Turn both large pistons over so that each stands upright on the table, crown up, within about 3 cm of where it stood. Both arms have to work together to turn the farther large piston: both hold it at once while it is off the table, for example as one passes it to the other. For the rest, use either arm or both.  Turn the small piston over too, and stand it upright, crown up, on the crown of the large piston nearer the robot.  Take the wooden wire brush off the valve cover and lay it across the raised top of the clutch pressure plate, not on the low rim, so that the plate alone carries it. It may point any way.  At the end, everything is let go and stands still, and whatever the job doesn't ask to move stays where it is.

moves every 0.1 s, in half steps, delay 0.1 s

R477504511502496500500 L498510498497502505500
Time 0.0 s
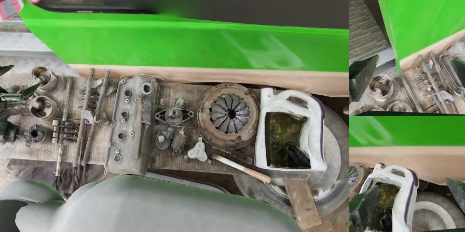C578 R622710276485557581598501518088e573672147 L403712325547559566582497443088e406689198

R455506523504492501500 L495520497493506507500
R438508529504488501500 L493530493489510510500e446456488
R436508530504488501500 L490538489488510512500e435444485
R434506532504488501500 L487552484484512516500
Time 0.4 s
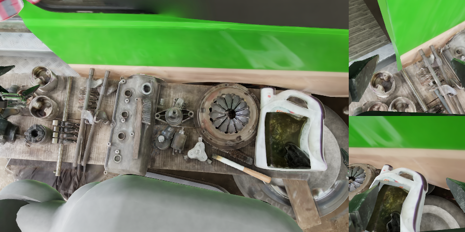C578 R613712280480555581597501524088e572673147 L402715325546564561580499440088e400685198

R434508532505488503500 L487556484483516519500
R434506530507488503500 L484560486481518521500e434448518
R435508528506488501500e503502504 L485566484479518521500e429440523
R433508528504488501500e505502503 L483572480475518524500
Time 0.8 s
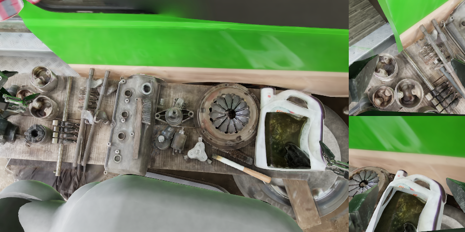C578 R601713285473552581595501532088e572675149 L399726323542577547573502431088e388675200

R431508526502486502500 L483574478476520526500
R433506528504486501500 L483566482479518523500
R433506528506488501500 L485562482479516519500
R433508526506488501500 L486554486480514517500e458462547
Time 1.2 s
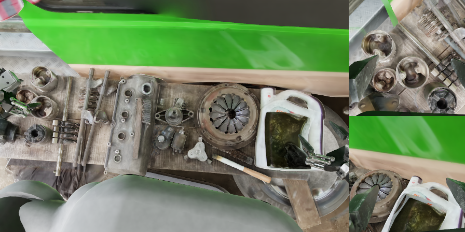C578 R588715290465550579592501540088e572676150 L396740319533590529562502422088e377667208

R431506526505488503500 L486548490484514516500e464466546
R431506526505488503500 L488540490488512514500
R431506524504486501500 L490536489490508512500
R431506522506486501500 L493526495491506509500
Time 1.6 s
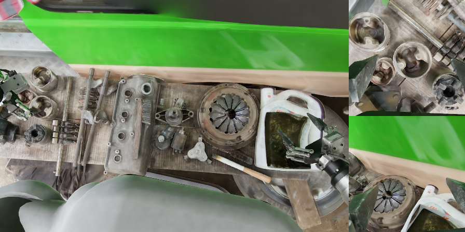C578 R575717295458547578588500547088e573678152 L393749317525596516554500416088e371661216

R433504524506488501500 L495518497493504507500
R458502514502494502500 L496510499
R463500512502494502500 L498504500
R462504514504492501500
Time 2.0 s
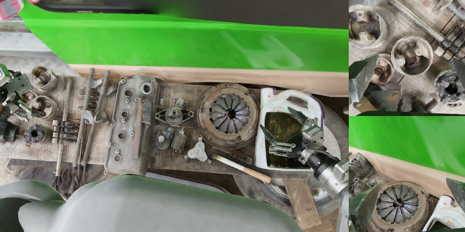C578 R564718299452545576585500553088e573681155 L393752316521597512552499415088e369660219

R460504514504492501500
R475504510
R479502507500496502500
R479502507
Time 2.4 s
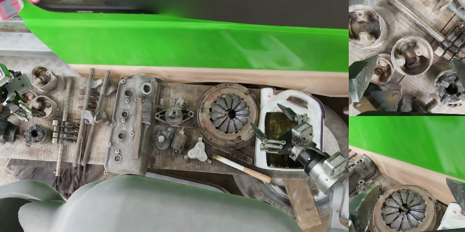C578 R558719301449543574582499557088e574682156 L393752316521597512552499415088e369660219

R481502507502496500500
R484502504
R488502504
R488502504500498502500
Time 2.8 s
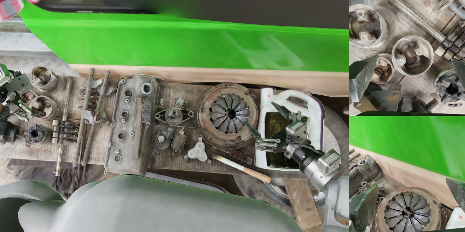C578 R554719301447543574581499559088e574683157 L393752316521597512552499415088e369660219

R489500506
R489500506502498500500
R488500504
R492500503
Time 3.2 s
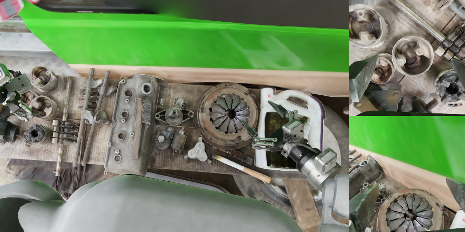C578 R552720302446542573580499560088e574684158 L393752316521597512552499415088e369660219

R496498503
hold
hold
R475502506502494502500 L498522498
R449504512504490501500 L498544498
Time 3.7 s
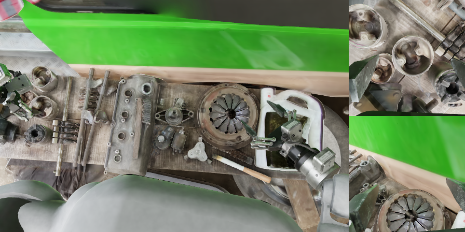C578 R551720303446542573580498560088e574684159 L392753316521597512552500415088e369660220

R434506516504488501500 L499560494
R430506517505488503500 L499564494
R430506517505488503500 L499558494
R429506515505488503500 L499548496
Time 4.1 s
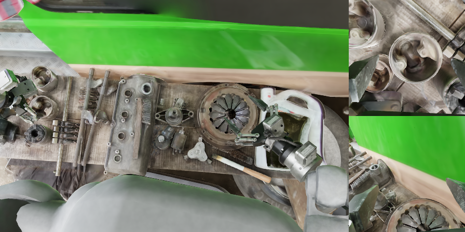C578 R538721305440539570575497566088e574688163 L392764316521597512552500415088e371663221

R429504515505486503500 L500538498
R429506515504486501500 L502536498
R429508515504488501500 L502522498500500498476
R427506513505488503500 L502508500500500498476
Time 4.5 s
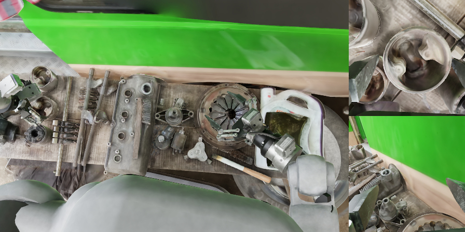C578 R525722308433536565568495573088e573692168 L391772315521597512552500415086e372667222

R429508511505486503500 L502500502500500500481
R431508510504486501500 L504498501500502500488
R429508511504488501500 L504498499500502500488
R427506511505488503500 L502498500502500500488e507508495
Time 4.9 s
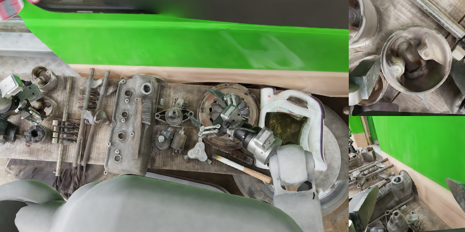C578 R511724310427534560562494578088e572696174 L391772315521597512552499415077e372667222

R428508509505488503500 L502472500e501498490
R428508509504488501500e506516538 L502446500
R436508507504488501500e511512535 L503426506
R446508502504488501500 L507424507502500498490
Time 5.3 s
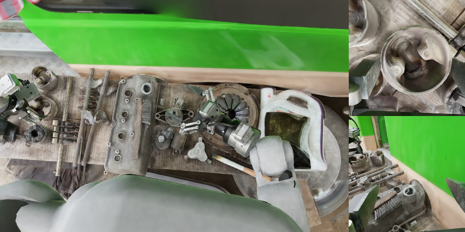C578 R497725312422530555555492583088e570699180 L392766315521597512553499415077e372665220

R454510503502492502500 L509426505
R448508504502492502500 L523434505503496493490
R440506505502490502500e505512536 L543440506504494489490
R456504503502492502500e515508532 L537462503505496491490
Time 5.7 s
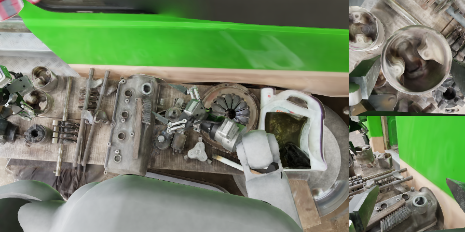C578 R486726313419528551550490586088e569702186 L396752316525596513554498416077e371662218

R451508499504490499500 L539470504504494489490
R441512501504488499500 L551472503504492485490
R428508503504486501500 L559468505506492485490
R428508503504488501500e497512549 L560464509506490485490
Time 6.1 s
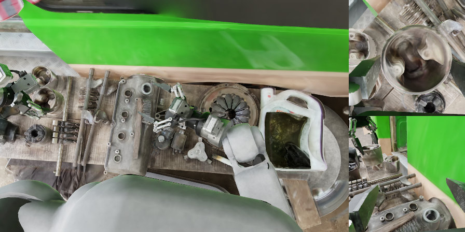C578 R476728313415527545544488589088e569704193 L405746316533593517558494419077e373665214

R427510501502488502500e501510550 L560464509508490485490
R429512496504486501500 L560464509508492485490
R429510500504486501500 L560464507506494487490e512512488
R429510500504488501500 L558462510505494491490e507508495
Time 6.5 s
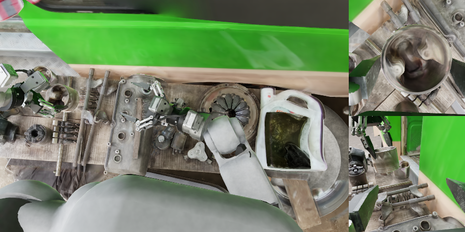C578 R461729313411525539536486592088e568706202 L418740317542588523562491422077e377669210

R457504498502492502500e510502539 L533476503
R463506497500494502500e520500539 L529480502
R463512497502492498500 L527480502
R459510496502492500500 L528480498
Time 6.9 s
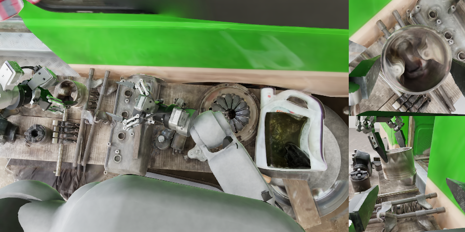C578 R452730313409523534531484594088e567707209 L426734319544586526564490424077e376667211

R471504498502494500500 L513494490
R478506499502496500500e515498530 L503498493
R480504499e521496535
R483508496502494498500
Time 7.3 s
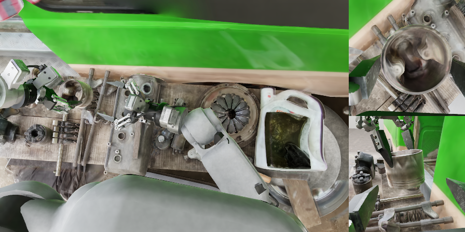C578 R446730313408522532528483594088e567707214 L428733318544587525564490424077e368654214

R485508496 Le485468508
R488504500 Le481460511
R488502498500498502500e511496523 L498500498
R490504499e518494528 L500500500
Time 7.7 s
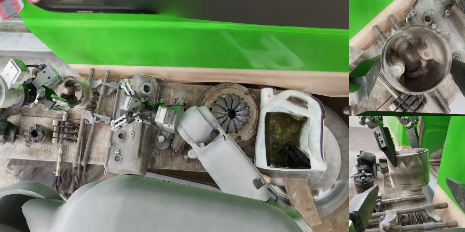C578 R443731313407522530526482595088e568707218 L428733318543587525564490424077e366650216

R492510499502496498500 Le486466512
R491508497 Le482456517
R496504499 L498502498
R498502498
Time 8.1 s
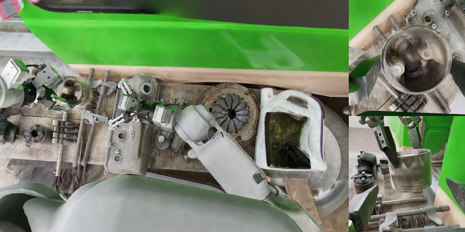C578 R441732313407522529525482595088e570706221 L428732318543587525564490423077e365647217

Re505498507
hold
hold
hold
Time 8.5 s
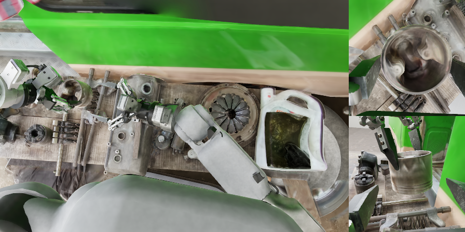C578 R441731313407522528525482595088e570706222 L428733318543587525564490424077e364646217

hold
hold
hold
R477504506
R455508513
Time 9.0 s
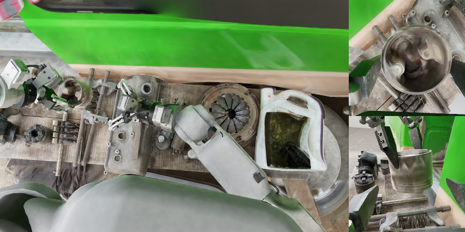C578 R440732313407522529525482595088e569706223 L428733318543587525564490424077e364645218

R438508517
R436510520e465500550 Le488466514
R438512517e471496553 Le487458518
R442514515 L495504497
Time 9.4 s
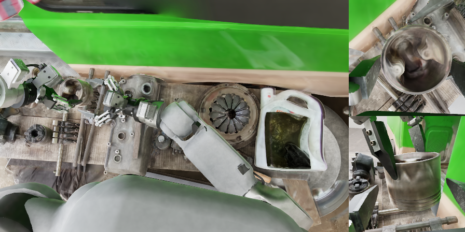C578 R430734317407522529525482595088e563707229 L429732318544586525564490424077e363643219

R465506507500498500476
R486500502500498500476
R498500500500500500482
R498500498500500500488
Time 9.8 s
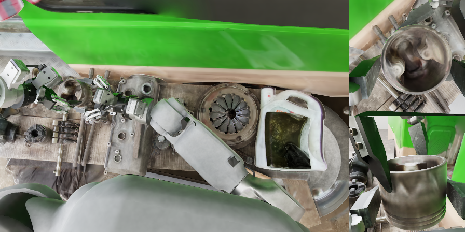C578 R424736318407522528525482595077e559707233 L428733318543587525564490424077e363641219

R498498498500500500488
R498498498500500500488
L500498500500500500514
L500498500500500500512
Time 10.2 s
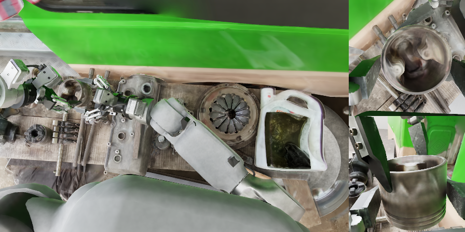C578 R424736318407522528525482595077e559706234 L428733318543587525564490424077e362640220

Re518492524 L498496498500500500510e493470509
R498496500e523490529 L495498495e491464509
L480482485502500500500
R500496502 L473468480503500495500
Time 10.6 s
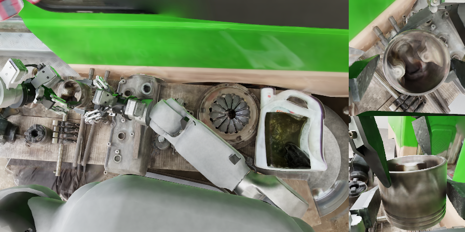C578 R424736318407522528524482595077e561706236 L428731317544586525563490423087e361636220

R500496502 L471468484
Re520490527 L481482493e501476482
Re523488531 L487484492502498498500e500472486
L484486488
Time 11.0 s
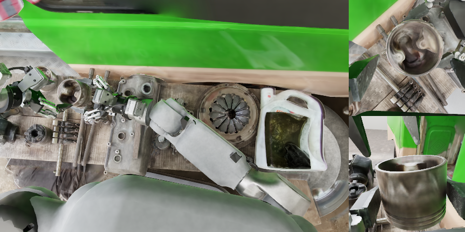C578 R424736318407522529525482595077e563705238 L424726315546584527563490423087e363634213

L484486488502500500500
L487488492
Re516490524 L491490493502498498500
Re518488528 L491492495e499478494
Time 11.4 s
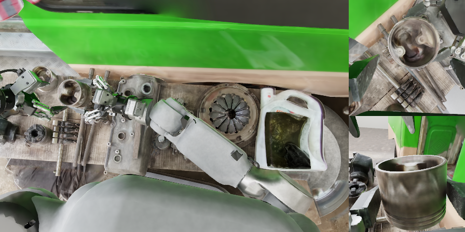C578 R424736318407522528525482595077e564704240 L421723313547584528563490423087e364632209

L491492495e498472498
L489494494
L493494493
L493494495502500500500
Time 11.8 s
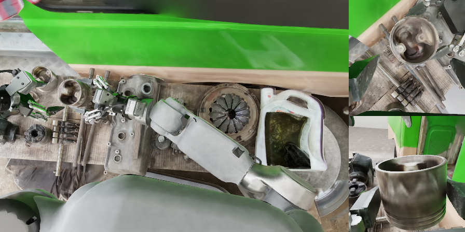C578 R424736318407522528524482595077e566703243 L420721312548583529564490424087e364629208

R500500502541490488490e522480539 L495498497
R500500502583480476490e531470556 L498502498e497480507
R502504498599474469490 L498502498e496478511
R501506496597476469490 L497502496
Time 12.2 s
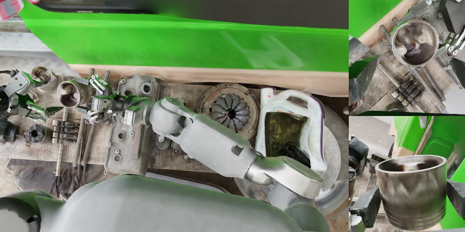C578 R424735318407521529512443582077e570699249 L419720312548583530564491423087e364627207

R502506498597476469490
R502504498597476469490
R502502500597476469490e512472539
R502502500597476469490e510474537 Le496480511
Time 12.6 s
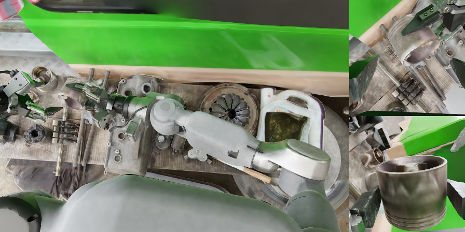C578 R424736318406522528484404522077e573693259 L419720312548583530564491423087e364626207

R500500502595476472490 Le496480511
R500500500597476471490
R500500502597476471490
R500500498597476469490
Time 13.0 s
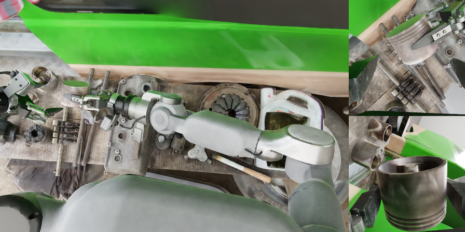C578 R424737319407523528466420450077e575687267 L419721311548583529564490424087e364624208

R500498500597476469490e497468537
R497498496597474471490e496470531
R498496500597476473490 Le497486509
R498498500597476471490 Le497486509
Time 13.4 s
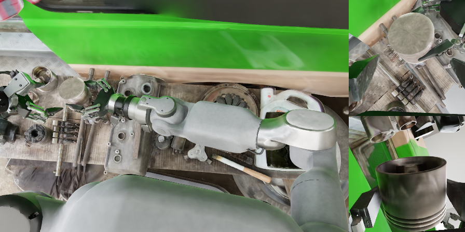C578 R424737319407523528468483407077e574680275 L419720312548583530564491424087e364623208

R500500500554486482490
R498498498514494496490e500498502
Re503508491
hold
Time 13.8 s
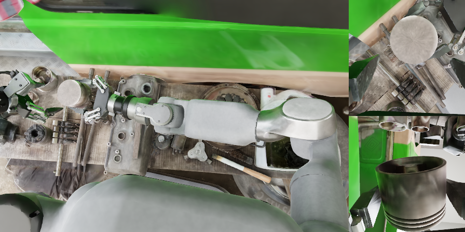C578 R424736319407524527477518404077e573675280 L419721312548583529564491424087e363622209

R505502503
R505502503
hold
hold
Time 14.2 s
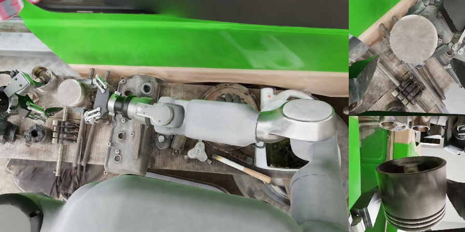C578 R424737319407523528476518405077e573676279 L419721312548583529564491424087e363622209

hold
hold
L509514509
L520528515
L527538516
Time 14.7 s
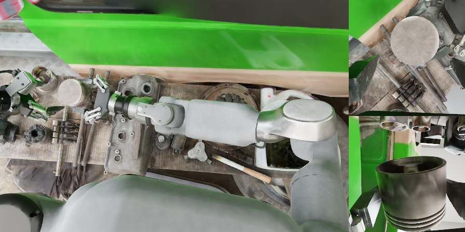C578 R424737319407523528476518405077e573676279 L421722313547583530564491423087e362622212

L527540516
Re504516485 L522534515
Re505518481 L518528511
L516526510
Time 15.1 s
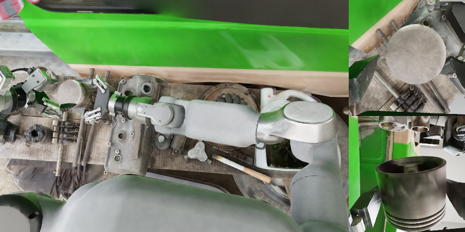C578 R424737319407523527477518404077e574677278 L426729317548583530564491423087e360623220

L515524508
L507516505498500500477
L500506502498500500477
L496502501500500500482
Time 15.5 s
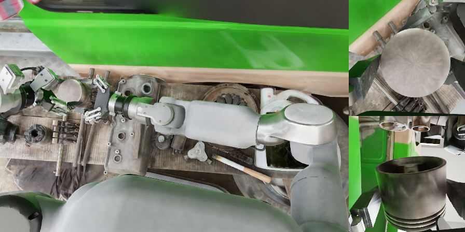C578 R424737319407523528476518405077e574678277 L429732318548583529563490423080e359623226

L498502498500500500488
L498502498500500500488
L498502498500500500488
R500498500500500500514
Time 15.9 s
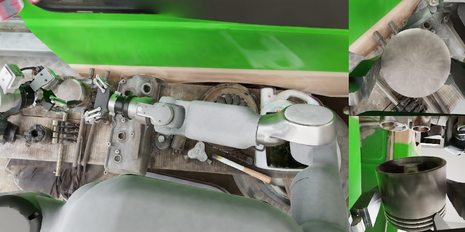C578 R424737319407523528476518405077e574678277 L429732318548583529563490423077e359624226

R502498500500500500512
R504498499500500500510e508512485
R508502497e510514482
R519500493 L479500507
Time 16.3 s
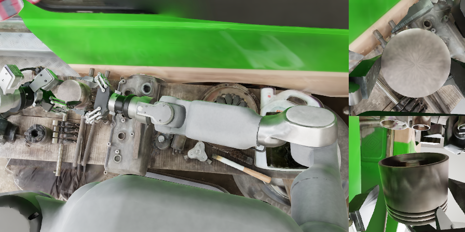C578 R425736319407523527476519405088e575679276 L428733318548583529563490423077e359624226

R530498487 L455502513
R536496487 L434510518499500506490
R535496489 L429516513497502509490
R531496489 L432526506498506512490
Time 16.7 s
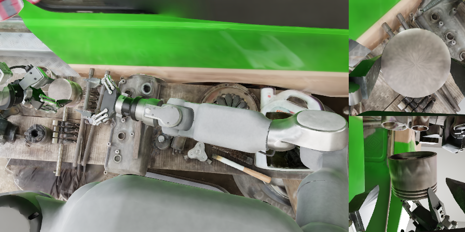C578 R430735317407523528476518405088e580679273 L419734319547584528563491423077e359623226

R529496490e530500481 L436534501496508515490
R525496490e526502482 L443540494494508515490
R523498491 L442542492494510517490
R521500491 L444544488495510519490
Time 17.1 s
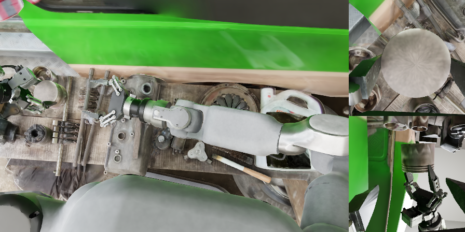C578 R436733316407523528476518405088e586678271 L407741319539589523559495419077e359622230

R519500491 L446544488495510519490
R517500491 L454552489494508515490
R515498492 L458558492496506513490
R513500492 L473566492497504509490
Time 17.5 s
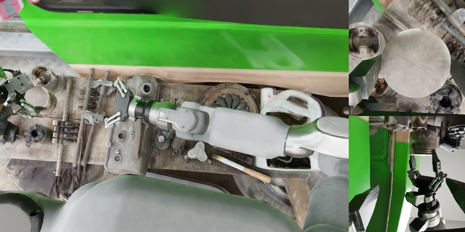C578 R439733315407523528476518405088e589677269 L397751317529594517553499415077e358622237

R509502495 L487570494
R507502495 L493570493
R507502495 L491570493
R505502495 L493552491
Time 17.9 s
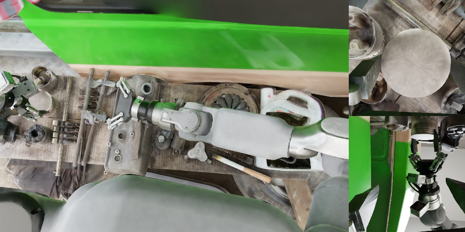C578 R441732314407523528476518405088e591677269 L395764317528595517552500415077e359622249

R501504496 L493534491
R501504496 L495522497
R501504496 L498516498
R499504496 L498508498
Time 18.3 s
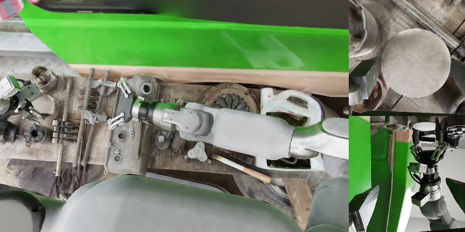C578 R441732314407523528476518405088e591677268 L394770317527595516552499415077e360623257

L498504498
L500502500500500500514
L502500500500500500512
L500496500500500500510
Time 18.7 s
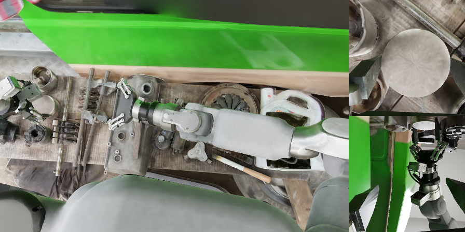C578 R441732314407523528476518405088e591677268 L394771317527595516552499415081e361623257

L500494498
L500472500
L502450502
L502444528503490495500
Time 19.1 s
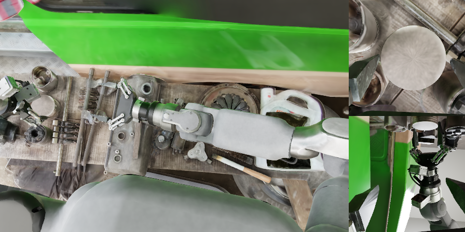C578 R441733314407523528476518405088e591677268 L393768315527595515552499415087e360622254

L503448548507480493500
L494462557509474493500e497512468
L492474558509470491500e499514480
L488480558509470491500
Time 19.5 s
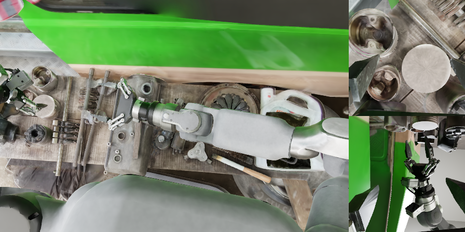C578 R441733314407523528476518405088e591677268 L393759324529593523564499424087e359623245

L486482555509472493500
L488492528504484497500
L491490522502492500500
L492484527502492500500
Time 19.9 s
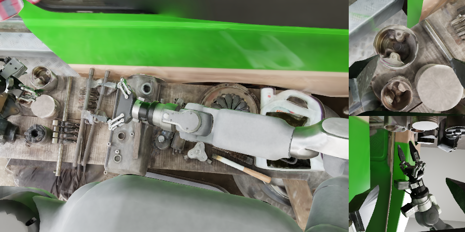C578 R441733314407523528476518405088e591677268 L391755333529590532576499435087e359624245

L493482531502494500500
L496486525
L495490519
L496490515
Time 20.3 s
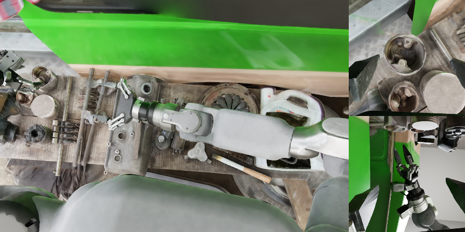C578 R441733314407523528476518405088e591677268 L390753338528590534578500437087e359624246

L496490515
L498492512
L498492512
L498492510
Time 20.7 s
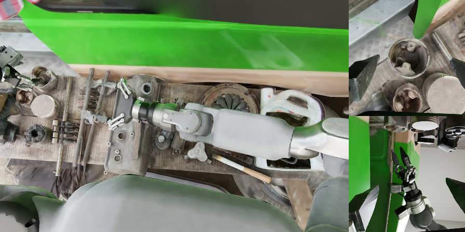C578 R441733314407523528476518405088e591677268 L390751340528590534578500437087e359624247

L498492510
L498494510
L497496509
L499498504
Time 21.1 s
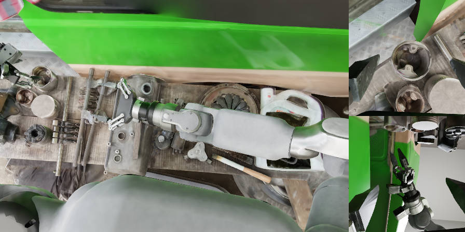C578 R441733314407523528476518405088e591677268 L390750342528590534578500437087e359624248

hold
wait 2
L500518502
L500536502
L497556492
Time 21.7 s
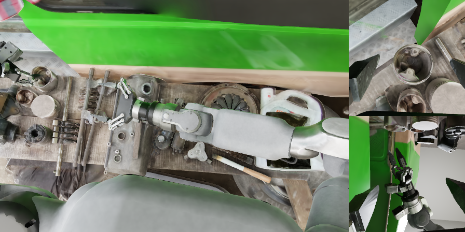C578 R441733314407523528476518405088e591677268 L390751343528589535578500437087e360623251

L492566489
L492564489
L492560489
L492552489
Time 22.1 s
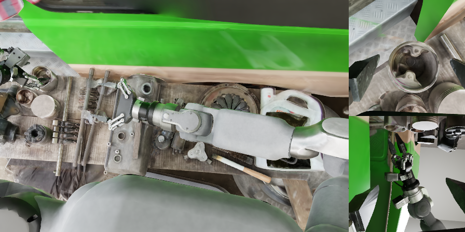C578 R441733314407523528476518405088e591677268 L391762344529589535578500437087e362622264

L492544489
L491538491
L493534493
L493522493498500500476
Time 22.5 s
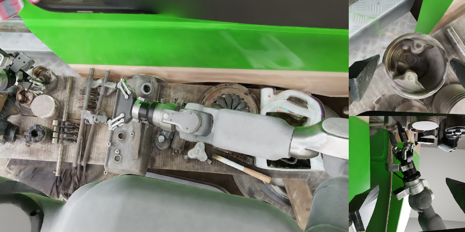C578 R441733314407523528476518405088e591677268 L390770343528590534578500437087e366623273

L495510495498498500476
L495502497500498500481
L500502498500500500488
L500502498500500500488
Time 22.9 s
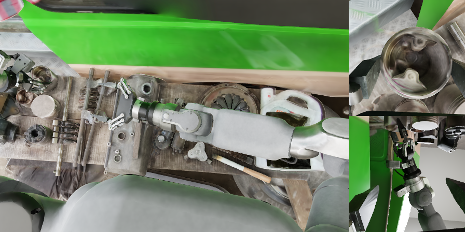C578 R441733314407523528476518405088e591677268 L390772343528590534578499438076e366624273

L499502496500500500488
L499474496
L500446498
L510412502
L525392502505502495490
L548406499508506489490
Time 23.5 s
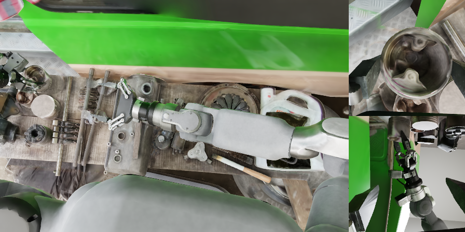C578 R441733314407523528476518405088e591677268 L388761339527591532578499437076e362622260

L563430491510508484490
L567454478508508485490
L563466473508508487490
L565470472508510487490e500520443
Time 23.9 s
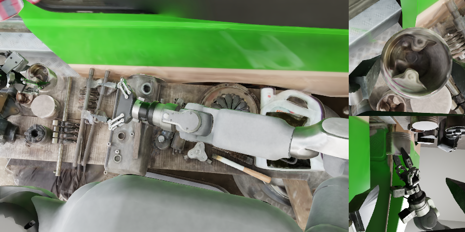C578 R441733314407523528476518405088e591677268 L398749335536586535575496433076e359626241

L564470470508510487490e502520447
L564470470508510485490
L564470470508510485490
L560472471506510487490
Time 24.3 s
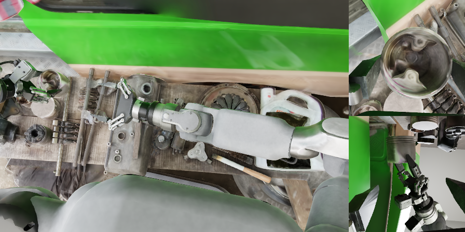C578 R441733314407523528476518405088e591677268 L410744329546581536569493428076e359629231

L560472469506510487490
L540480482505506491490
L532482483503502495490
L534478485503504495490
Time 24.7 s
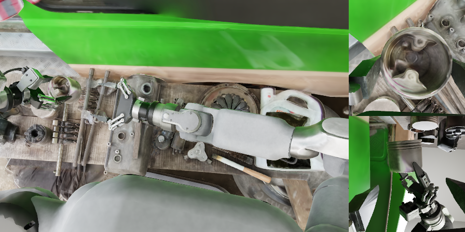C578 R441733314407523528476518405088e591677268 L419740324553576537565491425076e360629225

L538478482503504495490
L525484490
L530478483
L538468480
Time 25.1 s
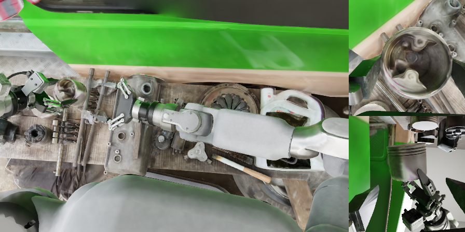C578 R441733314407523528476518405088e591677268 L424737320555575537564490424076e360630221

L532474487
L516486498e504508489
L502496502e503508493
L504496501
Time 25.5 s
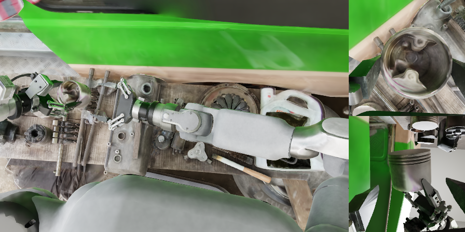C578 R441733314407523528476518405088e591677268 L428733318555575537564491424076e361630217

L504496499
L504498499
hold
hold
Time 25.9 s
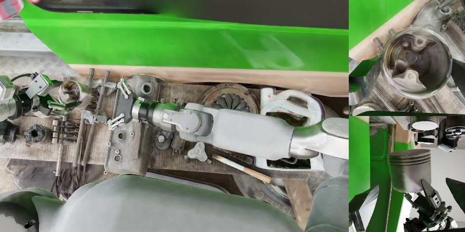C578 R441733314407523528476518405088e590677269 L428733318555575537564491424076e361630217

hold
R479506507
R457510512
R442514517
R440516519
R442518519
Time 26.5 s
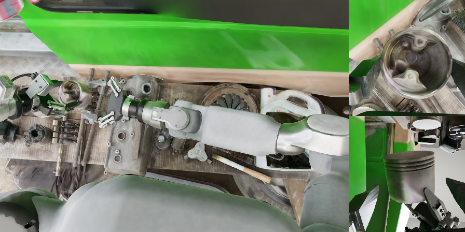C578 R433734316407523527477518405088e583679271 L429733318555575537564491424076e361631217

R446516516
R469510509498500500475e469520495
R490504503498500500475e490514489
R503504504500502500482
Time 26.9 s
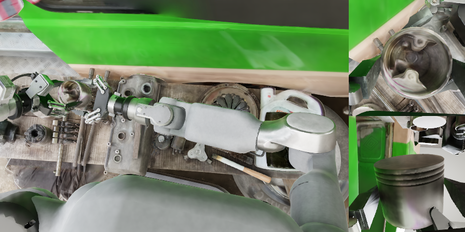C578 R424736318406523527477518404079e575682272 L429733318555575537564491424076e361631217

R502504502500502500488
R502504502500502500488
R502504502500502500488
L500498500500500498514
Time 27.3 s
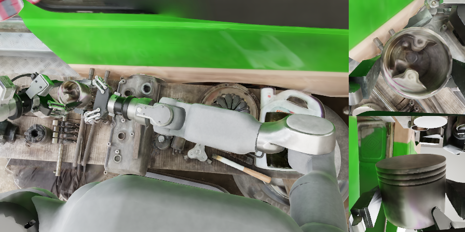C578 R424736319407523528476518405076e575683272 L428733318555575537564491423076e361631217

L500498500500500498512
L498498498500500500510
R498494500 L491498497
R498494498 L480480487
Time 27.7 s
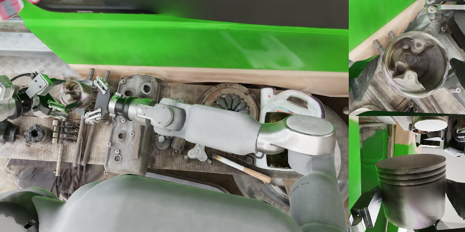C578 R425738319407524528476518405076e575683271 L429732318556574537564490423086e362631215

R498494498 L471470480
R498494498 L469470482
L482484489
L484488490
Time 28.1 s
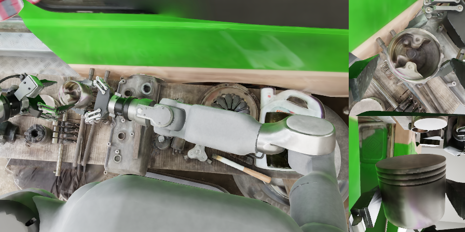C578 R424737318407523528476518405076e575683271 L425727316556574537564490424087e364630209

L484486488
L482486489
L486490490
L489492492
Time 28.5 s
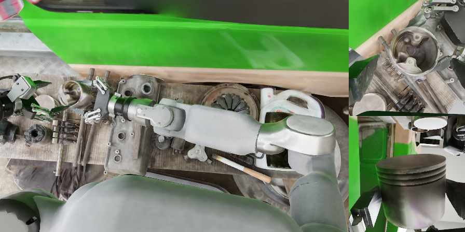C578 R424737318407523528476518405076e575683271 L422723314556574537564490423087e365629205

L489494492
Re501506492 L489496494
Re501508492 L491496493
L491496493
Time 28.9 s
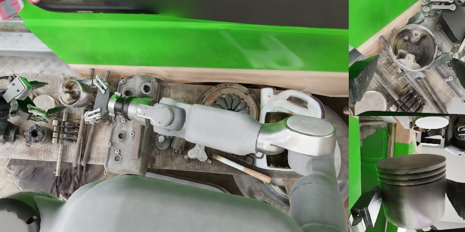C578 R424737319407523528476519405076e575684271 L421722313556574537564490423087e366629203

R499504496 L491496493
R500502498457508512490 L493500495
R500502498415518525490 L495502495
R503500504403524529490 L497504494
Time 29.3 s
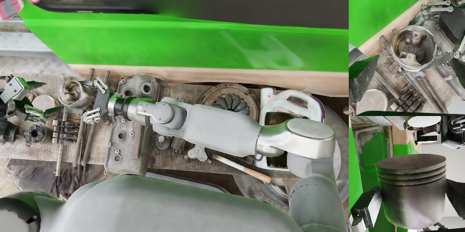C578 R424737318407524527471495404076e575686268 L420720313556574538564491423087e366628202

R503498506403526529490 L497504496
R501498504403526531490e486548433 L497504496
R500496502404526532490e480546432 L497504496
R498496502404526532490 L498504498
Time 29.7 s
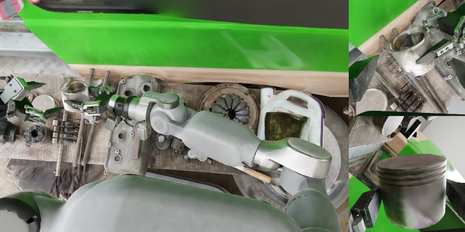C578 R424738318407524527464428440076e573694257 L420721312556574537564491423087e366628202

R498496502403524531490
R499494504403524531490
R499494504403526531490
R498494502403526531490
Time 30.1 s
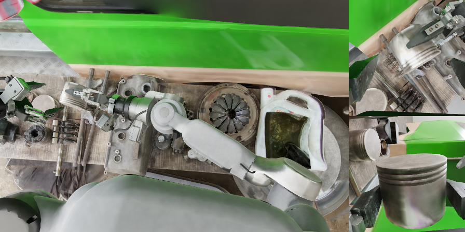C578 R424738317407524527478403511076e568701245 L420721312556574537564490424087e366628202

R498492500404524532490
R496490503404526532490
R499494504403526531490e468514462
R498494500404526532490e473510470
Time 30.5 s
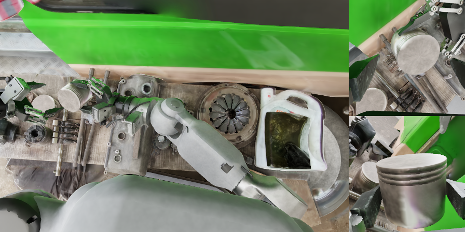C578 R424738317407523527506435576076e560706235 L420721312556574537564490424087e366628202

R498494502405524530490
R498494500446514518490
R499492504489506508490
R499494504
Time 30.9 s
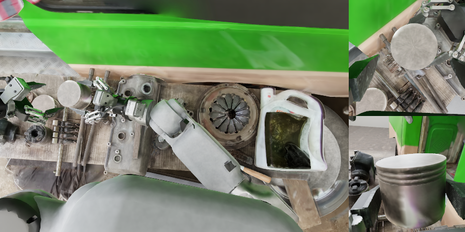C578 R424737317407523528524482595076e555708229 L420721312556574537564490424087e366628202

R498496502
R498496502
R498496502
hold
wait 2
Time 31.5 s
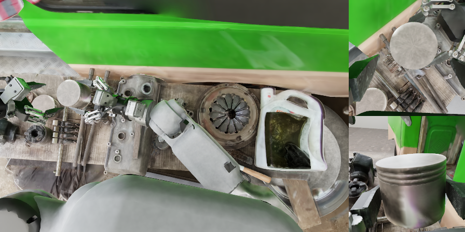C578 R424736318407522528525482595076e555708229 L420721312556574537564490424087e366628203

hold
L509514507
L518528513
Re524494525 L527532516
Re531492532 L529534516
R504506497 L526530514
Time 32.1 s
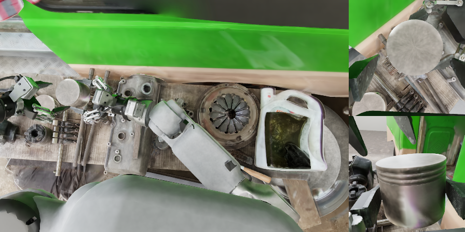C578 R423736318407521529526482595076e556707230 L423727315555575537564491424087e364629208

L522524511
L518520511
Re527490530 L516518512
Re527490530 L511510508500500498476
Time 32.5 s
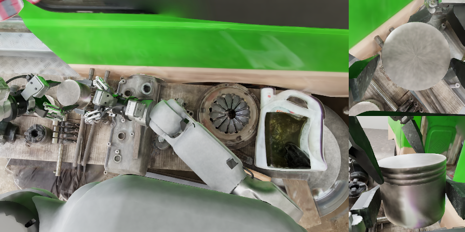C578 R424736318407521529525482595076e558707232 L427732317555575537564490424087e362630214

R502504498 L505502503500500500476
L501498504502500500482
L502496502502502500488
L502496502502502500488
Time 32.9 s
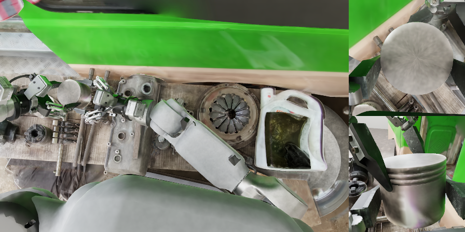C578 R424736318407522529525481595076e561706235 L428733317556575537564490424077e362630216

L502496502500500500487
R500498500500498500514 L502496502
R500500500500498500513 L502498502
R504500499500500500510
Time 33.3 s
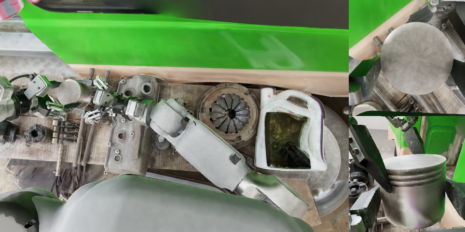C578 R424736318406521528525482595081e562706236 L428733317555575537564490424077e362630216

R507504495e522492515
R521502493498500498489e536490513 L479500509
R533502489501498496488 L456500517
R537496492502500498491 L433508528501496504490
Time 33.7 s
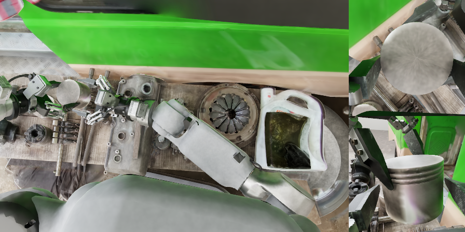C578 R426735317406521528525482595082e566704237 L426733318556575536563490423077e361630216

R535496491 L430514535499494506490
R533498491 L435520538495492509490
R531498491e536490499 L437524542496492511490e493508533
R529498492e535490503 L441532541494490513490e494508539
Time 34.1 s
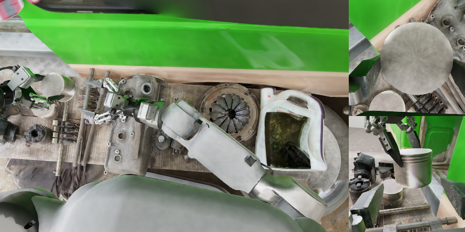C578 R432733315406521528525481595076e572704235 L413736324551578537566491426077e360630221

R527500494 L443536539494490513490
R523498494 L445536540494490513490
R521500495 L443536539492488513490
R518500497 L445536537492490513490
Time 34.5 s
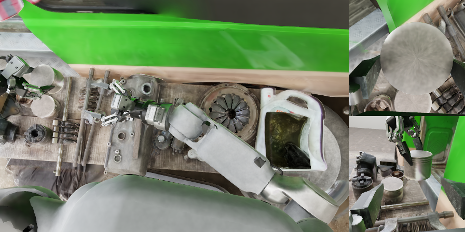C578 R437732314407521528524481595076e577702235 L403743333541583536572495431077e359630231

R518502497 L445536538492490515490
R514502498 L446544534492490513490
R512504496 L452550531494492511490
R510502497 L462562516495496509490
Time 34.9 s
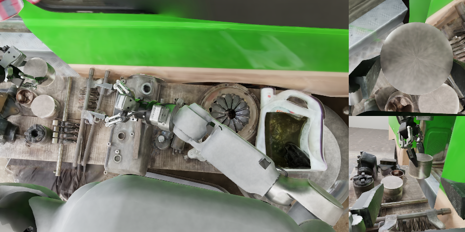C578 R439731313407522528525481595076e580701234 L394751341532588535577497436077e359626247

R510502499e513494506 L474572504497498507490
R508504499e511494508 L482580489497498505490
R504504499 L484580484497500505490
R502504500 L486560486497502505490
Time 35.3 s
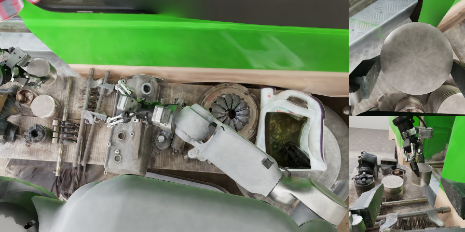C578 R440731313407522528525481595076e581701234 L391763344529589536578499438077e364620268

R502504502 L486540490
R503504504 L490522499
R502504502 L494516503
R502504502 L494508503
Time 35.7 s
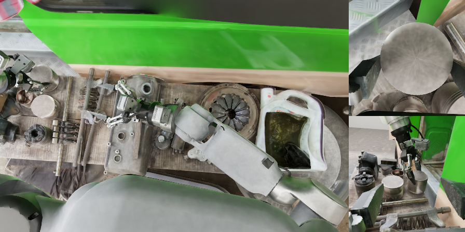C578 R440731313407522528524481595076e581701235 L390771342528590534578499437077e368621277

L496502503
L496498503500498500514
L496498503500498500512
L496496503500500500510
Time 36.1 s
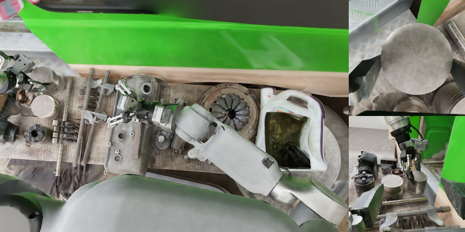C578 R441732313407522528525481595076e581701235 L390772342528590534578499437080e368622277

L496494501
L494468499498502502489
L495444495498502502489
Re507494509 L494450489498516502491
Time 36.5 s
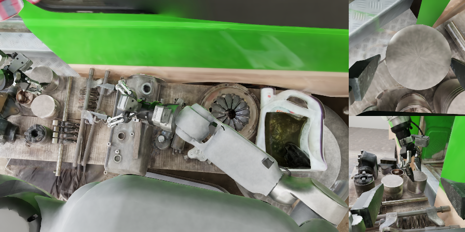C578 R441732313407522528525481595076e582701235 L389767342528590533577500436082e366620273

Re508494511 L489468477497530505500
L476480473495532509500
L472484472493532509500
L474484474493534507500
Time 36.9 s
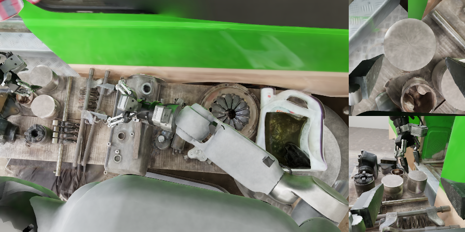C578 R441732313407522528524481595076e582700236 L387761336530592524561500421077e362619263

L472484476495534509500
L470482472495524507500
L478480475496516503500
L481484483498510502500
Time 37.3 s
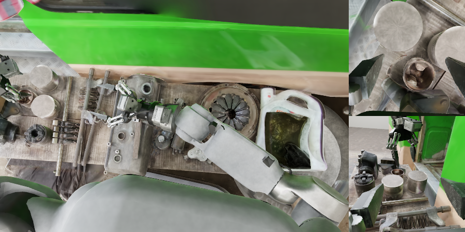C578 R441732313407522528524482595076e582700236 L382758330529595513542499409077e361621258

L486484490
L491484491
L495488493
L495490497
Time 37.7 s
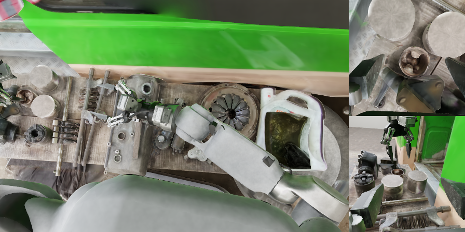C578 R441732313407522528524481595076e582700236 L378755326529595511539499408077e359626248

L495492495
L495494493
L497494492
Re505494509 L495494491
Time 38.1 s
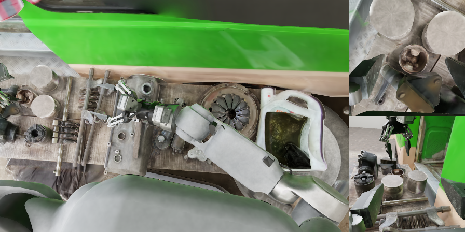C578 R441732313407522528524481595076e582700236 L378753326529595512539499408077e359629244

Re507494509 L495496493
L497500496
L499500496
L499502496
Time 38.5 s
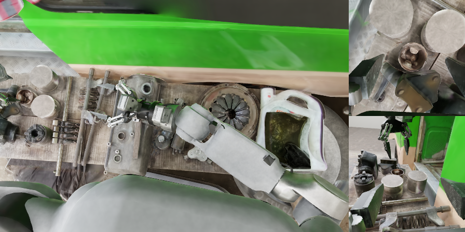C578 R441732313407522528524481595076e583699237 L377752325529595512539499408077e359630241

hold
L499502496
hold
hold
hold
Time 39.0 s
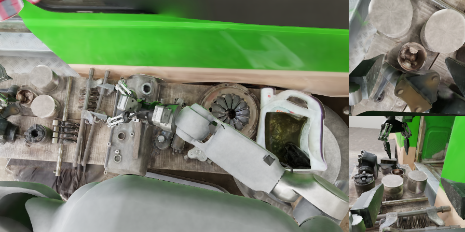C578 R441732313407522528524482595076e583699237 L377752325529595512540499408077e359629243

hold
L500522500500500502492
L498542500499500506492
L495558495495500509494
L495564495495500509500
L488564486493502509500
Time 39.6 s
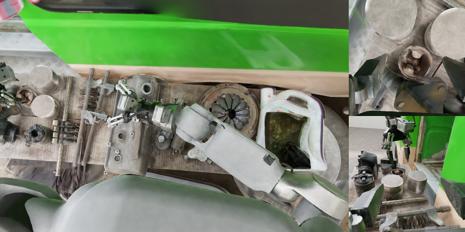C578 R441732313407522528524481595076e583699237 L379760327527596513541501409070e360623255

L484562476491504507500
L487550484495502505500
L491538497
L496520501500500500473
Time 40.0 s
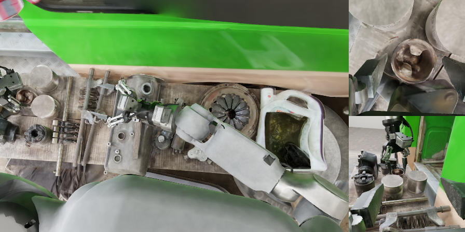C578 R441732313407522528524481595076e583699237 L377771324523597509540499408070e367618275

L496506503500500500473
L499498504502500500480
L501498504502500500488
L501498504502500500487
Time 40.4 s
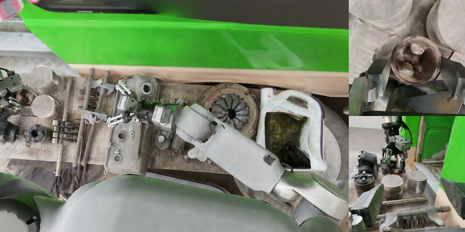C578 R441732313407522528524481595076e583699237 L376773324523597509540499408056e368619277

L503498506500500500487
L503472504
L500444502
L502424502
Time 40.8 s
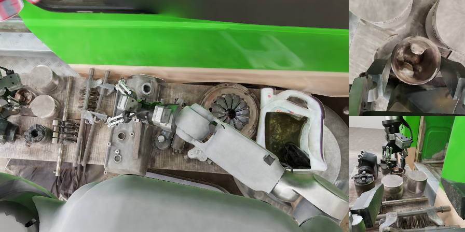C578 R441732313407522528524481595076e583699237 L376770324522597508539499408056e366619272

L515442506
L526440512505496495490e477622334
L520448509503498495490e489604370
L536444523509486491490e502562417
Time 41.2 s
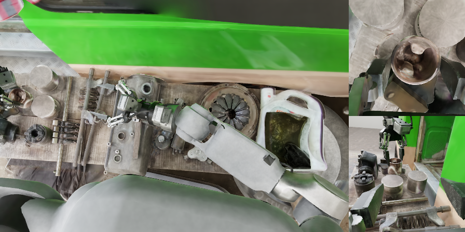C578 R441732313407522528524481595076e583699237 L377759321522597506539497408056e359629246

L553446514507488491490
L568460498504490487490
L568470494504490487490
L568474494504490487490
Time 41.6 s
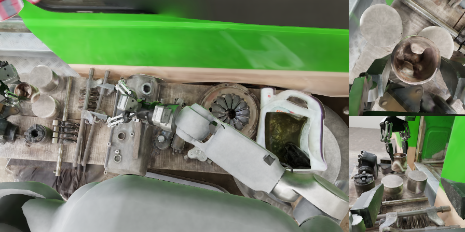C578 R441732313407522528524481595076e583699237 L387750323528595512547498412056e360638233

L570476492504490487490
L570476494504488487490
L570476494502488488490
L568474494502490490490
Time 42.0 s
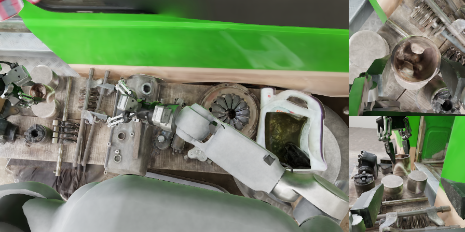C578 R441732313407522528524481595076e583699237 L401745321535592517554495416056e362643225

L568472496504490489490
L570472496504488487490
L566474494504488487490
L542482498503494493490e502496488
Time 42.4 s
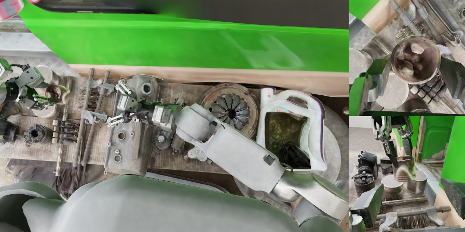C578 R441732313407522528524481595076e583699237 L414741319541589522561491421056e364646219

L536482499503498495490e495486497
L534482495502498498490
L537482492501496496490
L526486496
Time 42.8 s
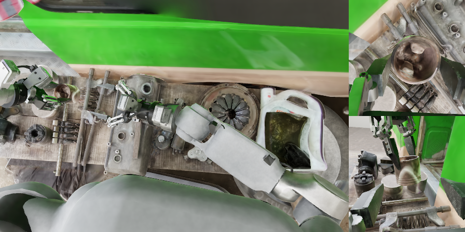C578 R441732313407522528524481595076e583699237 L421737319543587524563490423056e364646218

L532480497e491478507
L542468498e488470514
L529478494
L512492496
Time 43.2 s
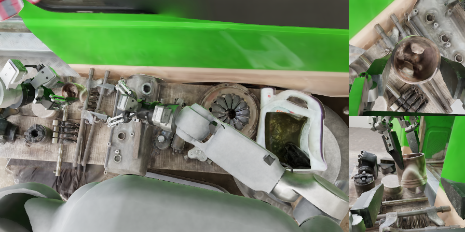C578 R441732313407522528524481595076e583699237 L428733318544586525564490424056e363644218

hold
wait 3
R479504507
R460508514
R442510517 Le492476513
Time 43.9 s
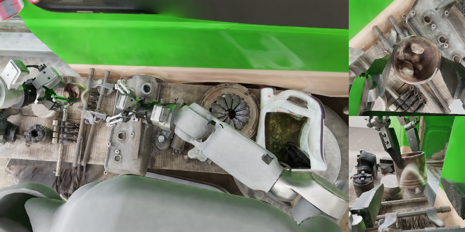C578 R439732314407522528525482595076e581700238 L428732318544586525564490423056e363643218

R438512519 Le488468516
R440512519
R444512518
R467506511500500500467
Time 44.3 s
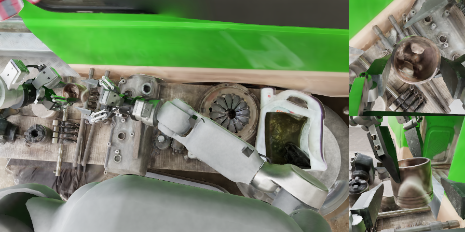C578 R427735318407522528525482595076e572701243 L428733318543587525564490423056e362640219

R488502504500500500467 Le494478513
R498502502500500500476 Le494478513
R498502500500500500488
R500502500500500500488
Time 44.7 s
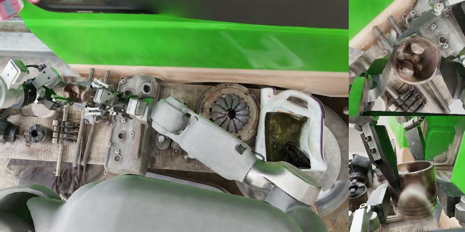C578 R425735318407522528525482595056e568702244 L428732318544586525564490423056e362638220

R500502500500500500488
L500500500500500500520
L500500500500500500520
L498498498500500500517
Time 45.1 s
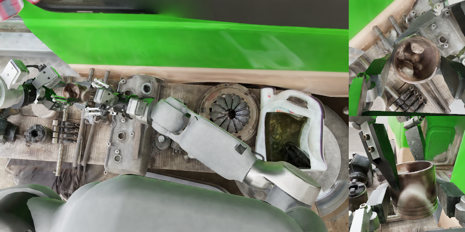C578 R425736319407522528525482595056e568702245 L428732318543586525564490423063e362637220

R498496498e508492515 L496494499500500500507e495474507
R498496498e511490519 L484478490505498493500e503476467
L473468482510498488500
L469470480510496488500
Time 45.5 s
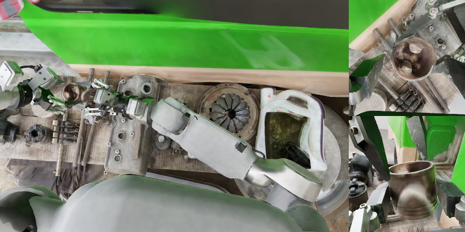C578 R424736318407522528525482595056e569701246 L427729317547584528563490423075e362635217

L480482491505498493500
L483486494505498495500
L483484494507498493500e508486473
Re509490517 L482486490505498493500e508484474
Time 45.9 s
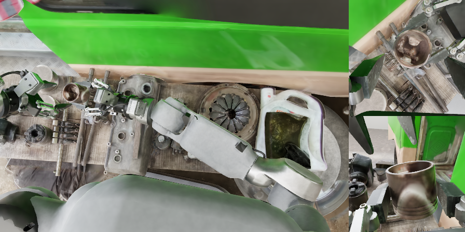C578 R424735318407522528525482595056e569701247 L424725314552579532563490423075e365635207

Re509490519 L483488492503498495500
L485490494
L489492496502498498500
L491492497504500497500
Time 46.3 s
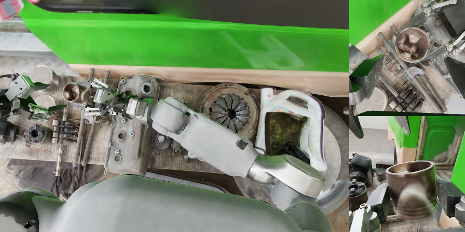C578 R425735318407522528525481595056e570700249 L421722313554577535563490423075e366633203

L490494498504498497500
L490494498502498498500
Re508492515 L491494497
R500498502541490488490e515480532 L494498499
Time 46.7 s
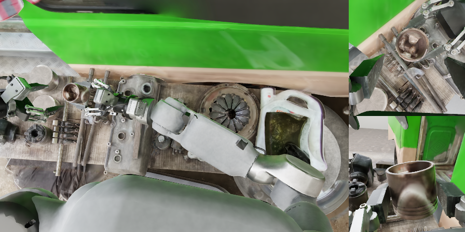C578 R424735318407521528525482595056e571699250 L420720312555575536563490423075e368633200

R500500500585478473490 L496500499
R500500500597476469490 L496502499
R502502498595476470490
R501502496595476472490e511476535
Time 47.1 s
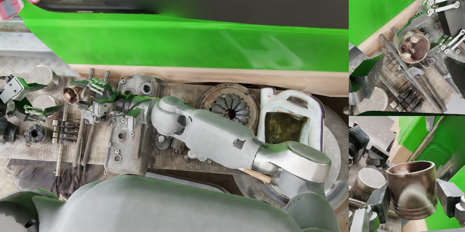C578 R425736319407522528505429570056e574694257 L420720312556575536563490423075e368633200

R499500496597474471490e507478531
R500502498595476472490
R502502502597478471490
R500502500597476469490
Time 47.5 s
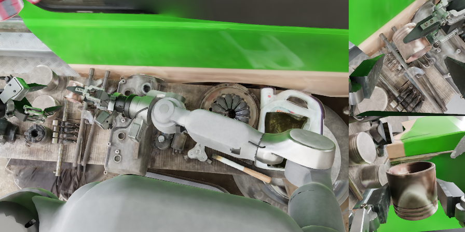C578 R425736319407522528478402504056e575688265 L419720312555575536563490423075e368633200

R497500496595474470490
R497496496597474471490e497470535
R497498494597474471490e496474529
R497502496595476472490
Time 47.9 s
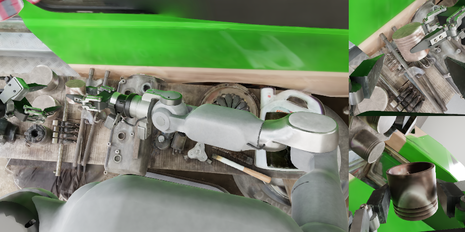C578 R425736319407523528464433434056e575681274 L419720312555575536563490423075e368633200

R497498496595476472490
R497500496597476469490
R499502494597474469490e488468530
R497500494554484482490e495490509
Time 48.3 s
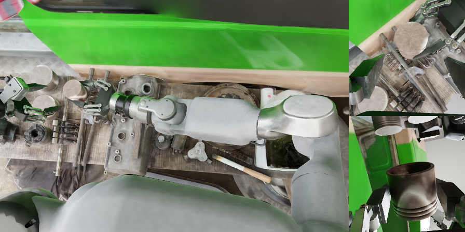C578 R425736320407523528472503404056e573673281 L419720312555575536563490423075e368633200

R500502500510498497490
hold
hold
hold
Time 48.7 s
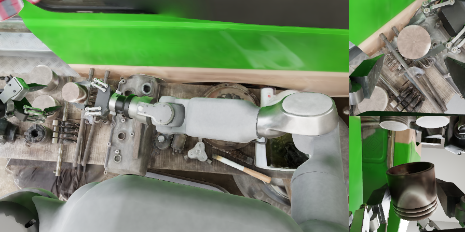C578 R425736320407523528476518405056e573672282 L419720312555575536563490423075e368633200

hold
L511512508
L523524517
L531532520
Re506516485 L531534520
Re507520481 L527530516
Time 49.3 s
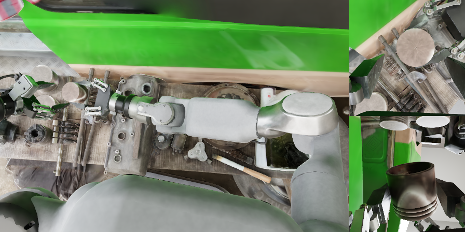C578 R425736319407523528476518405056e573673282 L423725315555575537564491424075e366634205

L522524513
L520520511
L520520511
L511512508502500498468
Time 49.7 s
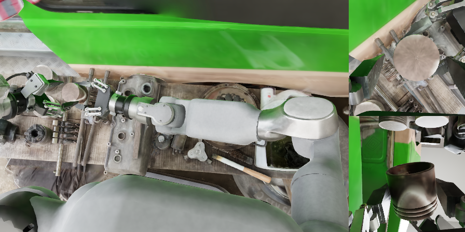C578 R425736319407523528476517405056e574675280 L428730318555575537564490424075e364635211

Re504514487 L505504503502500498468
Re504512487 L500500502500500500475
L500500502500500500487
L500500502500500500487
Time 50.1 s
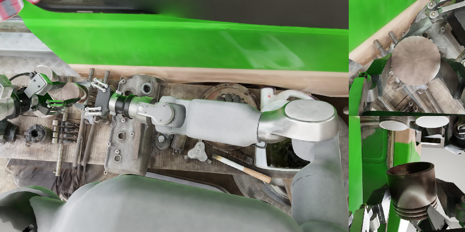C578 R425736319407523528476518405056e574676279 L429731318556574537564490423057e363636212

L500498502500500500487
R502500500500500500521
R502500500500500500521
R504500497500500500516
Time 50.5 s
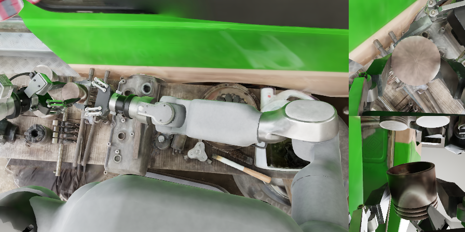C578 R425736320407523528476518405065e575676278 L429731318556574537564490423057e363636212

R505500495500500500505
R525496490e529508479 L479500507
R544492485e549506473 L459502512
R558490481 L439510513499500504490
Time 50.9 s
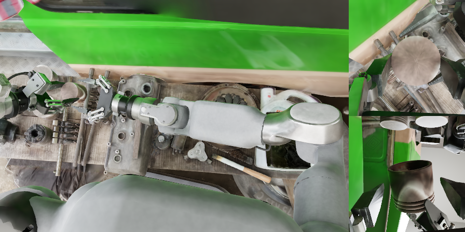C578 R428735318407523528476518405075e578676277 L426731319556574536563490423057e363636213

R561488477 L435516510497500509490
R559490475493506497470 L434524504498500510490e499502504
R557496477487510496470 L439528499496500513490e499502504
R539500476481514497478 L443534494494500513490
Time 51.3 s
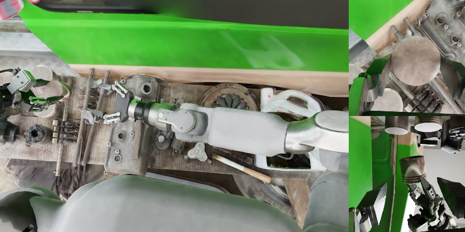C578 R440734315408525530473515405060e589675272 L414735320552578535563492423057e363635214

R528508482479520495494e526512468 L446538490494500515490
R519508477475522494500 L445544486494500517490
R521506477473522494500 L447544484492502515490
R521504479473524494500 L449544483492502515490
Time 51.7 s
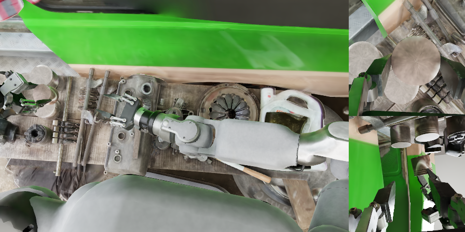C578 R447736311415535538460501409046e595676266 L403742319543584532564497423057e362634217

R523508480473524494500 L447544484492500517490
R521506477473524496500 L463550485494500511490
R523508480473524494500 L478554491495500507490
R523508476473524494500 L489542494
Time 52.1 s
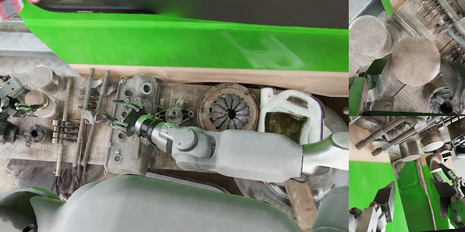C578 R452739308425548545443487419046e596679261 L394751317535589528564499423057e361633221

R521506481473524494500 L497526494e499508510
R521508477473524494500 L500518498e501510504
R521506481473526494500e487532468 L500514498
R517506477473524494500e481534468 L500510498
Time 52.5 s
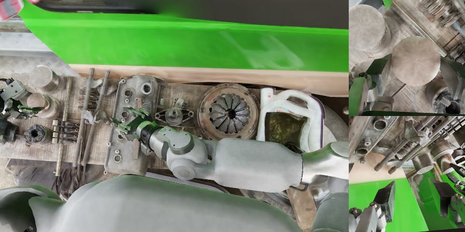C578 R459742304437562547428476435046e596683256 L394756317534590527564499423057e360634224

R517504479473524496500 L500504498
R517504481473524496500 L502500498500500500520
R519506481473526494500 L502500498500500500520
R517506481473526494500 L500496498500500500516
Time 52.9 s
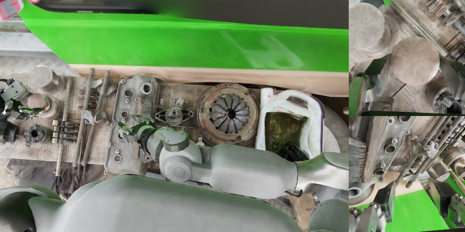C578 R464745300449574544416469456046e592689251 L394757317534590527564499423064e360634225

R515506482473524494500 L500494498500500500506
R518506485475524494500 L500470498
R518504485475524496500 L501448496
R514504486479520497500 L502434500
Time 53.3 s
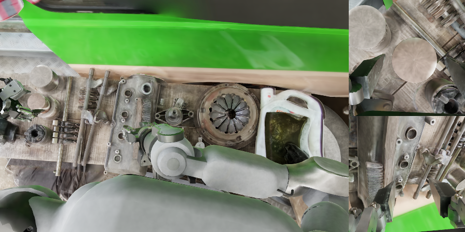C578 R469747296461585536408467478046e586693249 L393753317534590527564499423075e361634222

R509504493485514496500 L502436500
R507504495490510498500 L502444502
R506502497492508499500 L502458500
R505504495491508497500e496494517 L502466500
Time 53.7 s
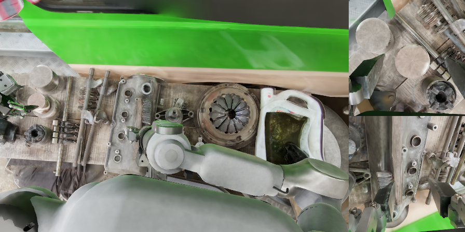C578 R471748294466589530406468491046e583695248 L394741317534590528564499423075e362633216

R503504495491508497500e497490523 L500474498
R504502499496504499500 L500478498
R506502499496504499500 L499482496
R506502497 L500486498
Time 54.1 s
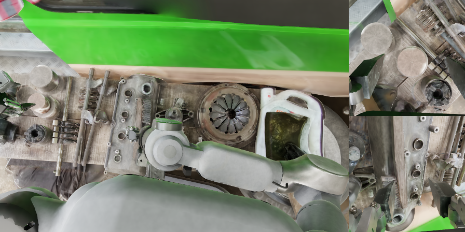C578 R472748293468591527405468497046e582694251 L394736317534590528564500423075e363632213

R504502499498504498500e504486526 L500490498
Re507480531 L499494496
R506502501497502496500 L501498496
R508504497491506497500 L501500496
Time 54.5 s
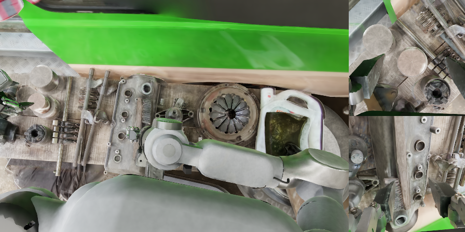C578 R473748292470592526405469500046e583692254 L394733317534590528564500423075e363632213

R506504499494506499500 L499502496
R502502502496504499500e504480530 L499502496
R504504497496504499500e505476536 L499502496
R505500505
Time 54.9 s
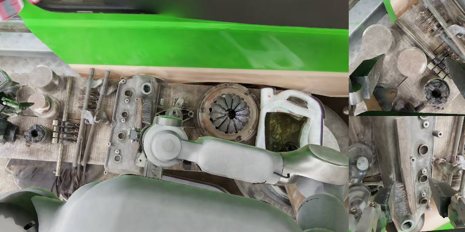C578 R474749291472593522405470505046e583691256 L394734317534590528564500423075e363632212

hold
hold
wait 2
R499516504
R496534511
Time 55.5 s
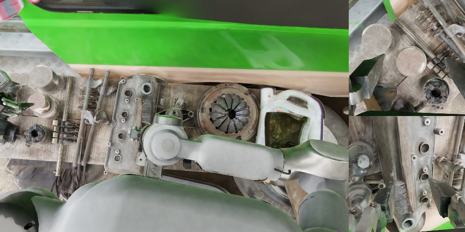C578 R474749291472593523405470506046e583689258 L394734317534590528564499423075e363632212

R494550513
R492556511e490496514
R489552508e489494518
R492544513
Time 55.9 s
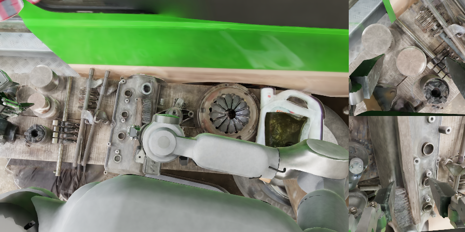C578 R472759294472593522405470506046e582690259 L394734317534590528564499423075e363632212

R489534510
R491530507
R494518501498500498461
R498508498498500498461
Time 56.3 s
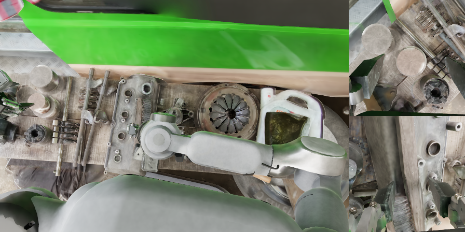C578 R471765296473594523405471506041e580690260 L394734317534590528564499423075e363632212

R493500497500500500472
R498500498500500500485
R498500498500500500485
R498500498500500500484
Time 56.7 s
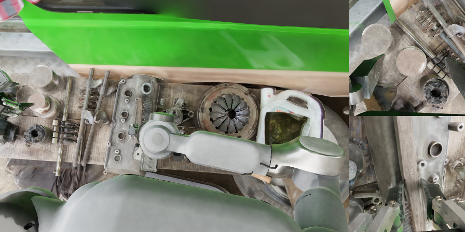C578 R471765296473594522404471506024e580690260 L394734317534590528564499423075e363632212

R498474498
R498446500
R493420505
R495412507
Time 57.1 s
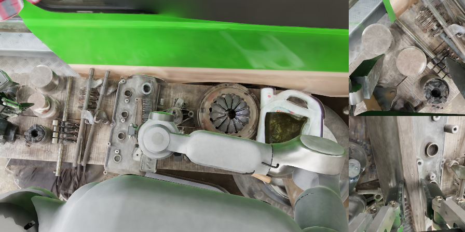C578 R472760295474594521404472507024e580689262 L394734317534590528564499423075e363632212

R495442507e506476527
R495476507e505482519
R499496504
hold
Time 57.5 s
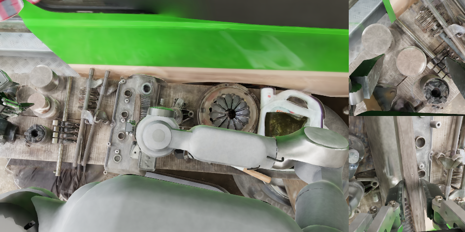C578 R471751296473594522404471507024e581686265 L394734317534590528564499423075e363632212

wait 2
R525498506498502502490
R552500510
R575502517498506498490
R575502515496506499490e566464492
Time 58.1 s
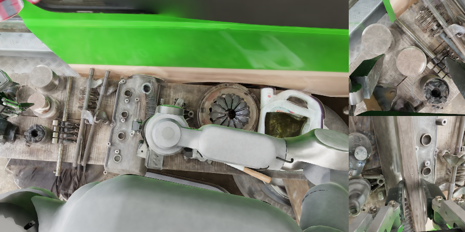C578 R477751296473594521405470508024e586684263 L394734317534590528564499423075e363632212

R573500515496506501490e568460492
R580502519498506498490
R579502515496506499490
R577502515496506501490
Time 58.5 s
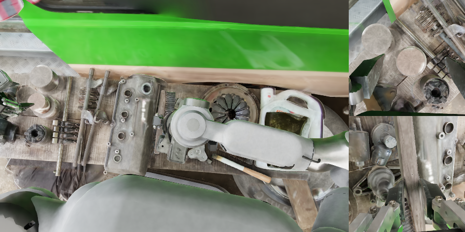C578 R491751299473594519405470512024e599678260 L394734317534590528564499423075e363632212

R575500517496506501490
R577502515496506499490
R577500517496506501490
R577502517496506501490
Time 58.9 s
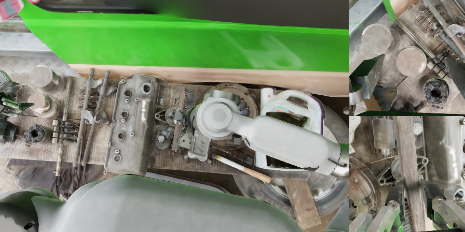C578 R505751301473595517406470516024e609672254 L394734317534590528564499423075e363632212

R580502519498506498490
R577502517496506499490
R579502517496508499490
R580502519498508498490
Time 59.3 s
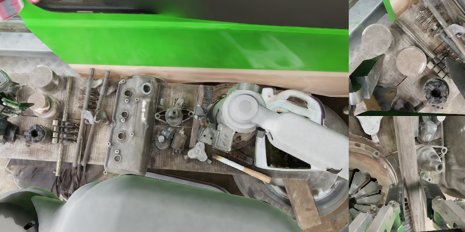C578 R519752303473595515407470520024e617666248 L394734317534590528564499423075e363632212

R579502517496508501490
R579502517496508501490e526480460
R582508518496508499490e523486462
R575514513496506499490
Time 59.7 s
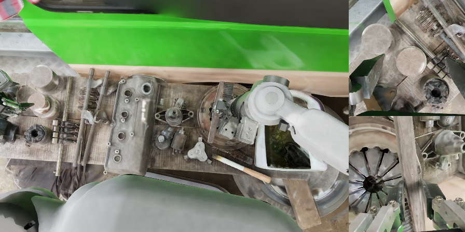C578 R534752306473595513408470524024e623661241 L394734317534590528564499423075e363632212

R552536508
R531556505
R511552494
R505538491
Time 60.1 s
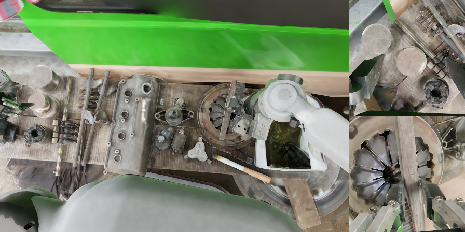C578 R542759309474596513408471526024e624660238 L394734317534590528564499423075e363632212

R499522496
R502518498
R502512498
R502506498
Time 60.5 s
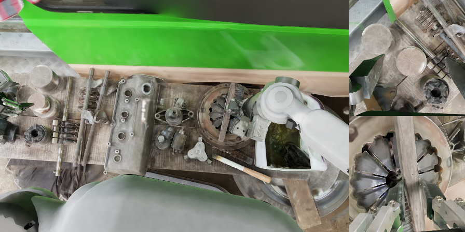C578 R542763308474596513408471526024e624662238 L394734317534590528564499423075e363632212

R502502498498502500523
R502502498498502500523
R504498499500502500519
R506496499500500500506
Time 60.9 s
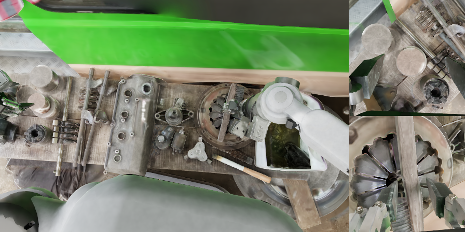C578 R542763308473596512408471527042e624662238 L394734317534590528564499423075e363632212

R511470494
R517444493
R516414500502502500540
R512398500502500500540
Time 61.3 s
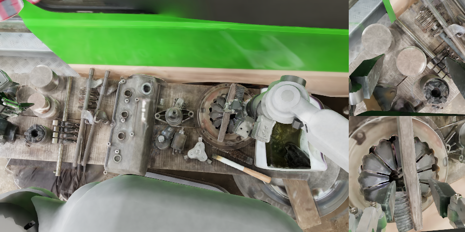C578 R544756306473596512408471527050e626658236 L394734317534590528564499423075e363632212

R507398503502500500532
R505404507502500500514
R503444506
R503480508e499504496
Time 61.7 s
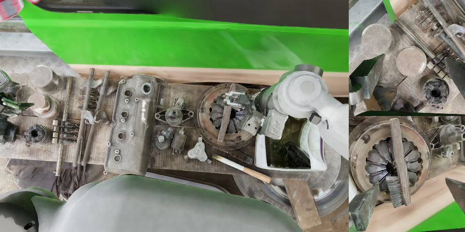C578 R544738306473595512408470527087e629652235 L394734317534590528564499423075e363632212

R504500499e497510494
hold
hold
hold
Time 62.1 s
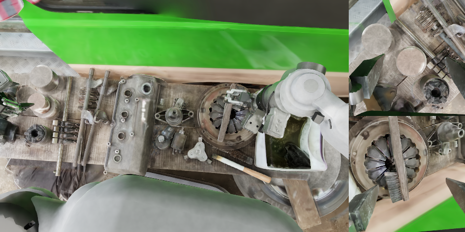C578 R545736307473595512408470527088e629652234 L394734317534590528564499423075e363632212

hold
hold
hold
hold
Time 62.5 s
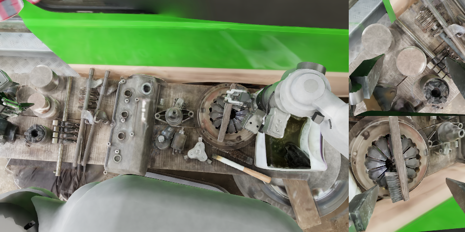C578 R545736307473596512408471527088e629652234 L394734317534590528564499423075e363632212

hold
hold
hold
hold
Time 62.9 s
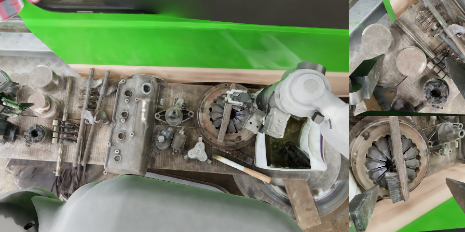C578 R545736307473596512408471527088e629652234 L394734317534590528564499423075e363632212

hold
hold
hold
hold
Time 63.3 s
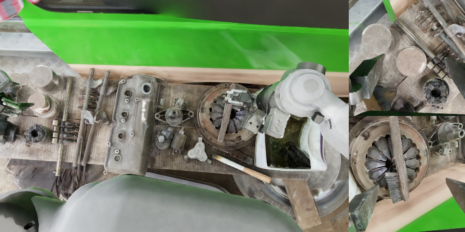C578 R545736307473596512408471527088e629652234 L394734317534590528564499423075e363632212

done
